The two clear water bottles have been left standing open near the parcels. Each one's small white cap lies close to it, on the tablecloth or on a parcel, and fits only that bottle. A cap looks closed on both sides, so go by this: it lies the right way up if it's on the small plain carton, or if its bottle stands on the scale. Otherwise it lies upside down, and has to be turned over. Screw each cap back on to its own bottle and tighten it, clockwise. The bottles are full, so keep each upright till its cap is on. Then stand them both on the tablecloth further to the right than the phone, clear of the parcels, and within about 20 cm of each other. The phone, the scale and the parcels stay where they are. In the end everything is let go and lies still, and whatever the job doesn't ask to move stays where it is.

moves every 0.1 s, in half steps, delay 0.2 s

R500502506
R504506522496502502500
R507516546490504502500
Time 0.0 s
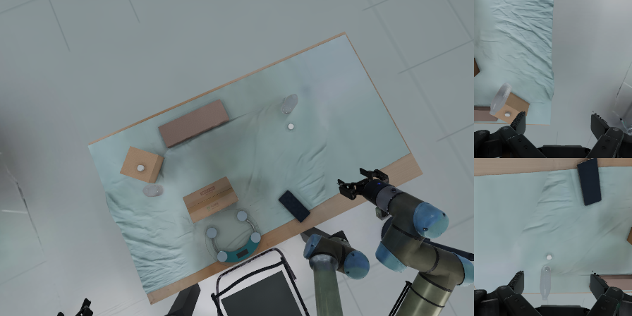C583 R601719262479589541409497460087 L365714157479586546410500457088

R510528573485506502500
R505544596482508500500
R501560616479510500500
R490582634476510497500
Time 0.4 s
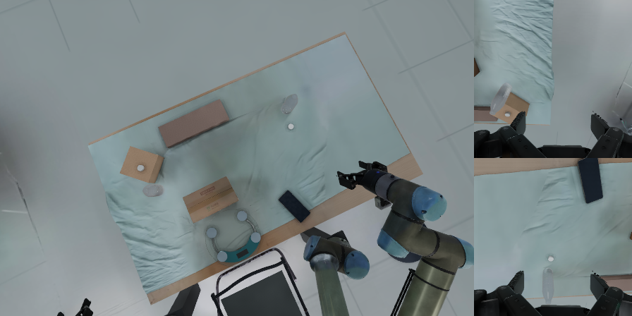C583 R602723271480591536408494462087 L365714157479586546410500457088

R479604643474512496500
R464630648473512494500
R450650643474512493500
R438670635475512491500
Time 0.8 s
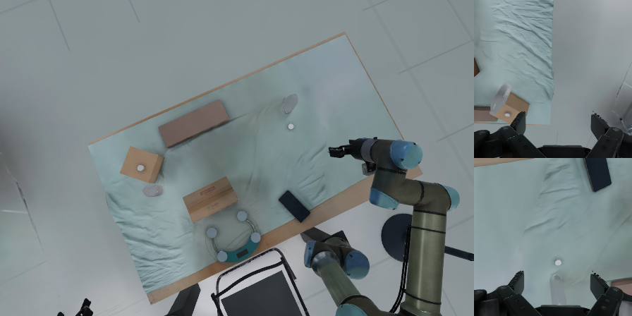C583 R600738295483596523405491470087 L365714157479586546410500457088

R427682620478512488500
R422688602479510487500
R421682582484508485500
R425670562487508488500
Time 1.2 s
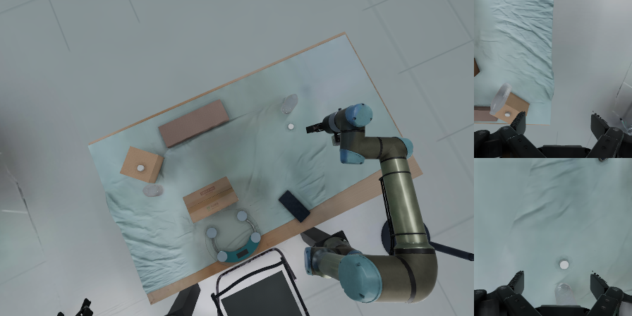C583 R588769318490599509403492479087 L365714157479586546410500457088

R434648543491508489500
R449614527492506490500
R468572514495502493500
R486532506
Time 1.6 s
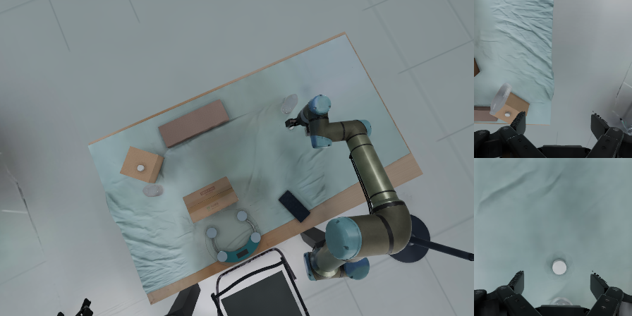C583 R576798329498600501401498484087 L365714157479586546410500457088

R497510503
hold
hold
hold
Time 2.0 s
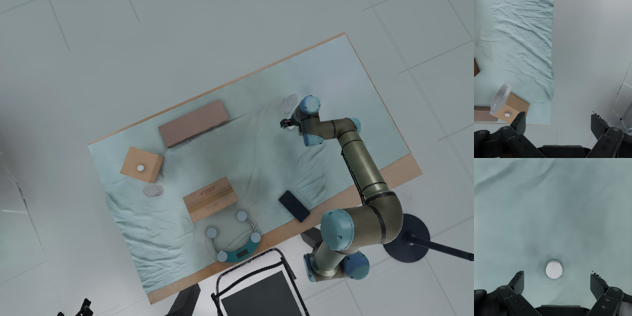C583 R573805330500600500401500484087 L365714157479586546410500457088

hold
R500512500500500500460
R500524503500500500460
R500534503500500500460
R503534503500500500475
R503526500500500500489
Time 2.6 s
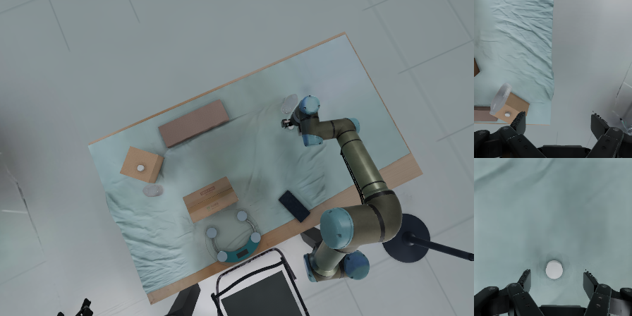C583 R573807331500600500401500484065 L365714157479586546410500457088

R501524501
R500524500
R501528501
R501526501
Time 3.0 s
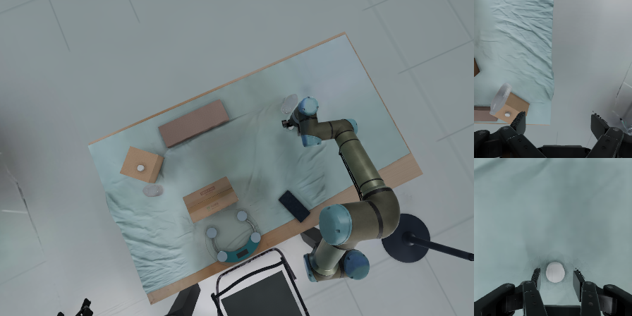C583 R573812331500600500401500484047 L365714157479586546410500457088

R501524501
R500520500
R501516499
R501512499
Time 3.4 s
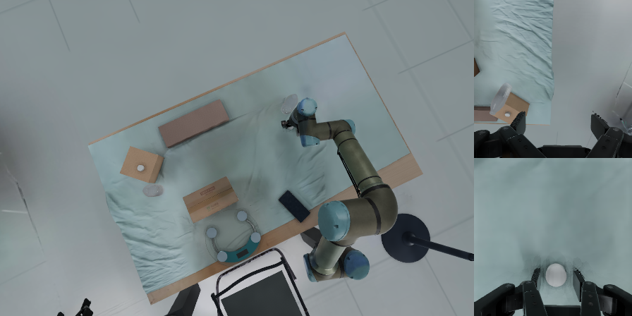C583 R573816332500600500401500484047 L365714157479586546410500457088

R501510499
R501506499499500501460
R500504497499500501460
R500502497500500500460
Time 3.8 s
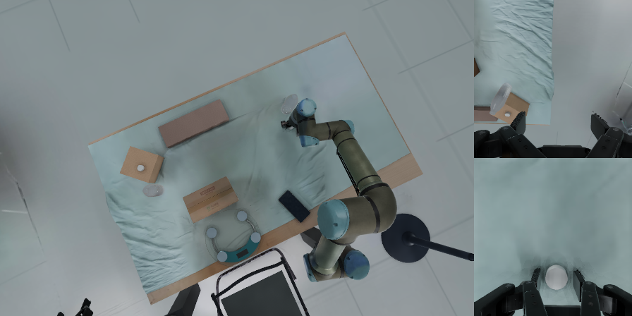C583 R573818332500600500401500484046 L365714157479586546410500457088

R500502497500500500469
R500500497500500500473
R500500497500500500473
R500500497499500499473
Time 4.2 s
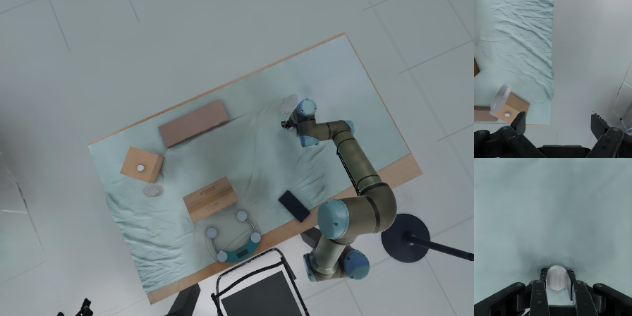C583 R573818332500600500401500484028 L365714157479586546410500457088

hold
hold
hold
hold
R500490500
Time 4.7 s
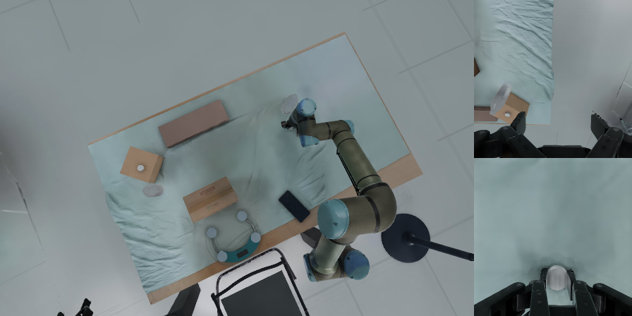C583 R573818332500600500401500484028 L365714157479586546410500457088

R500478500
R500466500
R500460500
R500472500
R500484503
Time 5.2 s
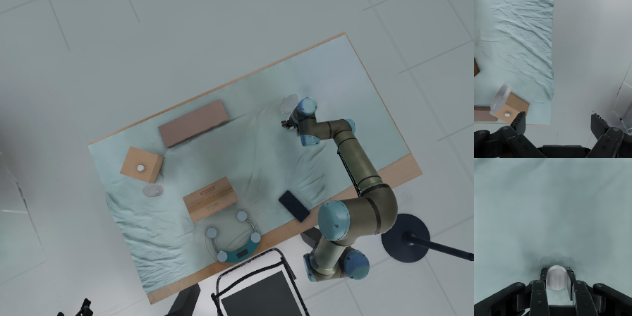C583 R573815332500600499401500484028 L365714157479586546410500457088

R500494503
R500496503
hold
hold
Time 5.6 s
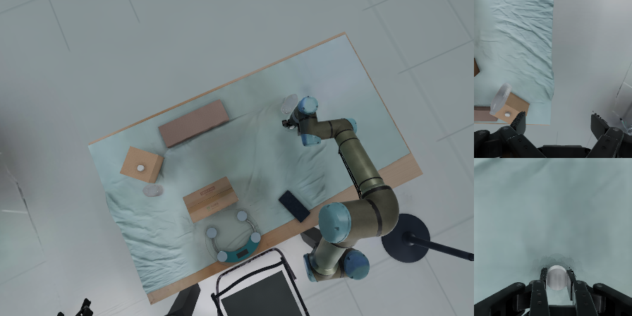C583 R573812332500600500401500484028 L365714157479586546410500457088

R500498497
R501498487496502502490
R501500474490502505490
R502500459483504507490
R504498447479504508490
R503496430474506509490
R504492418471508511490
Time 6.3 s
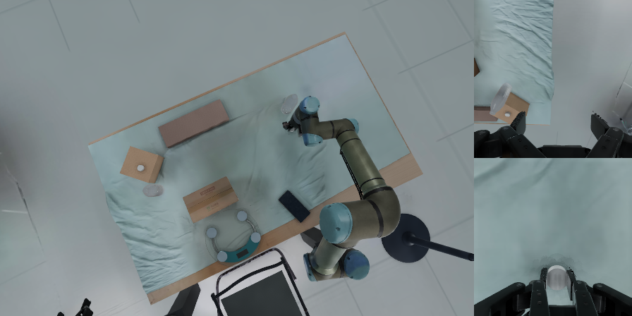C583 R573813327498600492401497486028 L365714157479586546410500457088

R502488405467510513490
R502480397463512515490
R498472388458514514490
R494460381454516515490
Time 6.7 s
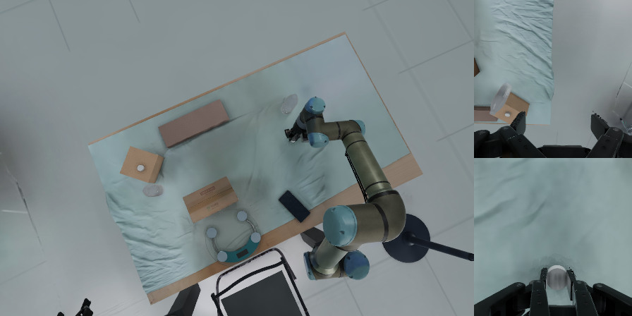C583 R574812311490596474401487492028 L365714157479586546410500457088

R490450376453518517490
R486438375451522518490
R483426375449524518490
R478412378449526518490
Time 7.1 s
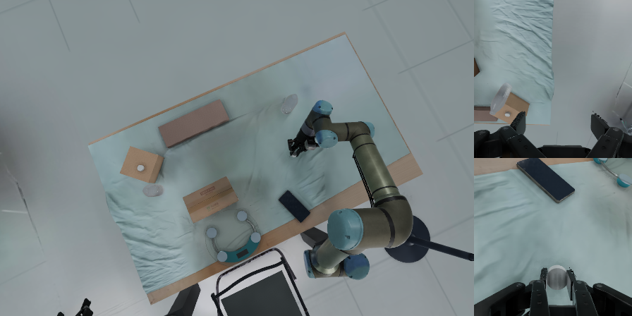C583 R573805290477583449403478508028 L365714157479586546410500457088

R475402384446528518490
R473390392446530518490
R471382404444532517490
R469376415446532516490
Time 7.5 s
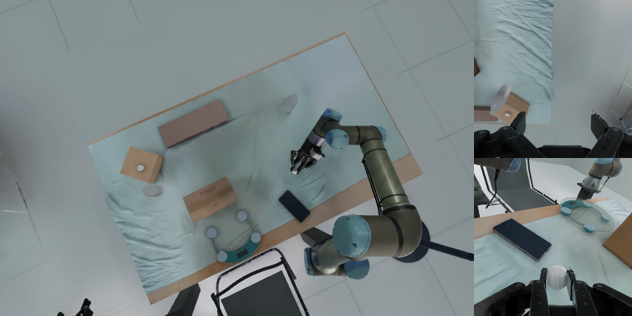C583 R569789268459559430409473532028 L365714157479586546410500457088

R468372428444534514490
R469370442445534513490
R471368455445534513490
R470372468447534511490
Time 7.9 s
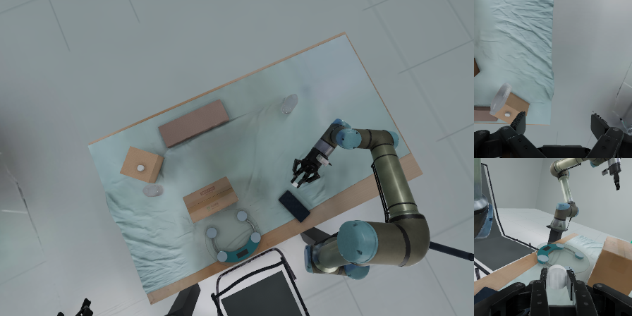C583 R563767253439527426421481558028 L365714157479586546410500457088

R473376479448534510490
R475384491451532507490
R480392498452530505490
R482400508453530504490
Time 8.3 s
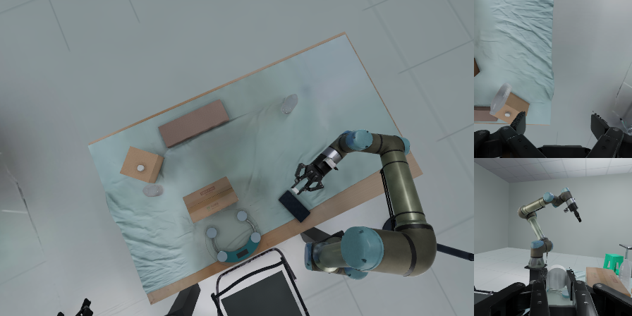C583 R558744247423499436436499577028 L365714157479586546410500457088

R486410512456528504490
R488420516459524504490
R492430517463522502490
R494440519466520502490
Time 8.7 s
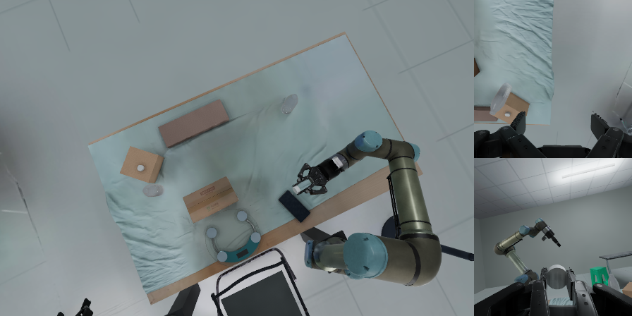C583 R555726249414480454450521584028 L365714157479586546410500457088

R497450519470518500490
R497460516475514501490
R498468514482510500490
R499478510486508501490
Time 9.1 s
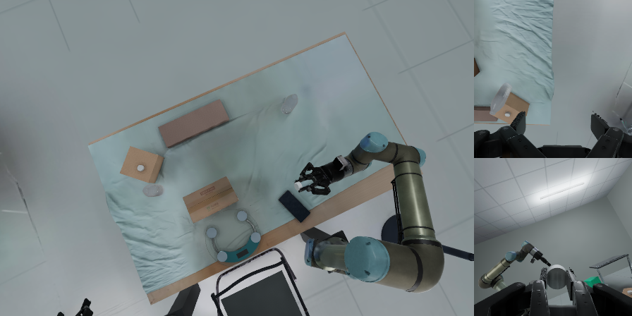C583 R554715252409471470460539583028 L365714157479586546410500457088

R500488506492506500490
R500494503
hold
hold
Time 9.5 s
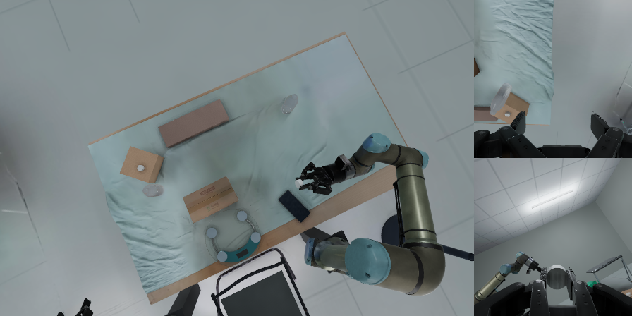C583 R554712254408468477464546581028 L365714157479586546410500457088

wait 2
L503498508501500499500
L514490532505500494500
L533480568509498487500
L557468605514498478500
L580460636518496471500
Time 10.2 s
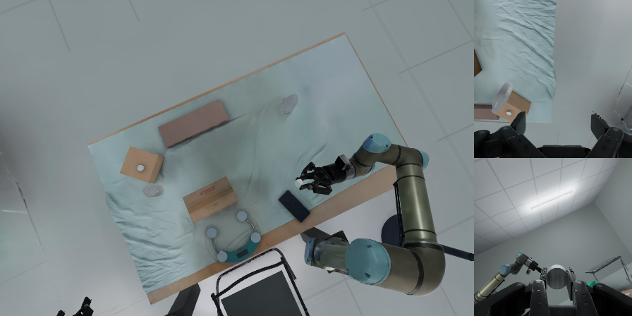C583 R554712254408468477464546581028 L367713160481586547410503457088

L602452662519498464500
L629450683520498456500
L655450696519500449500
L684454703517500445500
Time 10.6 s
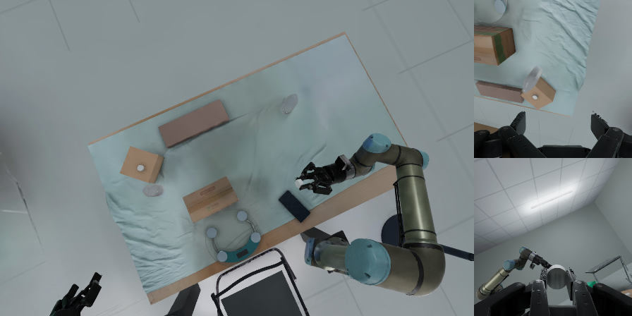C583 R554712254408468477464546581028 L381705185496583556413525457088

L709456701512504441500
L733464693508506437500
L753474679502510435500
L769486658495512434500
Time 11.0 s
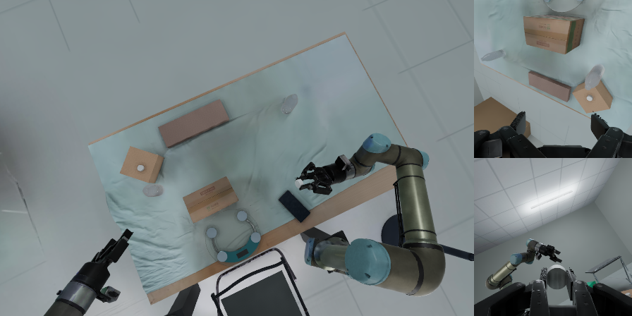C583 R554712254408468477464546581028 L415697221524573564427557462088

L779496632491516435500
L782508602485518438500
L779520576481520443500
L769532548477522447500
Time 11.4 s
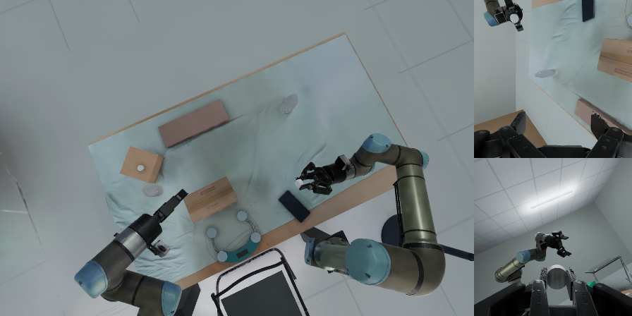C583 R554712254408468477464546581028 L463694249556558559453581464088

L752538525475524453500
L730544502475524459500
L702546488477524466500
L672548477479520473500
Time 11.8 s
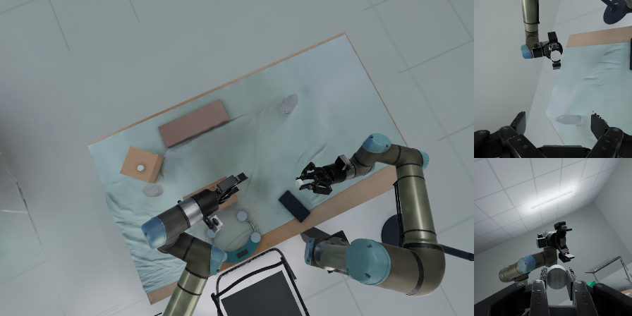C583 R554712254408468477464546581028 L511700257580543542476587457088

L636542474481518480500
L599534476484514485500
L560522484490510491500
L528510493496504496500
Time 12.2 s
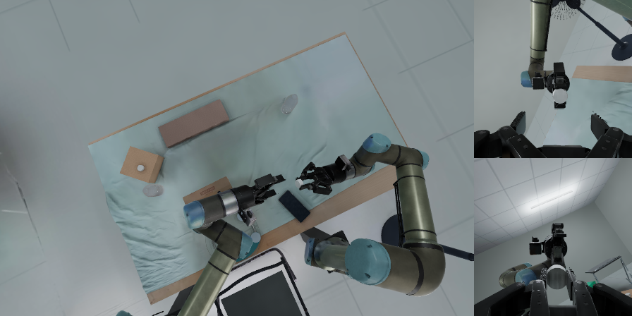C583 R554712254408468477464546581028 L540707253590533527484584448088

L507502498
hold
hold
hold
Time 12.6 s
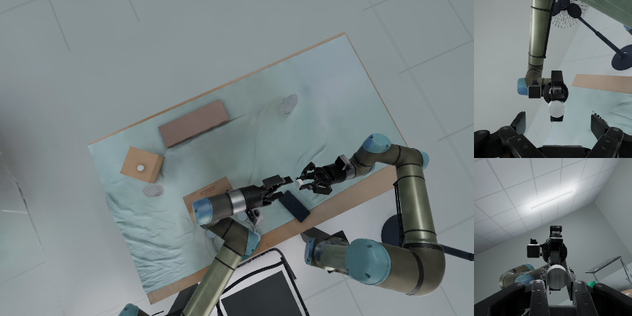C583 R554712254408468477464546581028 L545709252592531523485583446088

L522508506
L559520515
L576524517
L552518511
L516506503
hold
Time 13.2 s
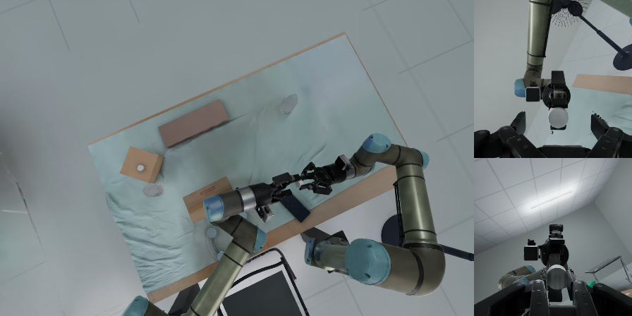C583 R554712254408468477464546581028 L554712254592531523485583446088

hold
hold
L500500500500500500460
L500502500500500500460
L500502500500500500460
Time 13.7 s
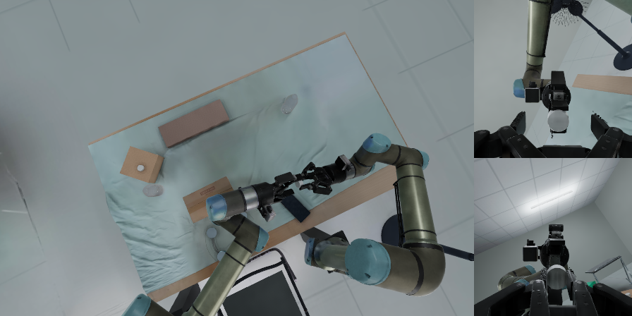C583 R554712254408468477464546581028 L555712254592531523485583446088

L500502500500500500460
L500502500500500500460
L500502500500500500460
L500502500500500500464
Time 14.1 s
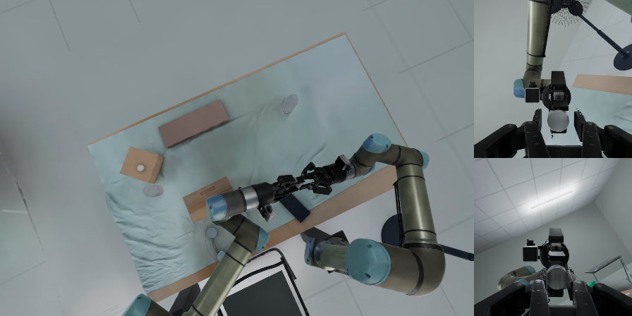C583 R554712254408468477464546581028 L555712254592531523485583446042

L500500500500500500471
L500500500500500500471
L500500500500500500471
hold
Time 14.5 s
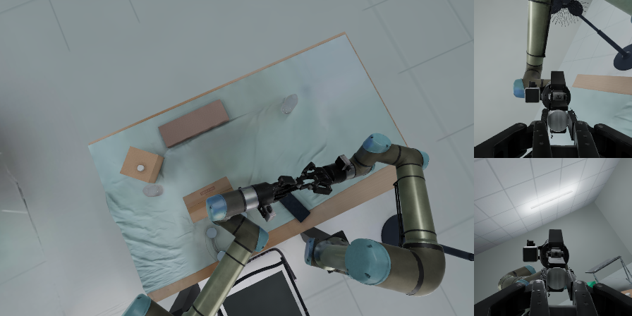C583 R554712254408468477464546581028 L555712254592531523485583446029

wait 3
R501500499500498500540
R501500499500498500540
R501500499500500500540
R501502501500500500540
R501502501500500500540
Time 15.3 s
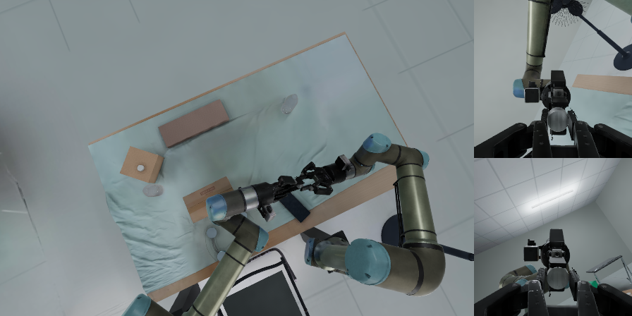C583 R554712254408469476463545581042 L555712254592531523485583446029

R501500501500500500528
R501500501499500499516
hold
hold
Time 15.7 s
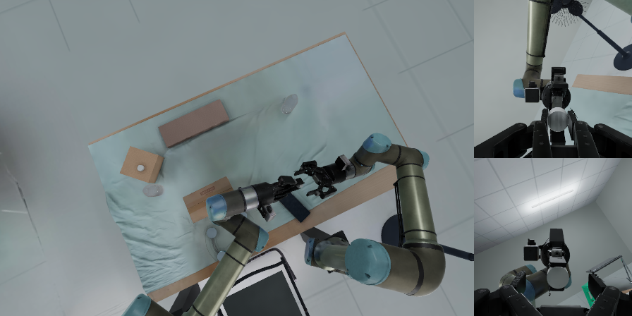C583 R554712254408469476464545581086 L555712254592531523485583446029

hold
hold
R502508515503502500500
R511532553508504494500
R524570608516508488500
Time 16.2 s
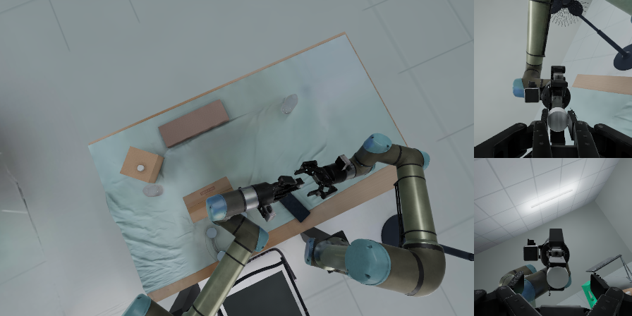C583 R554712254408469476464546581088 L555712254592531523485583446029

R541610663523510483500
R555646708531514480500
R570674740536516478500
R547618660522512485500
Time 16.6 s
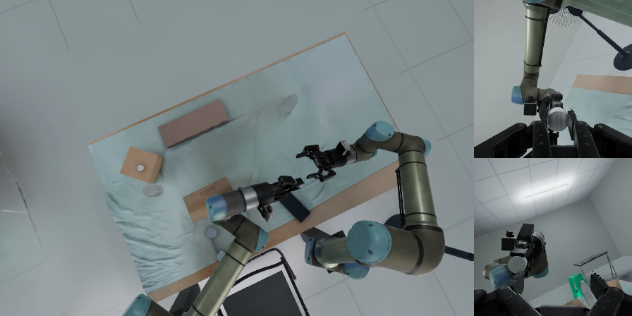C583 R559725275405479478471538588088 L555712254592531523485583446029

R553630666523514486500
R562650685527516484500
R557634664526514486500
R553630650522514487500
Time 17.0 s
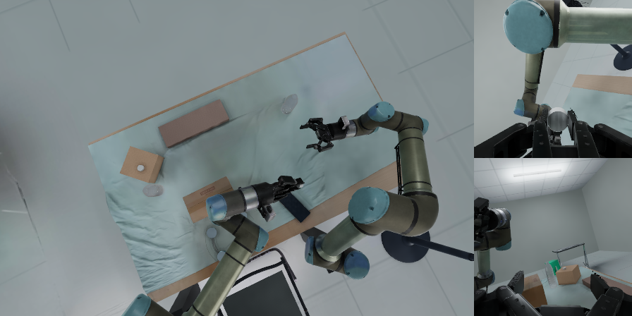C583 R569750308401493484483524595088 L555712254592531523485583446029

R556632647523514489500
R572664683529518486500
R555630636522514490500
R536584583514510494500
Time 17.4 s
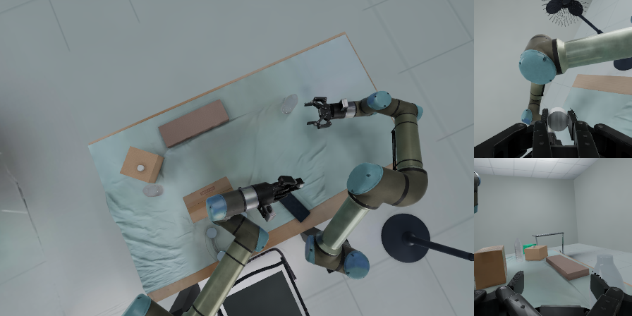C583 R580776339400504494494508599088 L555712254592531523485583446029

R516538536505504497500
R505512507
R500504500
R499504499
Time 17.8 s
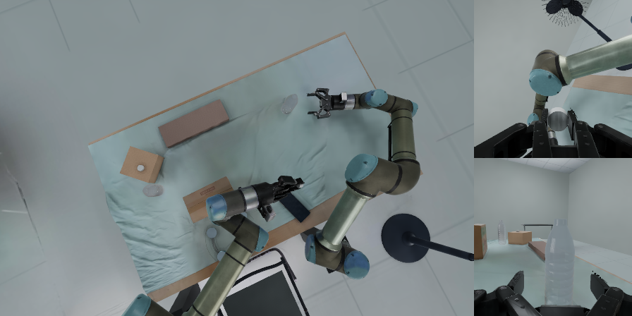C583 R586790354400508500500500600088 L555712254592531523485583446029

R499504499
R499504499
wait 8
R489500503
R478498504
R468498506
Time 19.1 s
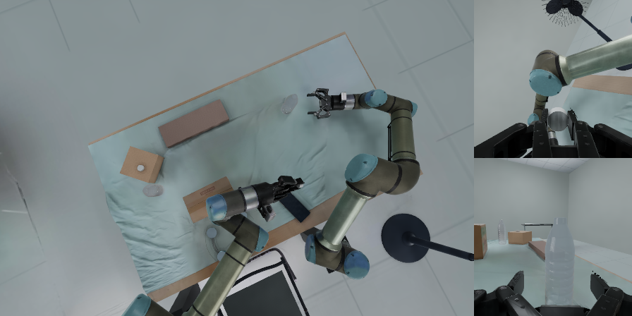C583 R586790354400508500500500600088 L555712254592531523485583446029

R468498506
R468494509
R468494509
R471492509
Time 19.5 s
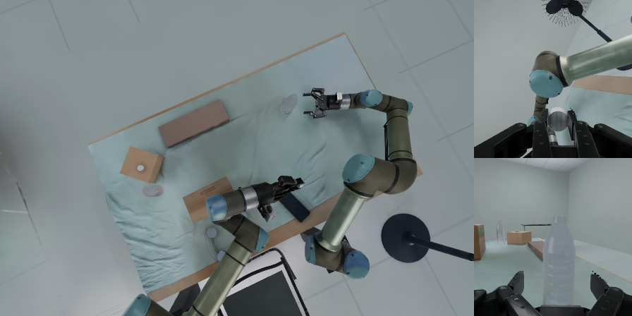C583 R581791355400508499500501600088 L555712254592531523485583446029

R471494506
R470494503
R467494500
R469492502
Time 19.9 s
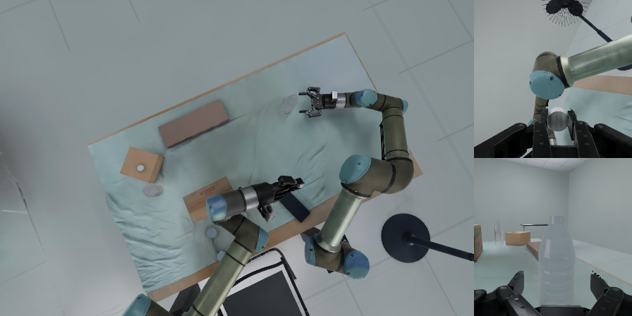C583 R575791356400508499500501600088 L555712254592531523485583446029

R477492501
R480494501
R479494500
R475494501
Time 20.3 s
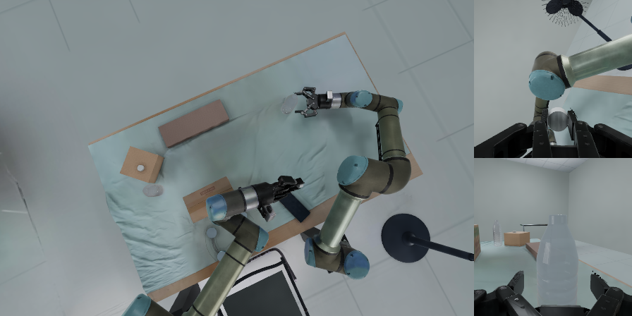C583 R570790356400508499500501600088 L555712254592531523485583446029

R477492501
R480494501
R480494501
R487494502
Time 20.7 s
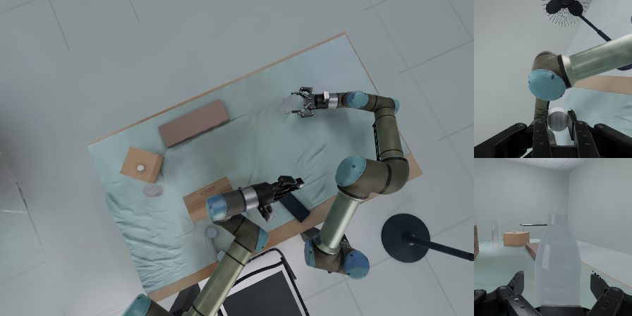C583 R566790356400508499500501600088 L555712254592531523485583446029

R490492502
R496492502
R496494502501500501460
R499494501501500501460
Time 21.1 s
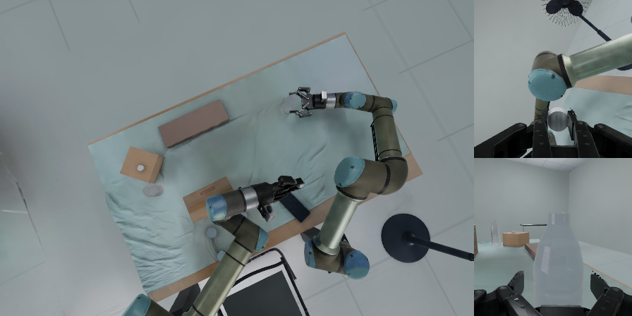C583 R564790356400508499500501600088 L555712254592531523485583446029

R499496501503500500460
R500498500501500499460
R500498500500500500460
R501498501500500500460
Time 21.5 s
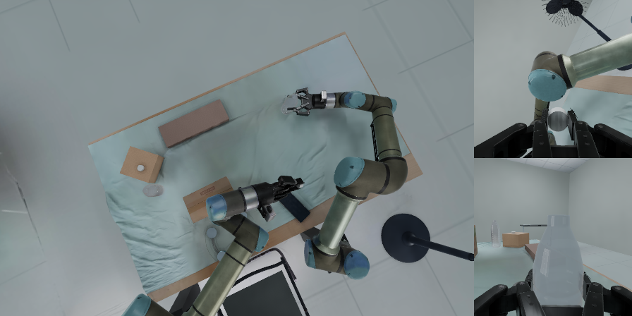C583 R563790356400508499499500600059 L555712254592531523485583446029

R501498501500500500460
hold
hold
hold
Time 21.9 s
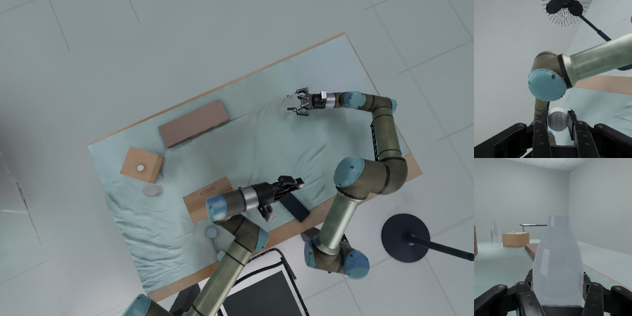C583 R563790356400508499499501600059 L555712254592531523485583446029

hold
R500484500
R500472500
R500462500
R501460501
R500472503
R500484503
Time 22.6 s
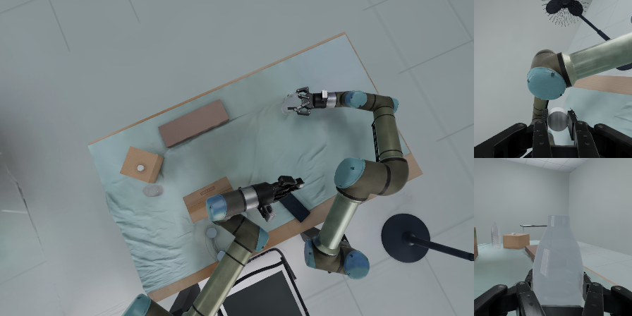C583 R563787355400508499499501600059 L555712254592531523485583446029

R500494503
R501494501
R501494501
R501494501
R501496501
R501496501
R500496500
R500496500
R500496500
R501496501
R501496501
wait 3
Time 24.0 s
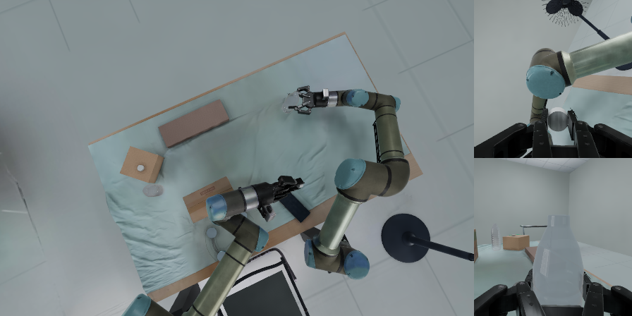C583 R563784356400508499499500600059 L555712254592531523485583446029

R495496493
R483492474500496500490
R466488445500494500490
R447484412500488500490
R435480380501486499490
R425476352501482499490
R421476327500480500490
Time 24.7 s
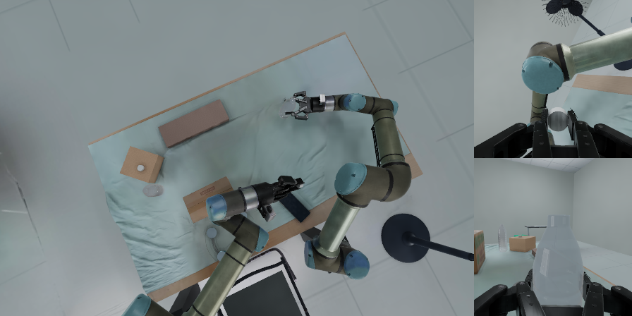C583 R557782345400508495495500600059 L555712254592531523485583446029

R420478305500478500490
R423480286500478500490
R427484270500478500490
R435490264500478500490
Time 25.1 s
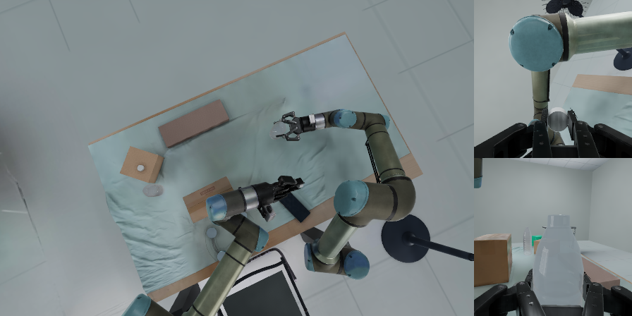C583 R543778313402509483483500598059 L555712254592531523485583446029

R445496262500478500490
R458498269500478500490
R467502285500480500490
R477506307500482500490
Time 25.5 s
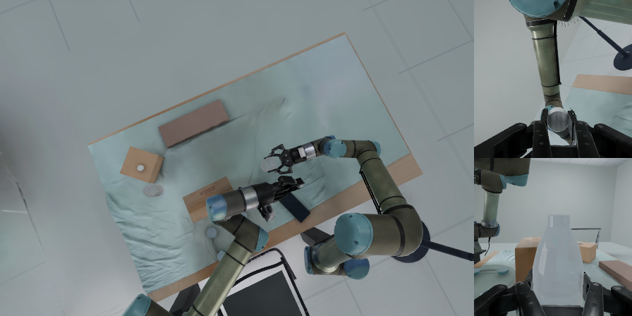C583 R532776271405509469469500595059 L555712254592531523485583446029

R483508337500486500490
R490508376499490501490
R494506422499494501490
R498504466
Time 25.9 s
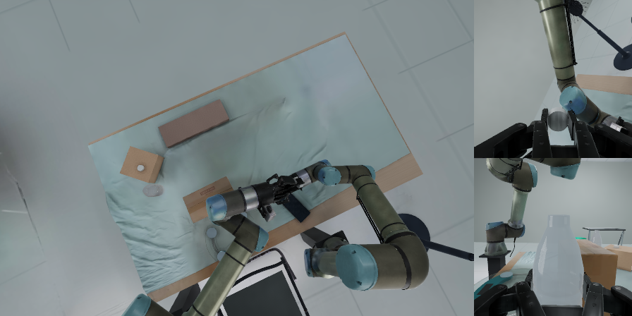C583 R528776238409509460459500591059 L555712254592531523485583446029

R498500490
hold
hold
hold
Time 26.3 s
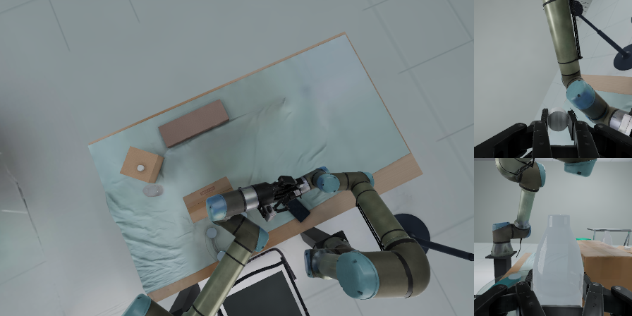C583 R527777231410508458458500591059 L555712254592531523485583446029

hold
L501502501499498501490
L504510504492496503490
L509520508481492507490
L513530509471486511490
L513542512461482516490
L513554509454476521490
L509556505452474524490
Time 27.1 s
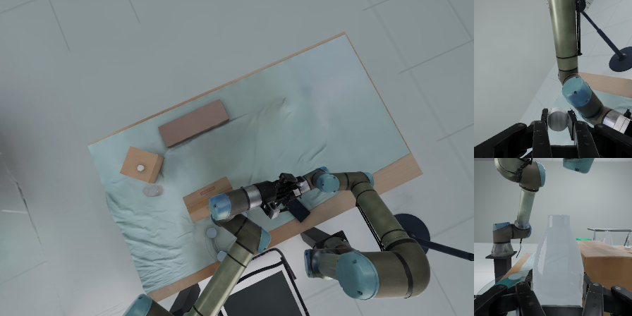C583 R527777231410508458458500591059 L557717256589539524485574435029

L507570498448468528490
L497568492448466531490
L488574481447462535490
L477572471450460538490
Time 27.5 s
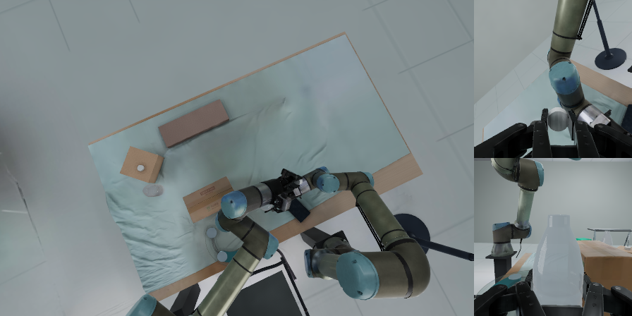C583 R527777231410508458458500591059 L558728257576560523488548413029

L467568462453458541490
L457560456457458542490
L448550450461460543490
L443540446466462544490
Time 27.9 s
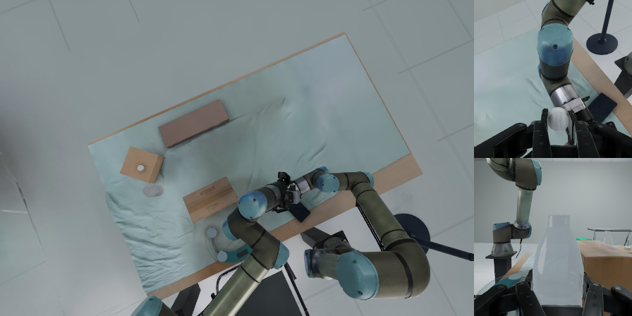C583 R527777231410508458458500591059 L553742251553583517505517402029

L439530445471464544490
L439524445477468541490
L441522449482472538490
L447512455486476533490
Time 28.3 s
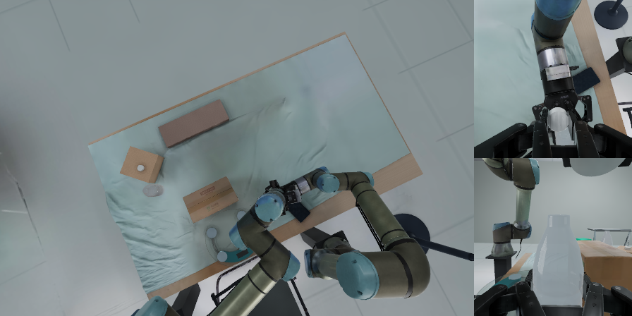C583 R527777231410508458458500591059 L543749242525597507526500404029

L454500464492480527490
L466496472494486522490
L479496484496492513490
L493494493500496506490
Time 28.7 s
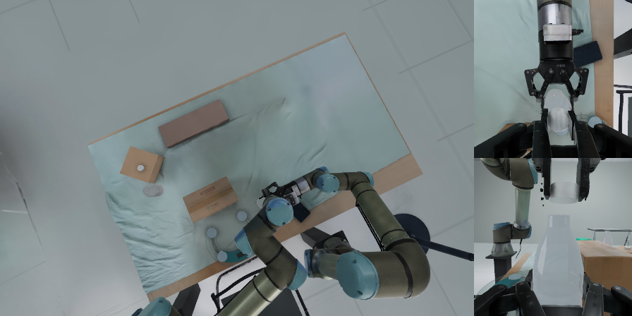C583 R527777231410508458458500591059 L533752234504600501540499409029

hold
hold
hold
hold
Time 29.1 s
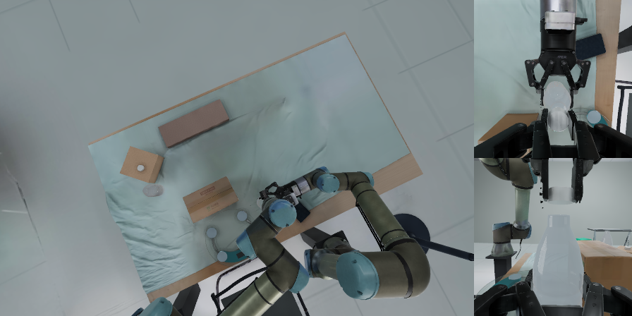C583 R527777231410508458458500591059 L531752233500600500543500410029

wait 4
L501506499
L503512500
L506516500
L504512501
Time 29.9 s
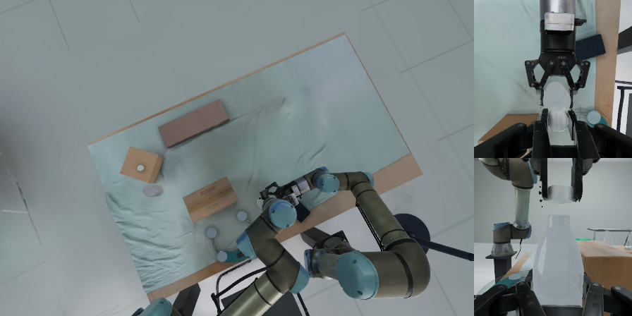C583 R527777231410508458458500591059 L531752233500600500543500410029

L503514500
L500516500
L500516500
L500510500
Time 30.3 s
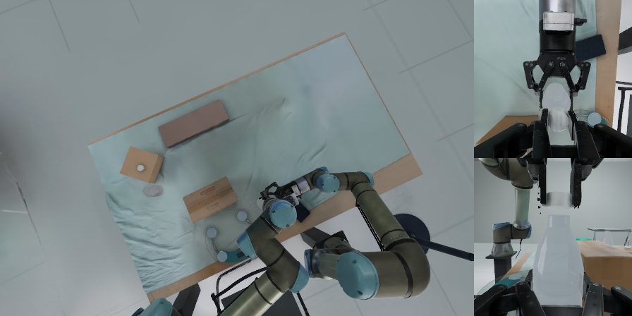C583 R527777231410508458458500591059 L532754233500600501543500410029

L500508500
L500508500
L500510500
L500506500
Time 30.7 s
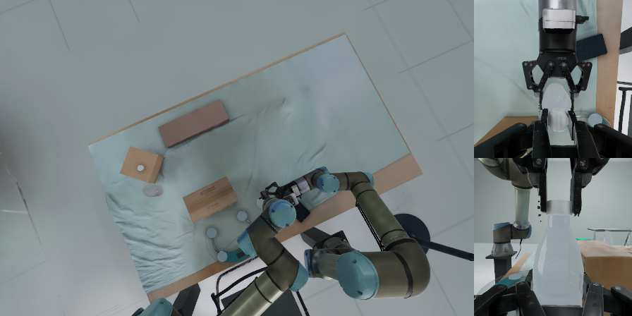C583 R527777231410508458458500591059 L532756233500600501543500410029

L500506500
L500506500
L500506500
L500506500
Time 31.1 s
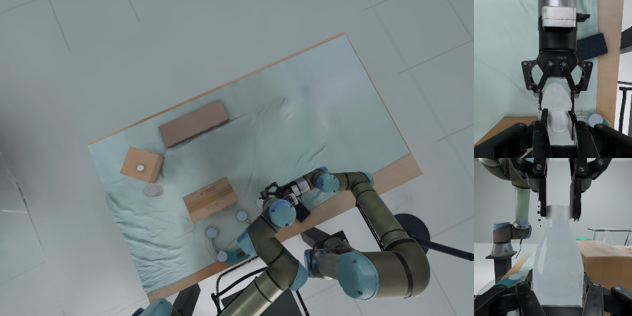C583 R527777231410508458458500591059 L532757233500600500543500410029

L500504500
L500504500
hold
L500502500500512500490
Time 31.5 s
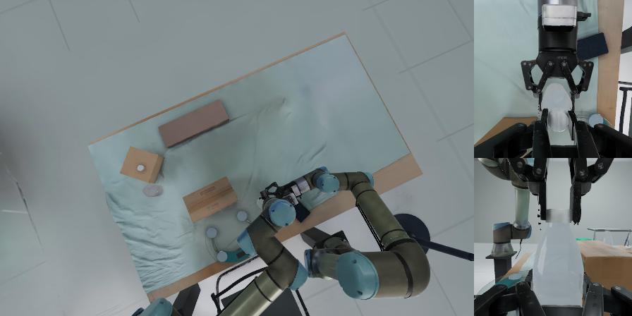C583 R527777231410508458458500591059 L532758233500600500543500410029

L499502499499524501490
L499502499499546501490
L500502500499558501490
L500504500500570500490
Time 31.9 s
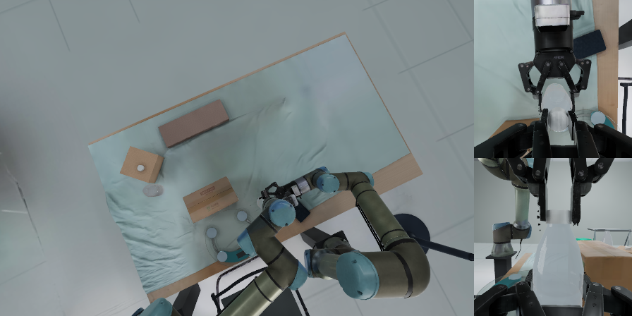C583 R527777231410508458458500591059 L532758233500600500534500406029

L500504500500570500490
L500502500499572499490
L500500500500570500490
L500500500500572500490
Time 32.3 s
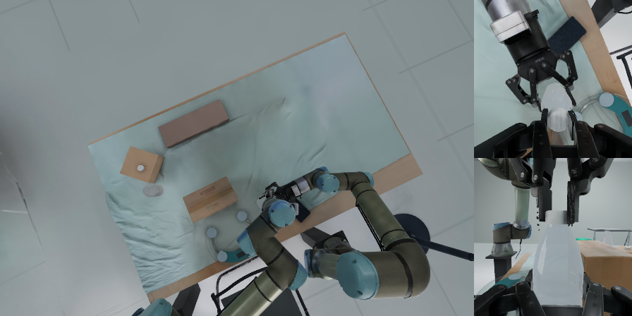C583 R527777231410508458458500591059 L532758233500600500493500400029

L499502501500572500490
L500500500499572501490
L500500500499570501490
L501500501500570500490
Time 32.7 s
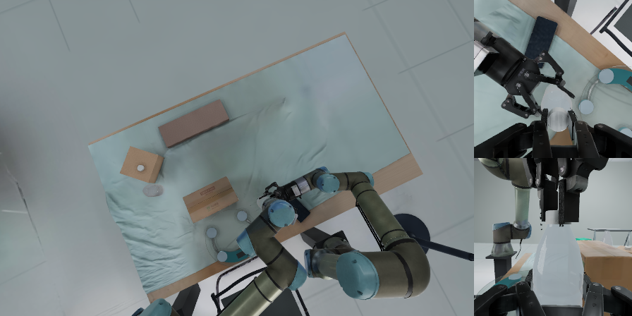C583 R527777231410508458458500591059 L532758233500600500449500414029

L500500503500572500490
L501500501500572500490
L500500500499572499490
L500500500499572499490
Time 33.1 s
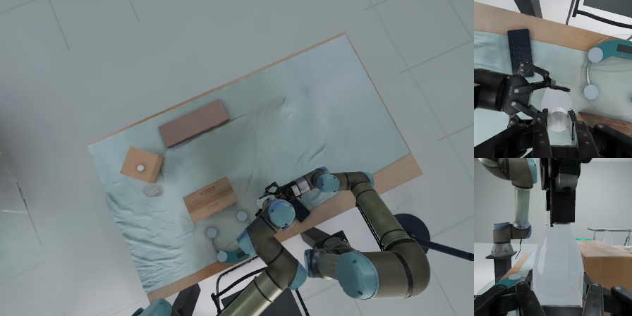C583 R527777231410508458458500591059 L532758233499600500417500444029

L500500500499572499490
L499500501500572500490
L499500501500572500490
L499500501500572500490
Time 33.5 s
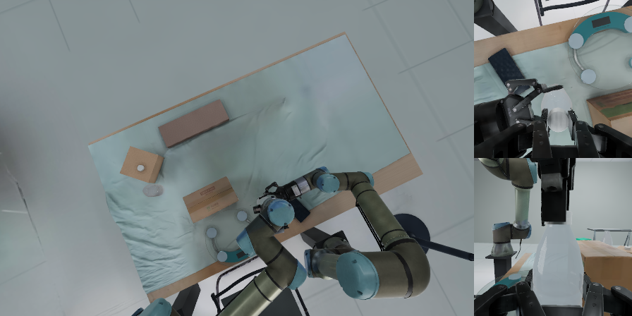C583 R527777231410508458458500591059 L532758232500600500401500486029

L501502501500572500490
L500496500500546500490
L501490501500520500490
L501492501
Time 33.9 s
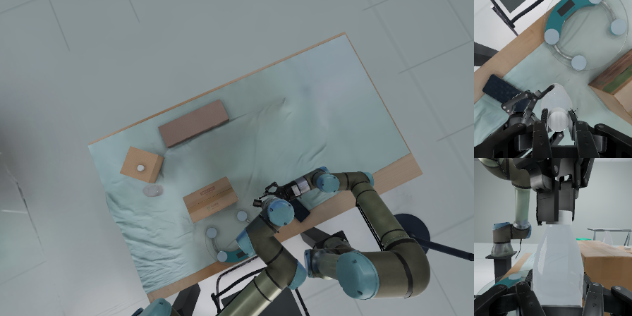C583 R527777231410508458458500591059 L532758233500600500405500530029

L501492501
L501492501
L501492501
L501492501
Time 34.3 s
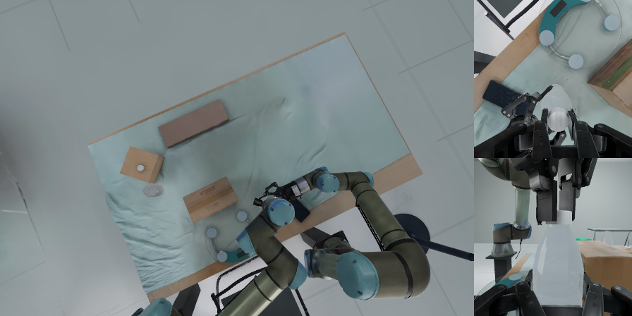C583 R527777231410508458458500591059 L532758232499600499406499534029

L501492501
L501492501
L501494501
L501494501
L501494501
L501494501
L501494501
L501494501
L501496501
L501500501
L501500501501536499490
L501500501500574500490
L500500500500602500490
L500500500500602500490
L500504500500602500490
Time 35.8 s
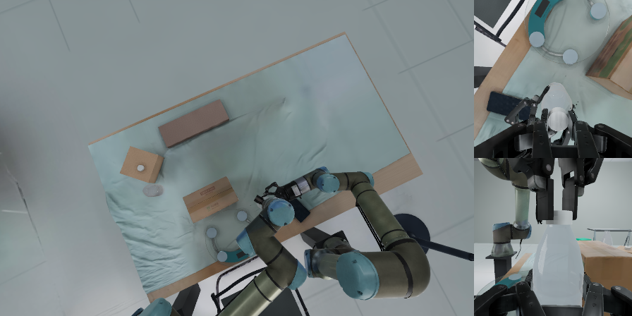C583 R527777231410508458458500591059 L532757233500600500419500559029

L500504500499602501490
L499506499499602501490
L500506500499602501490
L501506499497564500540
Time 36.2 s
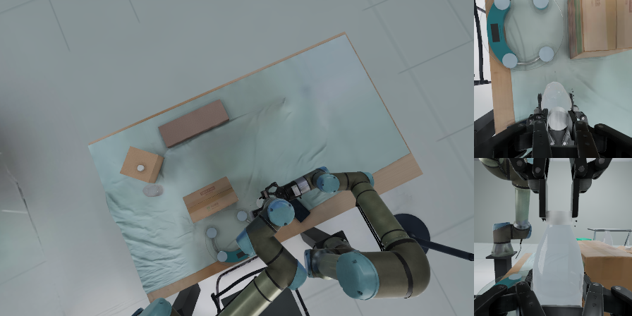C583 R527777231410508458458500591059 L532757233500600501471499596029

L500506497497528500540
L500504497497500500540
L499506499499500501540
L499494499499500501539
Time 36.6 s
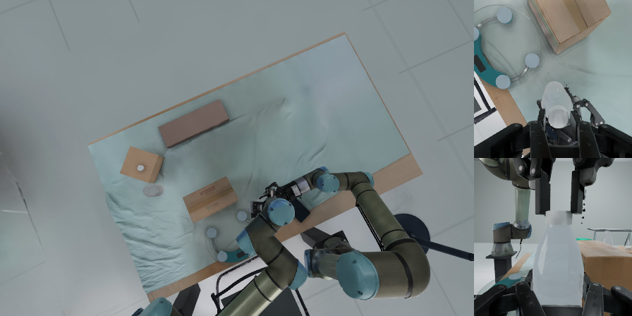C583 R527777231410508458458500591059 L532756233501600500507500600043

L499484499499500501527
L499476499499500501515
L497478500
L497486500
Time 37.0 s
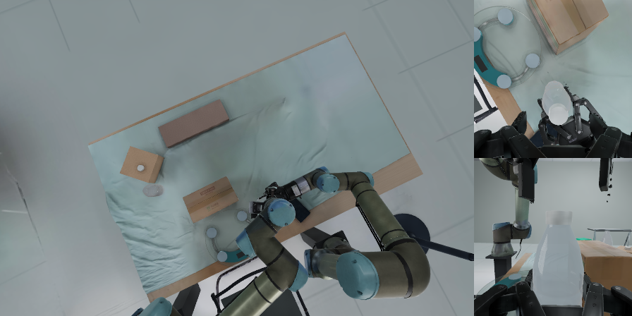C583 R527777231410508458458500591059 L532753233501600501507499600087

hold
L500508500
L500514500
L500514500
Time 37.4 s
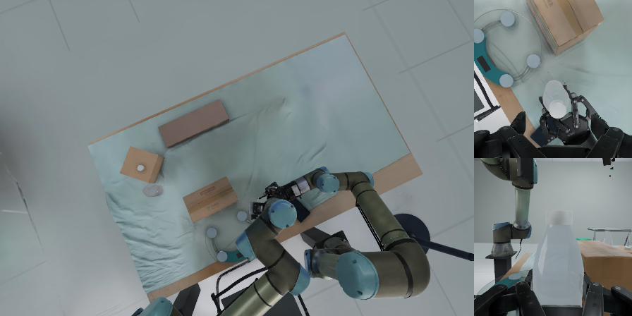C583 R527777231410508458458500591059 L532748233501600501507499600088

L497516500
L497516500
L499512499
L499508499
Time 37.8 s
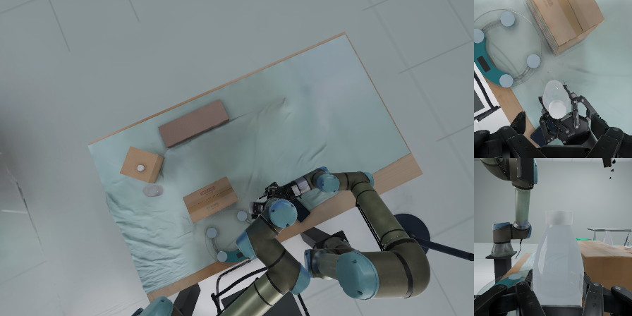C583 R527777231410508458458500591059 L532749233501600500507500600088

L497508500
L499508501
L499508501
L500506500
L499506499
L499506499
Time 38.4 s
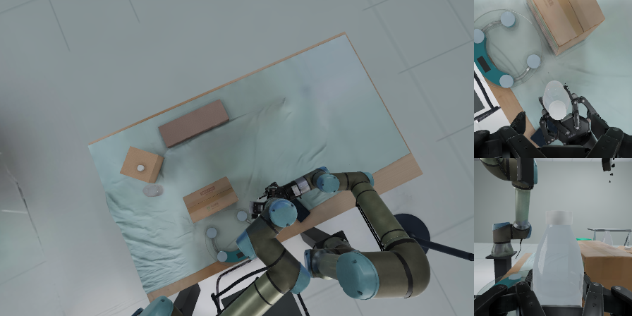C583 R527777231410508458458500591059 L532749233500600500507500600088

L499506499
L499502501
hold
R509502514500504500490
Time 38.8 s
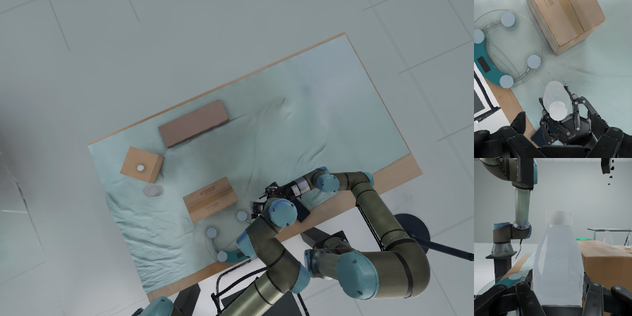C583 R527777231410508458458500591059 L532750233500600500507500600088

R537506552500514500490
R578510602500528500490
R620514642501540499490
R657516660501548499490
R683520656501552499490
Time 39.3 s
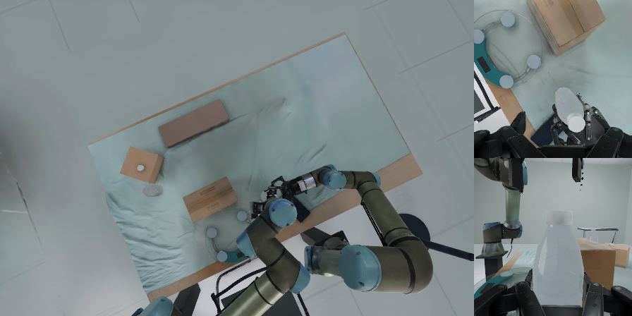C583 R536778242406508468468500595059 L532750233500600500507500600088

R696520638500550500490
R686518610500546500490
R656514578500538500490
R604508545500526500490
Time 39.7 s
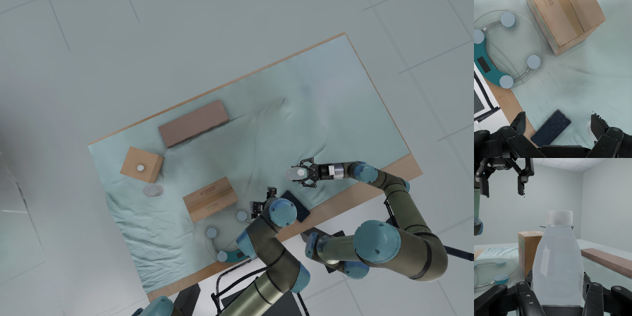C583 R568782269400508499499500600059 L532750233500600500507500600088

R549504520503510500490
R512500505
hold
hold
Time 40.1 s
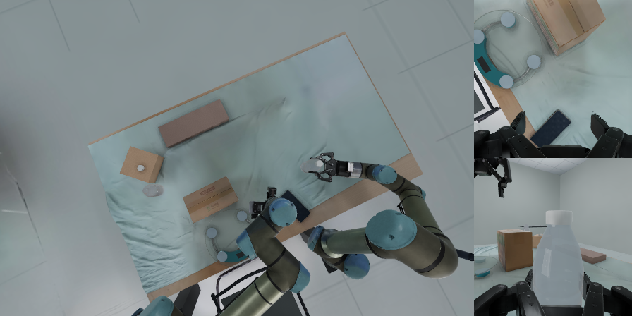C583 R585783277401508513513500599059 L532750233500600500507500600088

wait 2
R500512500
R500524500
R500534500
R499528499
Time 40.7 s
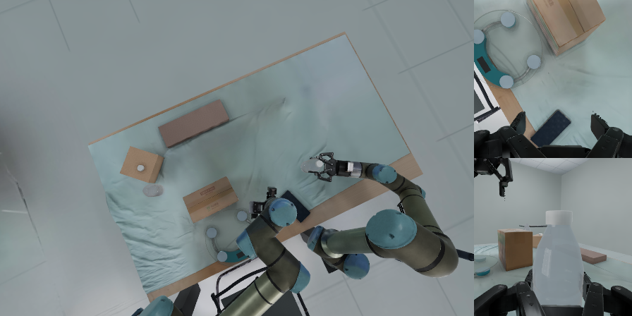C583 R585784277401508513513499599059 L532750233500600500507500600088

R500520497
R500514497
R500510500
R500510500
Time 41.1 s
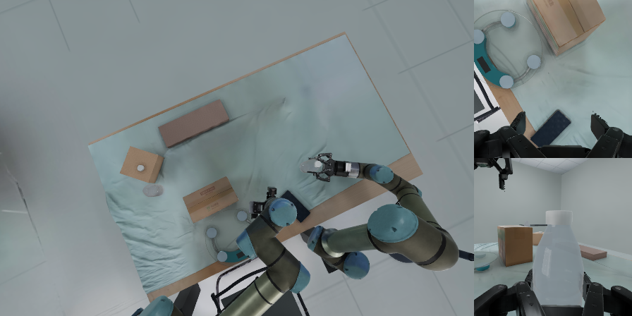C583 R585788277401508513513499599059 L532750233500600500507500600088

R500506500
R500506500
R501502499499502501529
R501502499499502501529
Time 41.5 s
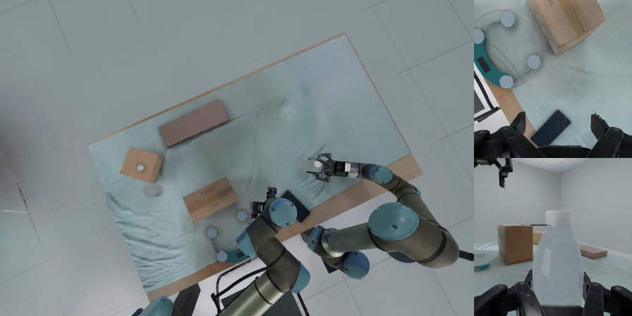C583 R585790277401508513513499599059 L532750233500600500507500600088

R503500500499500501529
R503502500500500500523
R513494498500500500511
R520488496
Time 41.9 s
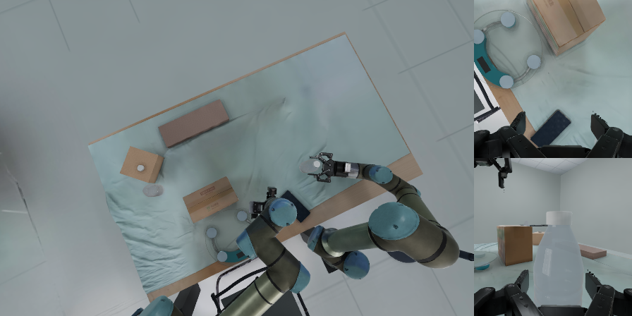C583 R585790277401508513513500599082 L532750233500600500507500600088

R527480497
R527480497
R528480496
R528480496
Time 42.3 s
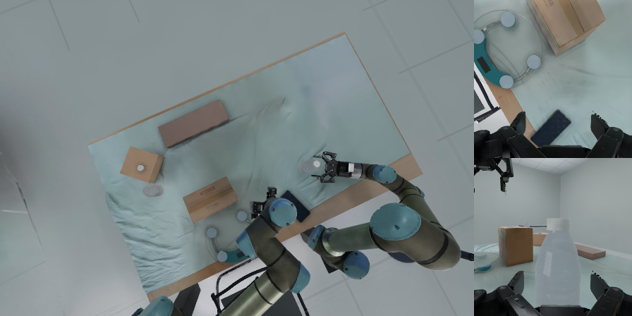C583 R589788276401508513513500599088 L532750233500600500507500600088

R527482497
R527480497
R527480497
R528480496
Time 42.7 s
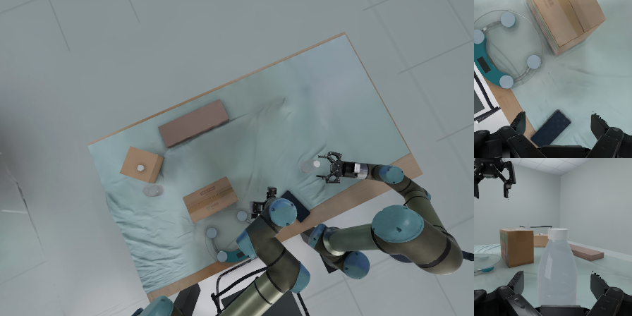C583 R593784276401508513513500599088 L532750233500600500507500600088

R527482497
R528480496
R517488499
R508494500
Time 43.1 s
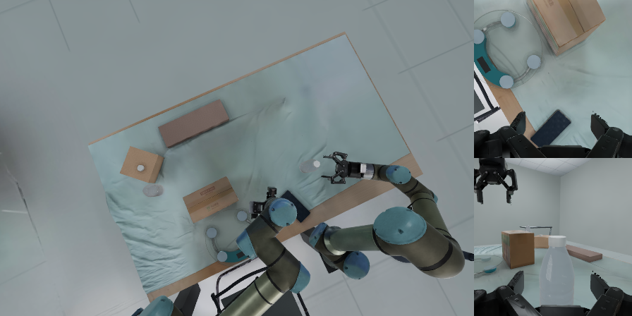C583 R598781275401508513513500599088 L532750233500600500507500600088

hold
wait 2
L485504514500496500500
L440514549500486500500
L372532598500472500500
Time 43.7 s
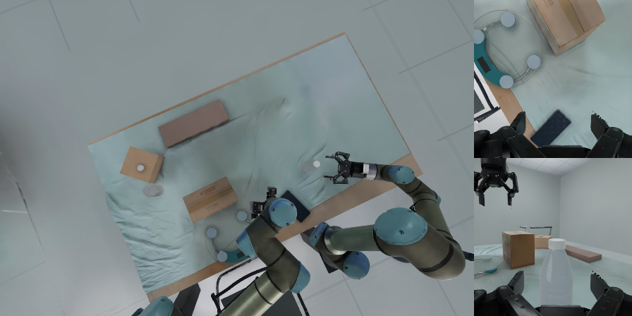C583 R600779275401508513513500599088 L532750233500600500507500600088

L296550637500458500500
L231564656500446500500
L310544604500462500500
L283548595500460500500
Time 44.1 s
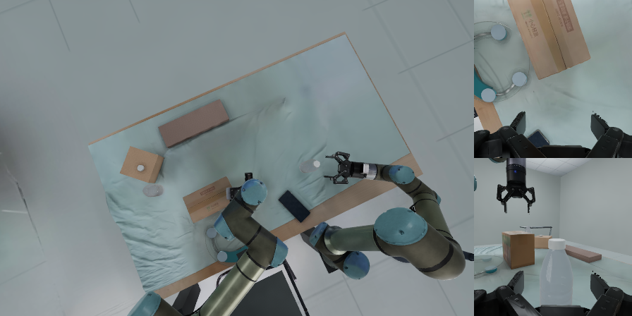C583 R600779275401508513513500599088 L506756251500600500488500599088

L232558592500452500500
L256552580500456500500
L255552554500458500500
L230556537500454500500
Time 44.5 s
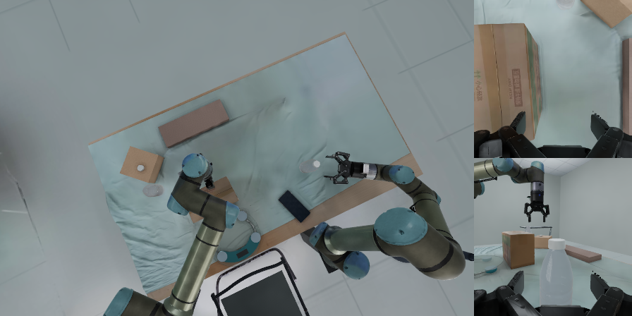C583 R600779275401508513513500599088 L461766270500600500460500592088

L258550530500460500500
L282544509500464500500
L297542495500466500500
L259548488500460500500
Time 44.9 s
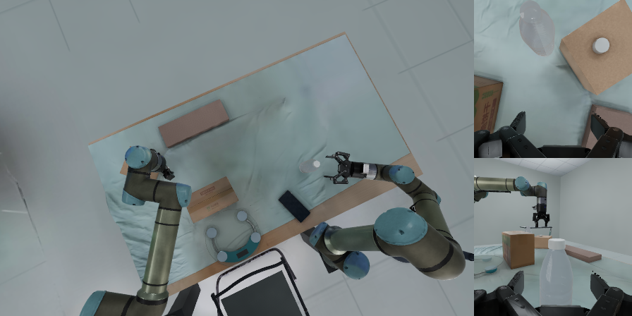C583 R600779275401508513513500599088 L419774276500600500438500579088

L351532487500474500500
L433516491500490500500
L483506498
L500502500
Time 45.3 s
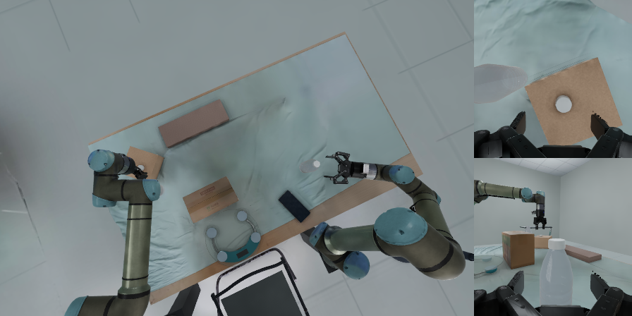C583 R600779275401508513513500599088 L385781275500600500424500566088

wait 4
L499512501
L497522506
L496532507
L493534507
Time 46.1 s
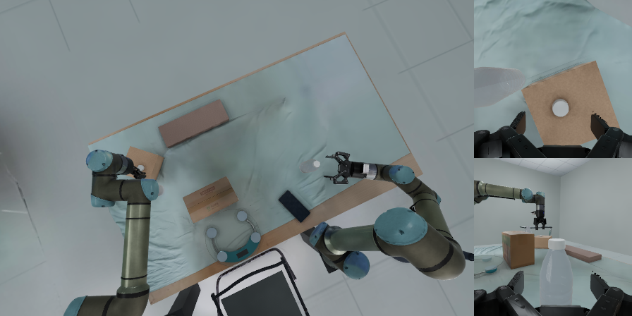C583 R600779275401508513513500599088 L384782275500600500424500565088

L495528506
L496526502500500500460
L500524500500500500460
L499526499500500500460
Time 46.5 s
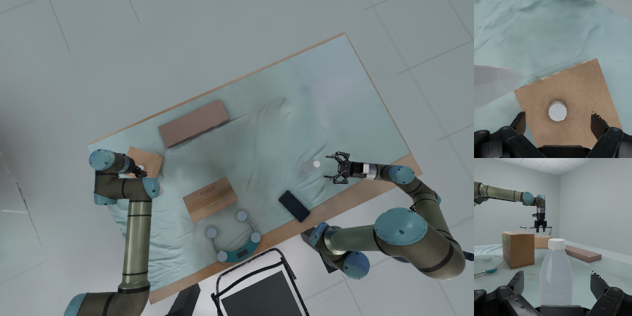C583 R600779275401508513513500599088 L383787276500600500424500565087

L500524500500498500474
L500522500500498500489
L500520500
L500514500
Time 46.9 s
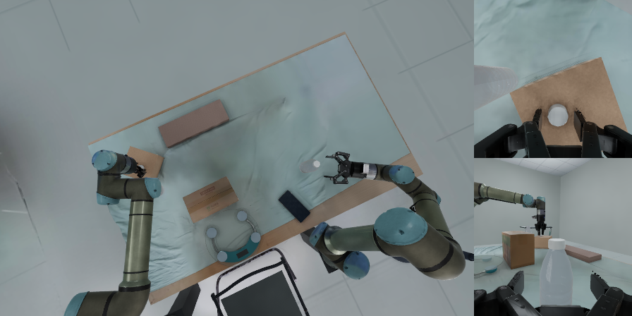C583 R600779275401508513513500599088 L383791276500600500424500565047

L499512499
L500506500500500500460
L500504500500500500460
L500502500500500500460
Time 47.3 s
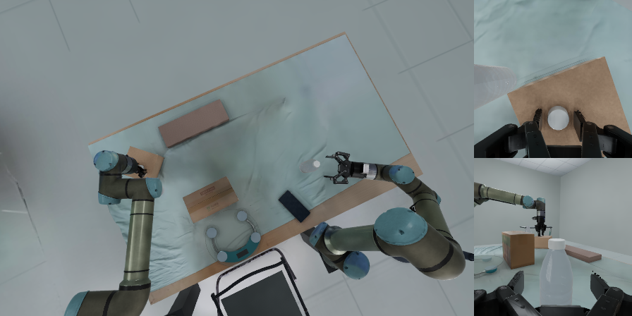C583 R600779275401508513513500599088 L383793276500600500424500565046

L500502500500500500470
L500502500500500500471
L500502500500500500471
L501500499500500500471
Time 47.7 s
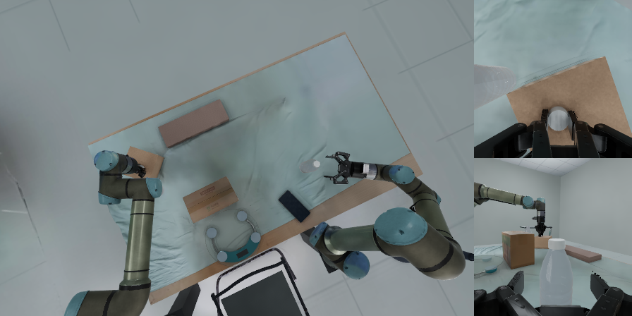C583 R600779275401508513513500599088 L383794276500600500424500565029

hold
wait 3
L500486500
L500474500
L500464500
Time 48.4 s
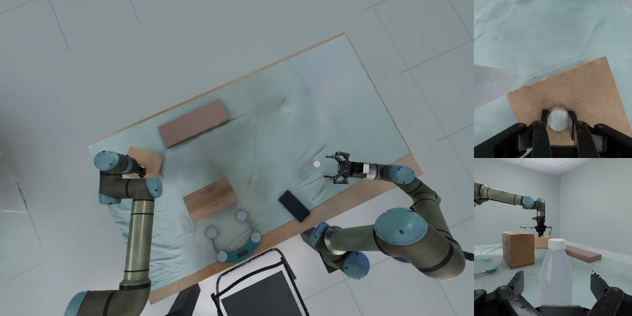C583 R600779275401508513513500599088 L383794276500600500424500565029

L499460501
L500472503
L500484503
L499494501
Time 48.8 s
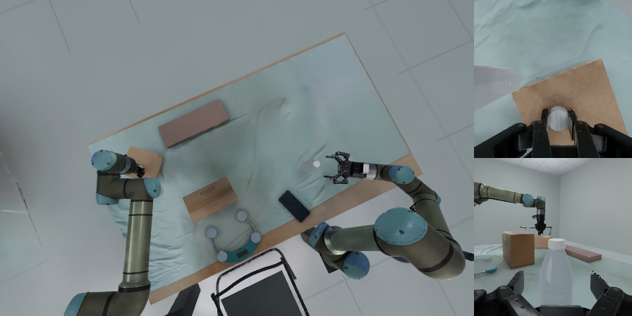C583 R600779275401508513513500599088 L383789276500600500424500565029

L499494501
L499494501
L500494500
L500494500
L499494501
L500496503
L500496503
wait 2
L509464490500502500490
L537384456500504500490
L567290407500508500490
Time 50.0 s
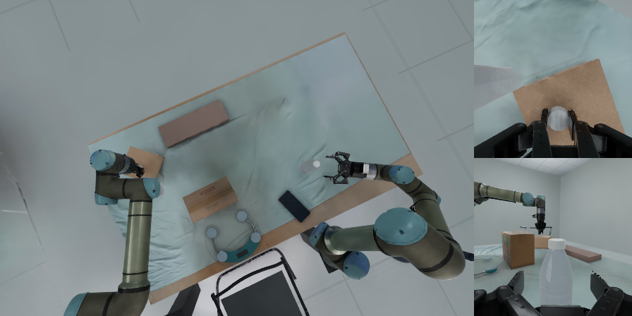C583 R600779275401508513513500599088 L383788276500600500424500565029

L583238365500508500490
L554326404
L543356407500504500490
L527406428
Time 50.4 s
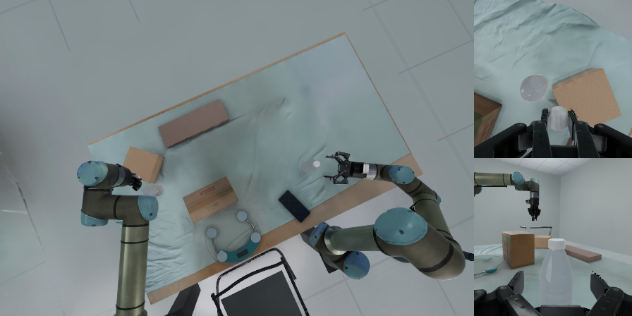C583 R600779275401508513513500599088 L394753260500600500427500568029

L524418438
L505480483
hold
hold
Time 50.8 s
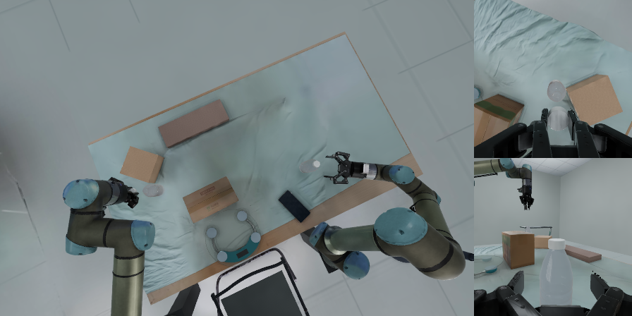C583 R600779275401508513513500599088 L399737248500600500428500569029

hold
R497492503500496497500
R489472515500486494500
R475442531498472490500
R457410542498460485500
R439388542498454482500
R422374532499452480500
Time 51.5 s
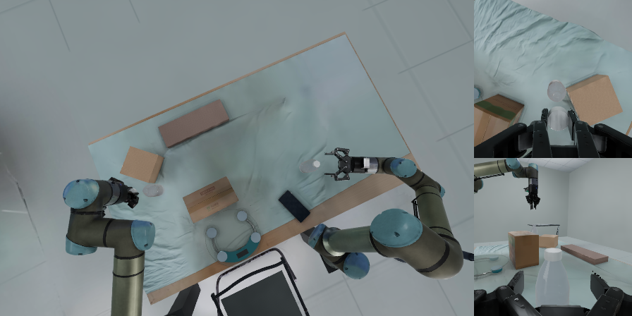C583 R597773278401512503503500600088 L399737248500600500428500569029

R416374522500456482500
R423390508501464484500
R448426501502478489500
R476464497501490496500
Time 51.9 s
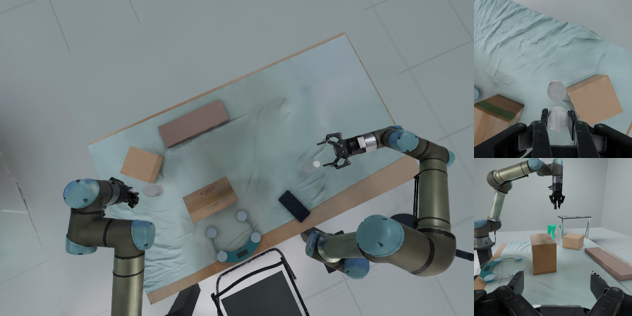C583 R584752284406523475475503597088 L399737248500600500428500569029

R494490497
hold
hold
hold
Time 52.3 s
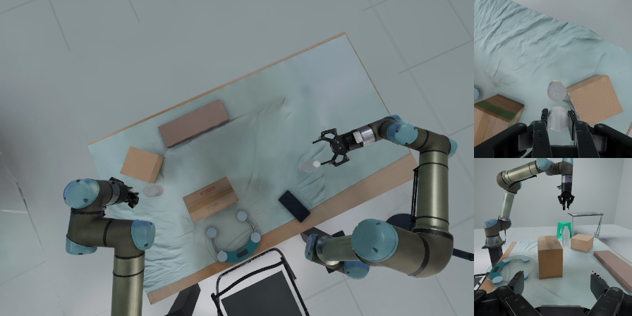C583 R579745284409526468468503595088 L399737248500600500428500569029

R492504509501498499500
R465516533501496496500
R423532565501492493500
R372550595501488490500
R318564610504484490500
R259576609504480490500
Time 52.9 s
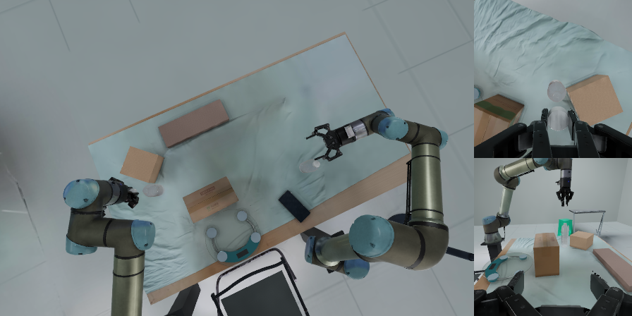C583 R571748291411529466465503594088 L399737248500600500428500569029

R202586587504478496500
R291558547501486499500
R264562517501486501500
R219568481501482501500
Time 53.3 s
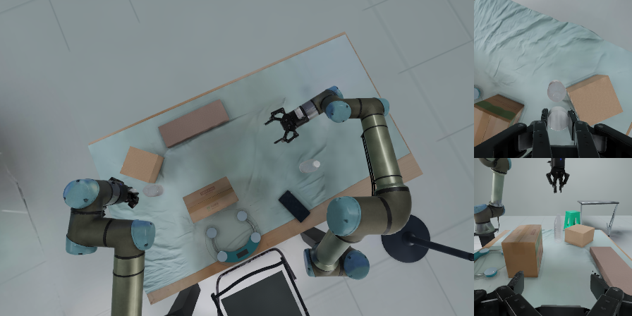C583 R528762309417534456454503589088 L399737248500600500428500569029

R245560478501482501500
R247560437499482504500
R230564397496480507500
R257556403497482506500
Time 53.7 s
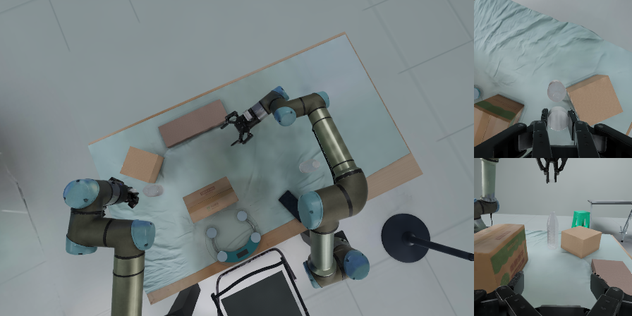C583 R484773307421534448446501584088 L399737248500600500428500569029

R287552378496482507500
R298550356496480507500
R320544368496482507500
R365536378493486505500
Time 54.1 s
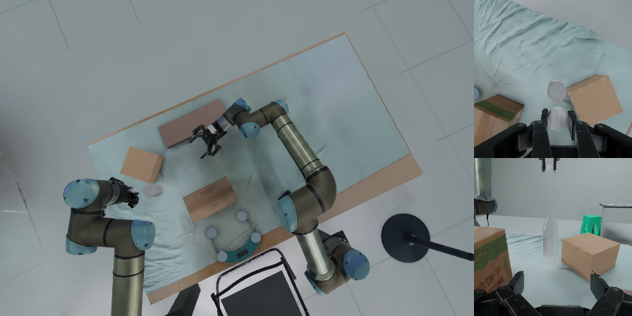C583 R442783289426530439436500577088 L399737248500600500428500569029

R396528391493488505500
R393526385495488506500
R455514449499494501500
R489504488
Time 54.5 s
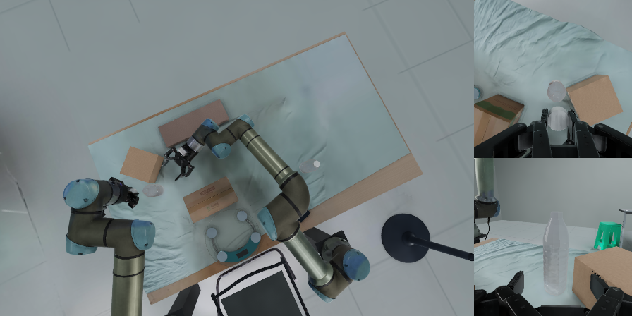C583 R415790265432525431429500570088 L399737248500600500428500569029

hold
hold
hold
hold
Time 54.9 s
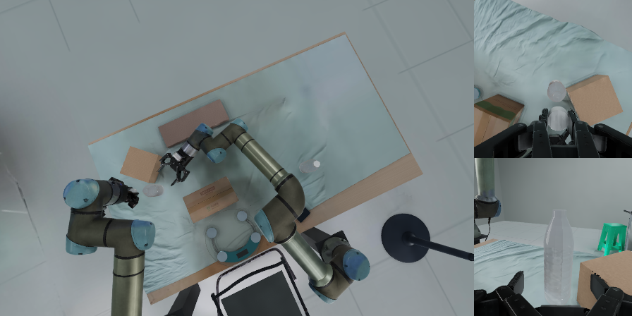C583 R412791261433525430428500569088 L399737248500600500428500569029

R491500492
R482498484
R475498477
R475502474
R476502476
R476502476
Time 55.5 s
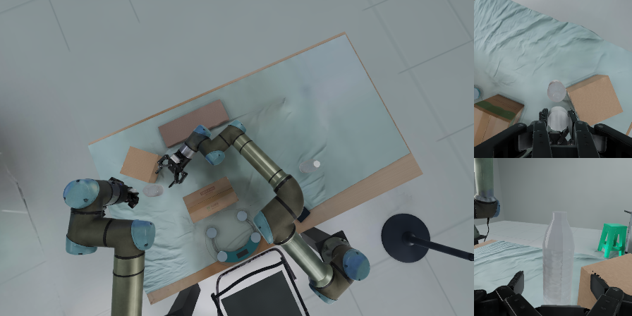C583 R409790258433525430428500569088 L399737248500600500428500569029

R475502477
R478502480
R478500480
R478500480
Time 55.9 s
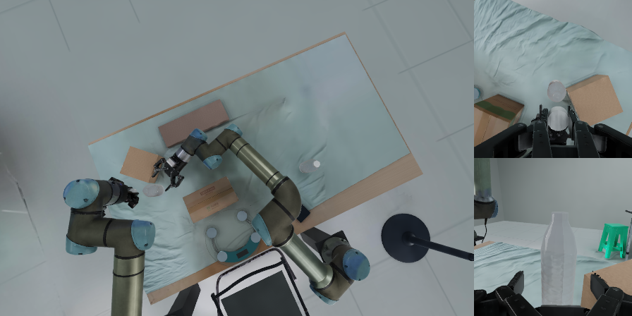C583 R405791254433525430428500569088 L399737248500600500428500569029

R475500477
R475500477
R475500477
R475500477
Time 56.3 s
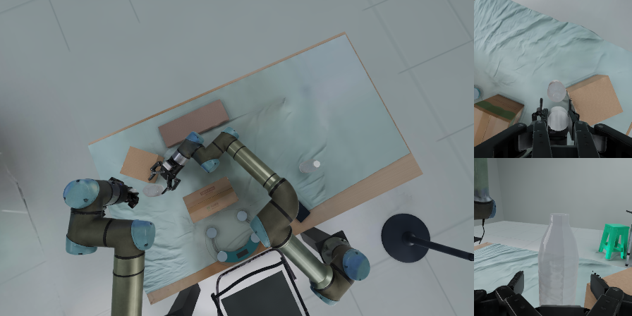C583 R401790251433525430428500569088 L399737248500600500428500569029

R475500477
R479500481
R485500487
R491500492
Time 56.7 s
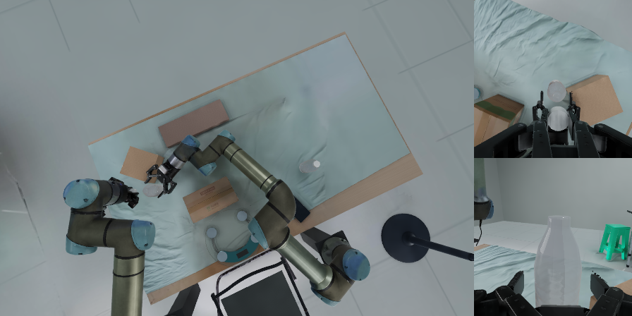C583 R396790247433525430428500569088 L399737248500600500428500569029

R496500496499500501460
R497500497499500501460
R500500500500500500460
R500504500500500500460
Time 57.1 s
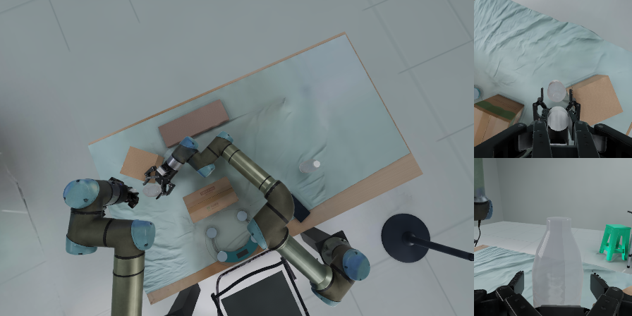C583 R395790245433524430428500569080 L399737248500600500428500569029

R500504500500500500460
R500502500500500500460
R501502499500500500460
hold
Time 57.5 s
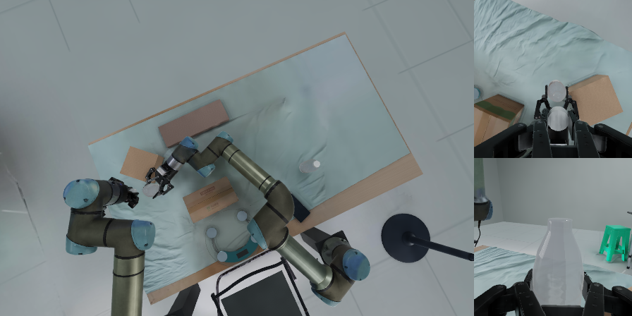C583 R395790245433524430428500569061 L399737248500600500428500569029

hold
hold
hold
R500490500
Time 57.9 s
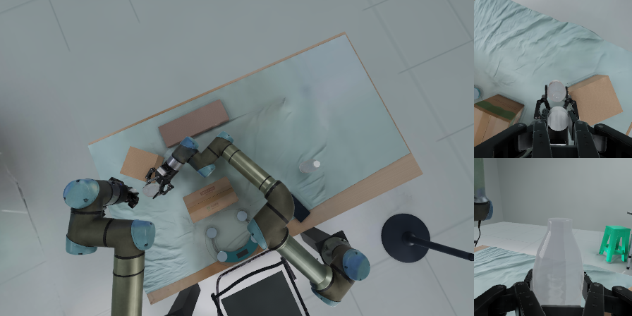C583 R395790245433524430428500569061 L399737248500600500428500569029

R500478500
R500468500
R499458501
R499456501
R497456500
R499466499
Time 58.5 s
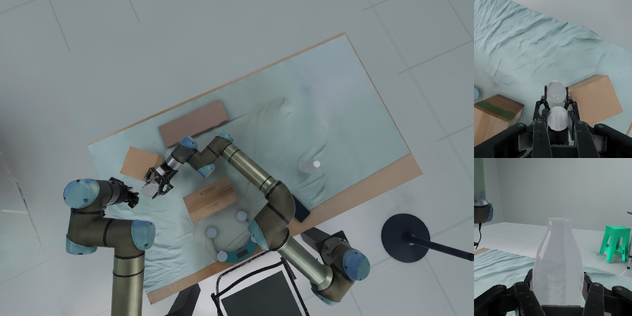C583 R395786245433524430428501569061 L399737248500600500428500569029

R499466499
R500464500
R500458500
R499456501
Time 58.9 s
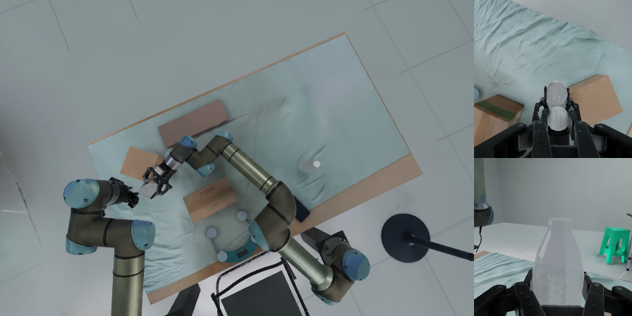C583 R395781245433524430428501569061 L399737248500600500428500569029

R499456501
R497456500
R500466500
R500466500
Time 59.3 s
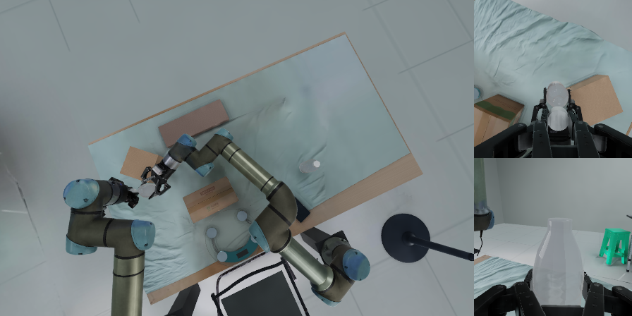C583 R395776245433524430428501569061 L399737248500600500428500569029

R500464500
R499458499
R499456499
R500456500
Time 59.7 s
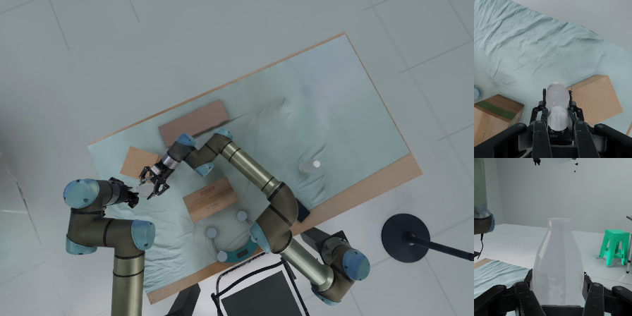C583 R395771245433524430428501569061 L399737248500600500428500569029

R500456500
R500466500
R499478499
R499488499
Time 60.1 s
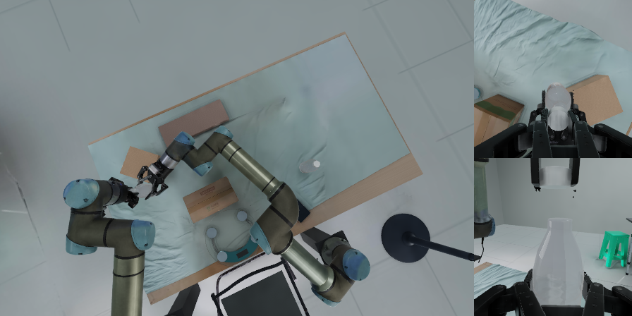C583 R395765245433524430428501569061 L399737248500600500428500569029

R500488500
R500490500
R500490500
R499490499
R500490500
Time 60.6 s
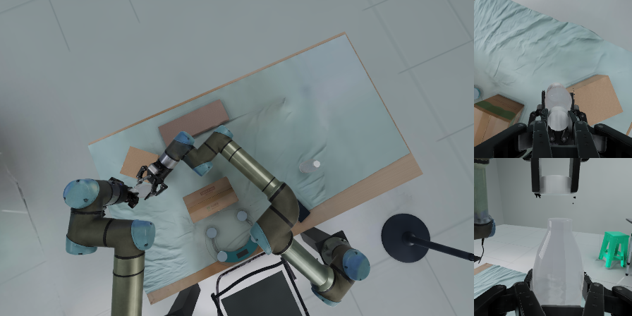C583 R395764245433524430428501569061 L399737248500600500428500569029

R500492500
R500492500
R500492500
R499492499
R499492499
R500490500
R500492500
R500492500
R500490500
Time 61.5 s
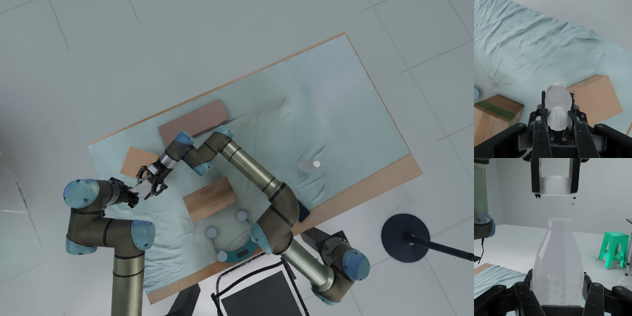C583 R395764245433524430428501569061 L399737248500600500428500569029

R500492500
R500492500 L499508501
R500490500 L497514503
R500490500 L496520504
R500490500 L496520504
R500492500 L496518504
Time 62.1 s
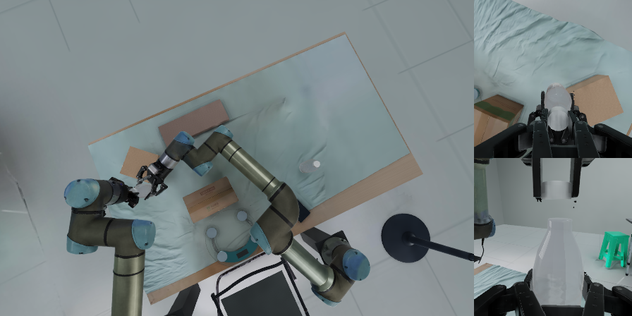C583 R395764245433524430428501569061 L399738248500600500427500569029

R500492500 L497514503
R500492500 L499512501
R500494500 L500512500
R500494500 L500510500
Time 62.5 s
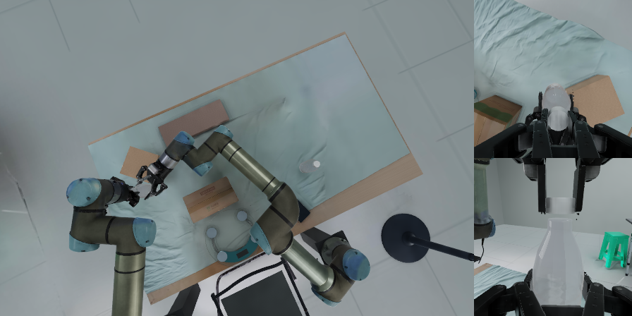C583 R395764245433524430428500569061 L398741249500600500427500569029

R500494500 L500510500
R500494500 L500508500
R500494500 L500506500
R499494499 L500506500
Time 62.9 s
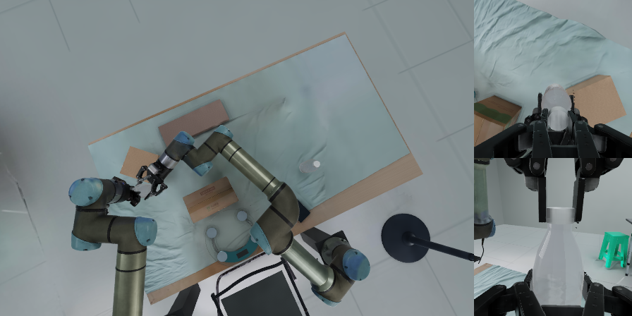C583 R395764245433524430428500569061 L398743249500600500427500569029

R499494499 L500508500
R499494499 L500508500
R499492499 L499510499
R499492499 L499510499
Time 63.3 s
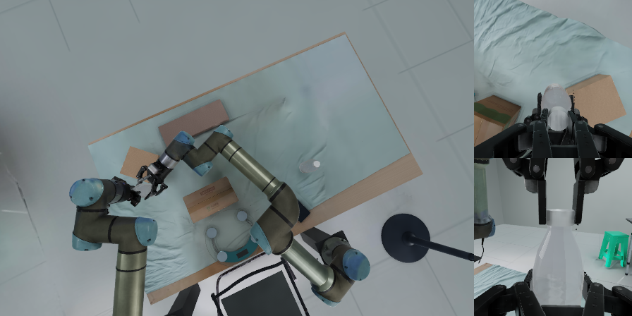C583 R395764246433524430428501569061 L398744249500600500427500569029

R499492499 L499510499499514501490
R499490499 L499510499499526501490
R499490499 L500508497499546501490
R499490499 L500508497497556500490
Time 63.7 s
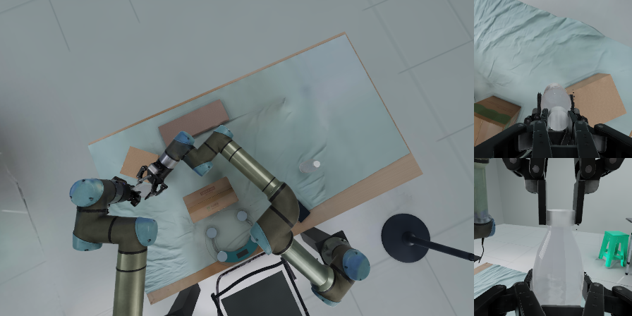C583 R395764246433525430428501569061 L398744249500600501431500572029

R499490499 L498508496497568500490
R499490499 L498508496497570500490
R499490499 L500508497499572501490
R499490499 L500508497499572501490
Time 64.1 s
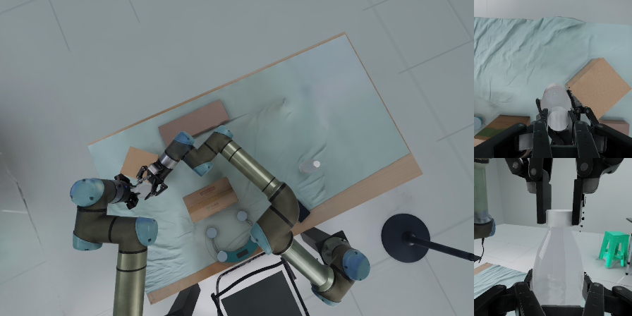C583 R395764245433525430428501569061 L399744249500600500460500592029

R499490499 L500508497499572501490
R499490499 L500506497500572500490
R500490500 L500504497500572500490
R500492500 L500504497500572500490
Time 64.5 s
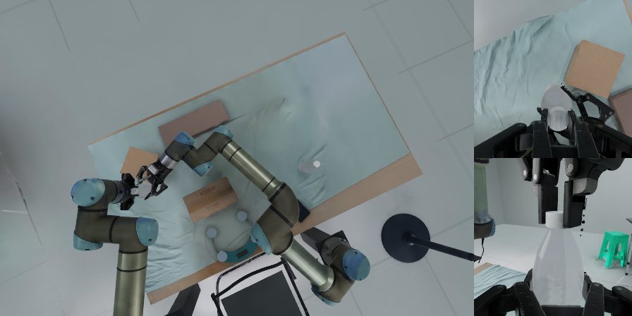C583 R395764245433524430428501569061 L398745249500600500505500600029

R500492500 L500502497499572501490
R500494500 L499502499499570501490
R499494501 L499500499499572501490
R499494501 L499502499500572500490
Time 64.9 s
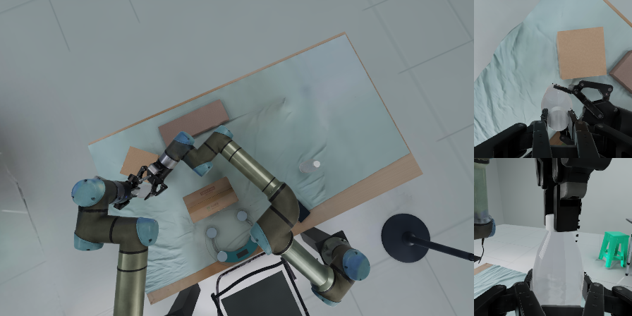C583 R395764245433524430428500569061 L398745248500600500548500588029

R499494501 L499502499500572500490
L500500500500500500490
L500500500500500500490
R500496500 L500498500500472500490
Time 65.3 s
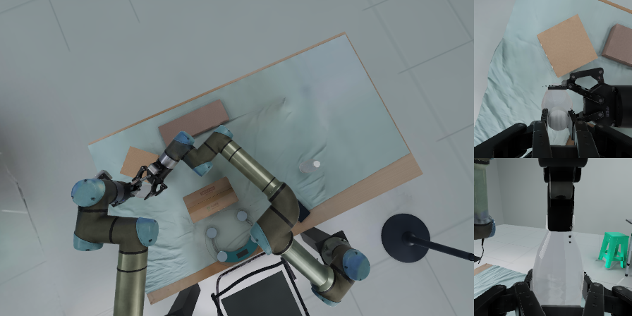C583 R395763245433524430428500569061 L398745248500600500576500565029

hold
hold
hold
hold
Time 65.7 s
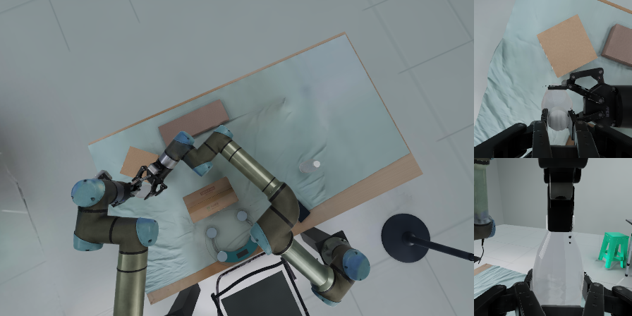C583 R395763245433524430428500569061 L398744248500600500572500570029

L500502500
L500504500
L501504499
L500504497497528500490
R499496499 L500502497497556500490
R499496499 L499502499497580500490
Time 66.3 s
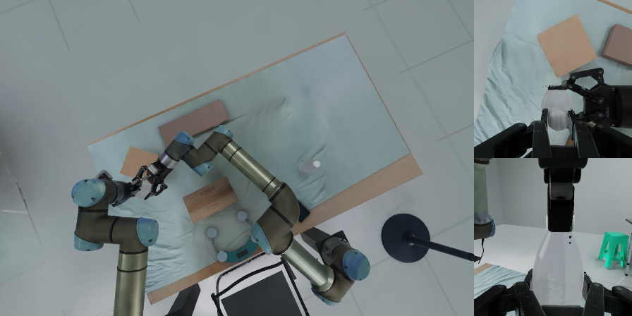C583 R395764245433524430428500569061 L398745249500600501573500569029

L499502499500578500490
L499502499500578500490
L499502499500578500490
L500498497499550501490
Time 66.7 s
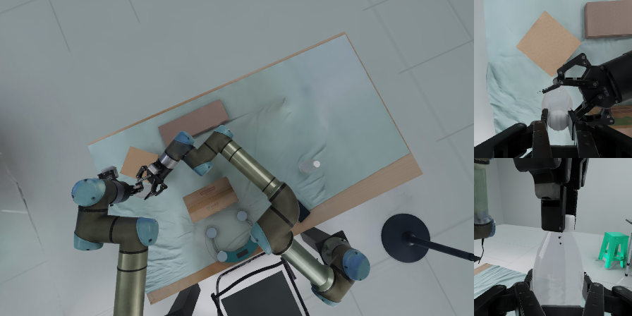C583 R395763245433524430428500569061 L398745248500600500595500530029

L500494497499522501490
L500494497
L500494500
hold
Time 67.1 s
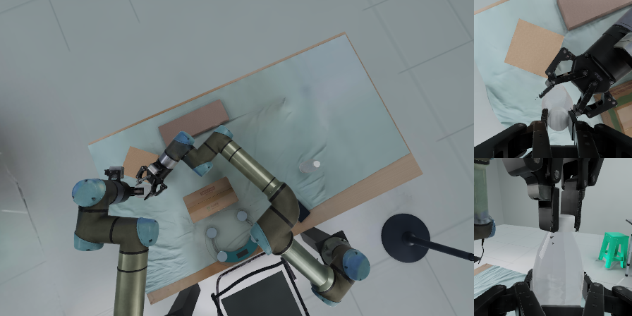C583 R395763245433524430428500569061 L398744248500600500600500503029

hold
hold
hold
hold
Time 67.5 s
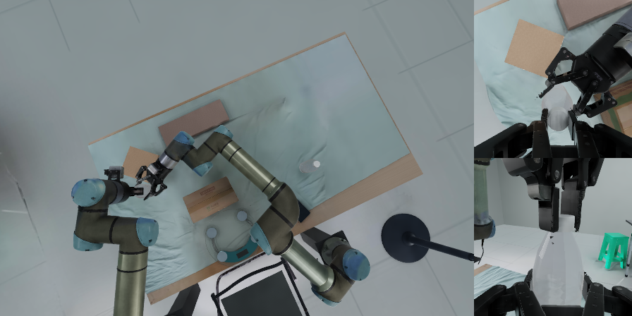C583 R395763245433524430428500569061 L398744248500600499600500503029

L500500500
L500500500500538500490
L500500500501574499490
L500500500501602499490
L500500500501602499490
L499498499500602500490
L499498499500602500490
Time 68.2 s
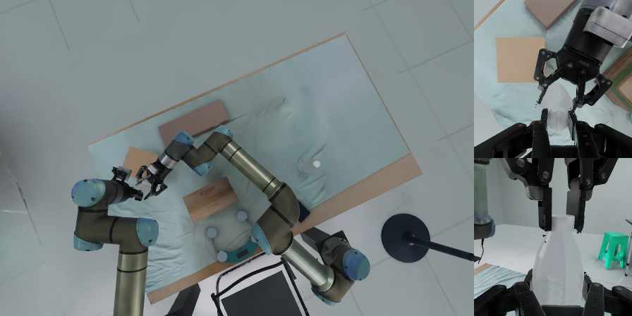C583 R395763245433524430428500569061 L398744248500600500591500459030

L499498499500602500490
L500498500500602500490
L500498500500564500540
L500496500500526500540
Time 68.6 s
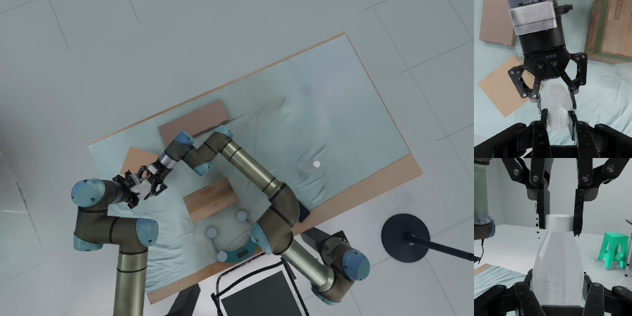C583 R395763245433524430428500569061 L398744248500600500548500412030

L500494500500500500540
L500494500500500500540
L500486500500500500539
L500476500500500500526
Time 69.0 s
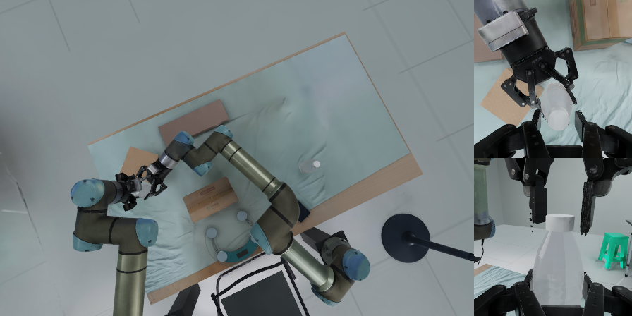C583 R395763245433524430428500569061 L398744248500600500530500405055

L500468500500500500514
L500468500
L500474500
L500484500
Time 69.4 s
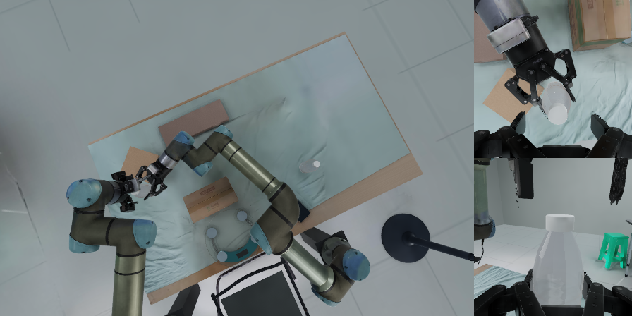C583 R395763245433524430428500569061 L398739248500600500530500404088

L500496500
hold
hold
R506502511500502500490
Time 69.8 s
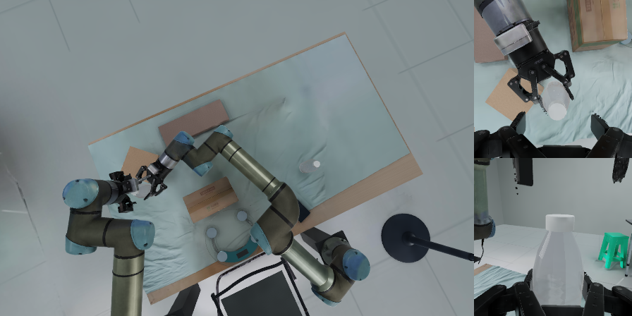C583 R395763245433524430428500569060 L398737248500600500530500404088

R525504544500506500490
R555506592501512499490
R590500640503518500490
R623506672501522499490
R658510695501528499490
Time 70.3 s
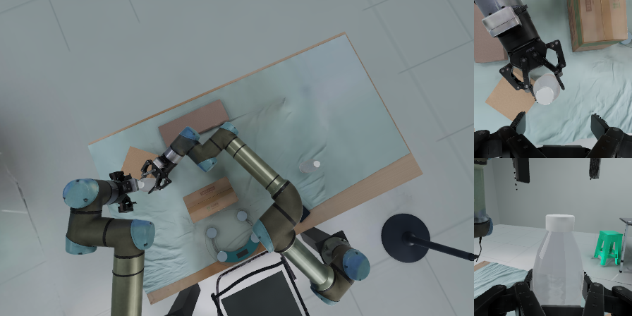C583 R401765255430525433431500572060 L398737248500600500530500405088

R694512706501532499490
R728514704503536500490
R656506629501524501490
R673508618501524501490
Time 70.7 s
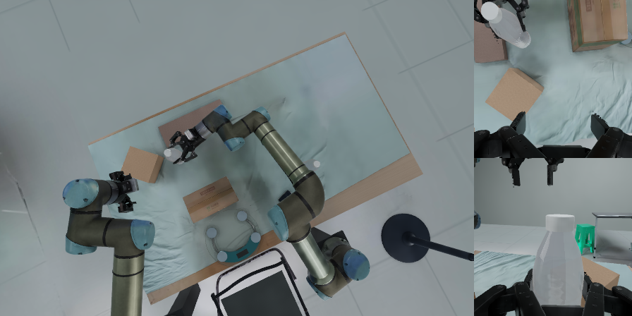C583 R430769290420526446445501583060 L398737248500600500530500405088

R709514615500528500490
R690512603501526499490
R694512580501528499490
R719516565501530501490
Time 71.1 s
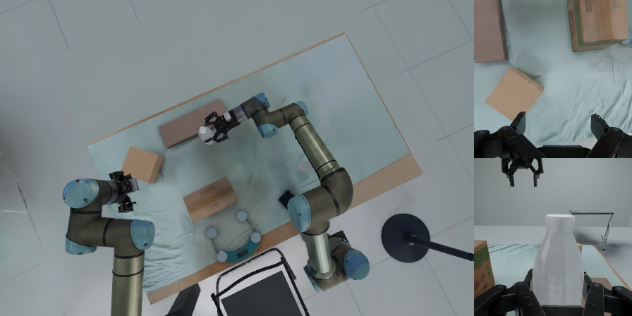C583 R466772313412526461460501592060 L398737248500600500530500405088

R700514559501526501490
R690510534501526501490
R700516513500528500490
R769528503500540500490
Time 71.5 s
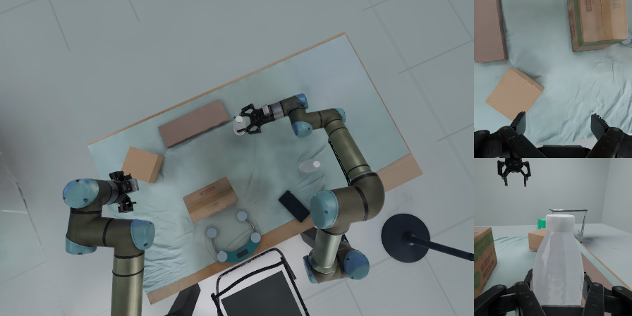C583 R500776324406526476475500597060 L398737248500600500530500405088

R740522479501536501490
R706522459501534501490
R673518448501530501490
R640518446501526501490
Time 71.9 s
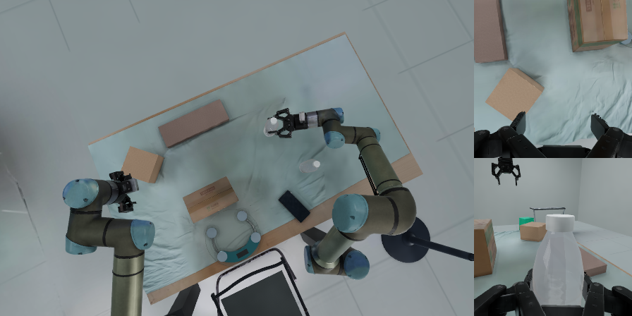C583 R542781323403525497497501600060 L398737248500600500530500405088

R608512452501522501490
R574508462501516501490
R544504475500510500490
R519500488
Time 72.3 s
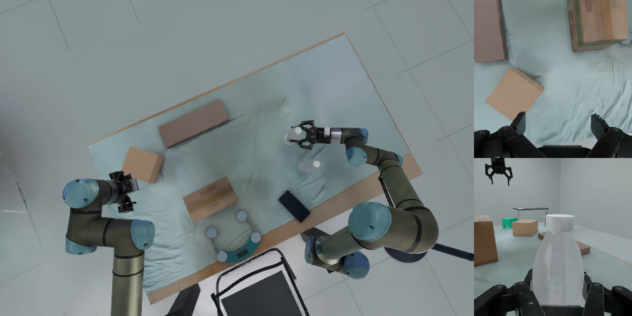C583 R566784313404524512513500599061 L398737248500600500530500405088

R505498497
R501496501
hold
hold
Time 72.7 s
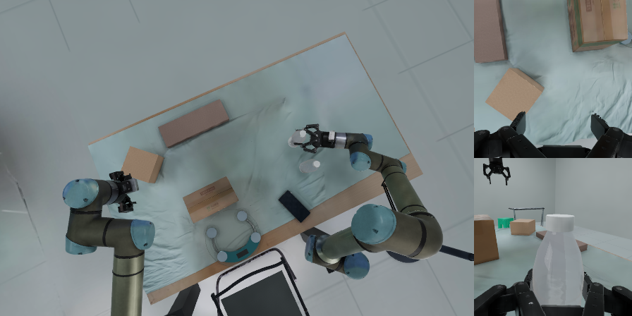C583 R570785311404524515515500599061 L398737248500600500530500405088

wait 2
R501510501
R500522500
R500526500
R499520499
R499514499
R499512499
R499510499
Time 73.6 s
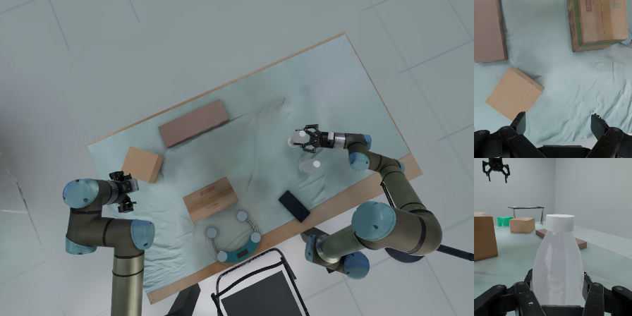C583 R570788311404525515516500599061 L398737248500600500530500405088

R499508499
R499506499
R500504497500500500528
R501504499500500500528
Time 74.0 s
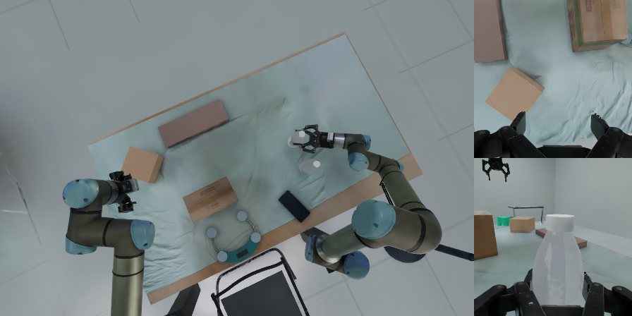C583 R570789311404525515516500599061 L398737248500600500530500405088

R503502497500500500528
R504502498500500500522
R511494497500500500510
R520488496
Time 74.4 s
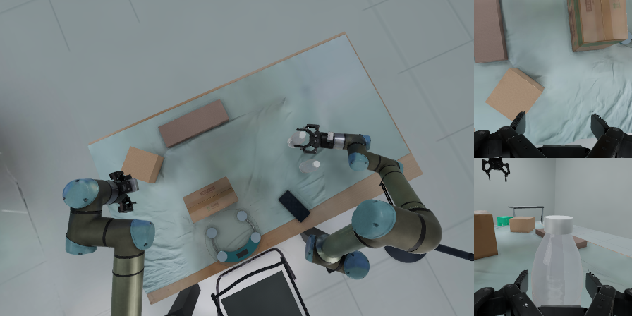C583 R570790311404525515516500599083 L398737248500600500530500405088

R525480496
R527482497
R527480497
R528482496
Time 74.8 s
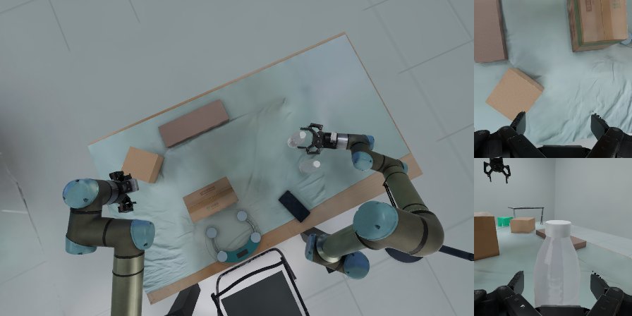C583 R574787311404524515516500599088 L398737248500600500530500405088

R527480494
R527480494
R525480496
R527482494
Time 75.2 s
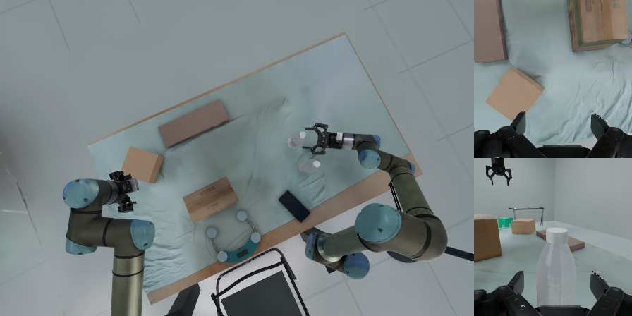C583 R578784310404524515516500599088 L398737248500600500530500405088

R527482494
R528480496
R517488499
R507494498
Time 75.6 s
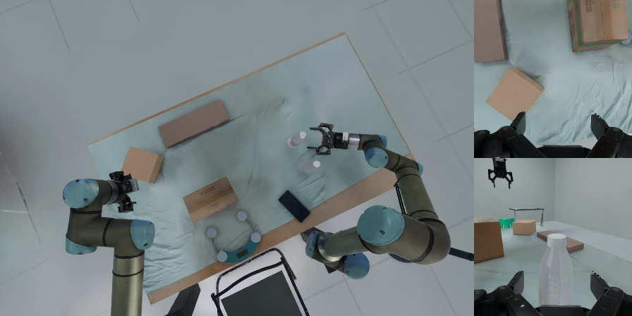C583 R583780309404524515516500599088 L398737248500600500530500405088

hold
hold
hold
hold
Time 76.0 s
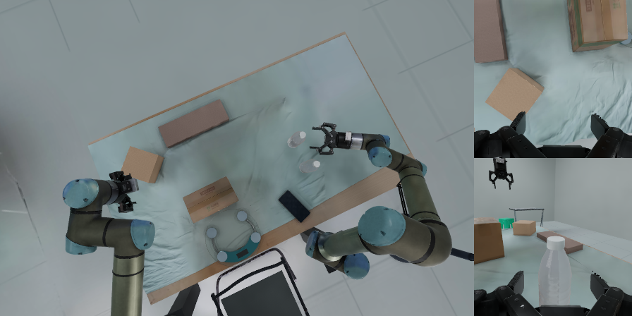C583 R585779309404525515516500599088 L398737248500600500530500405088

hold
hold
hold
hold
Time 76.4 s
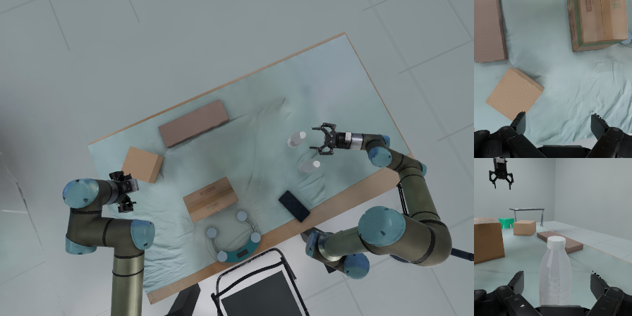C583 R585779309404524515516500599088 L398737248500600500530500405088

hold
hold
hold
hold
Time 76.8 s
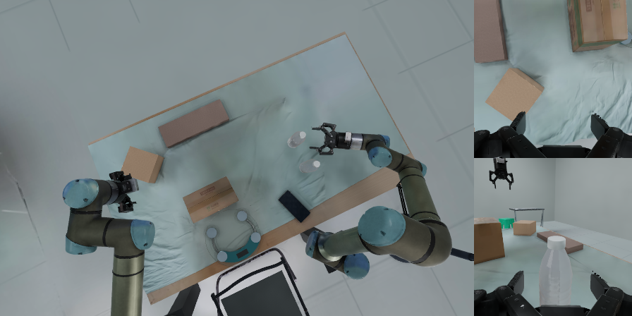C583 R585779309404525515516500599088 L398737248500600500530500405088

hold
hold
hold
hold
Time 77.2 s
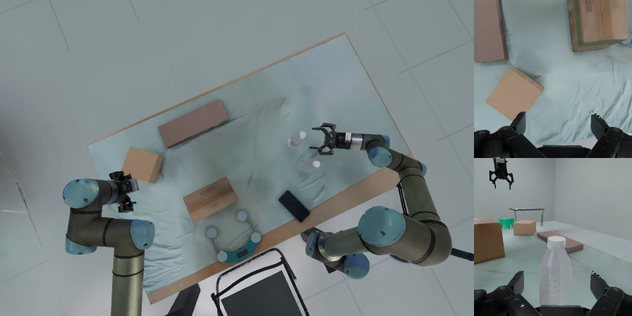C583 R585779309404525515516500599088 L398737248500600500530500405088

done
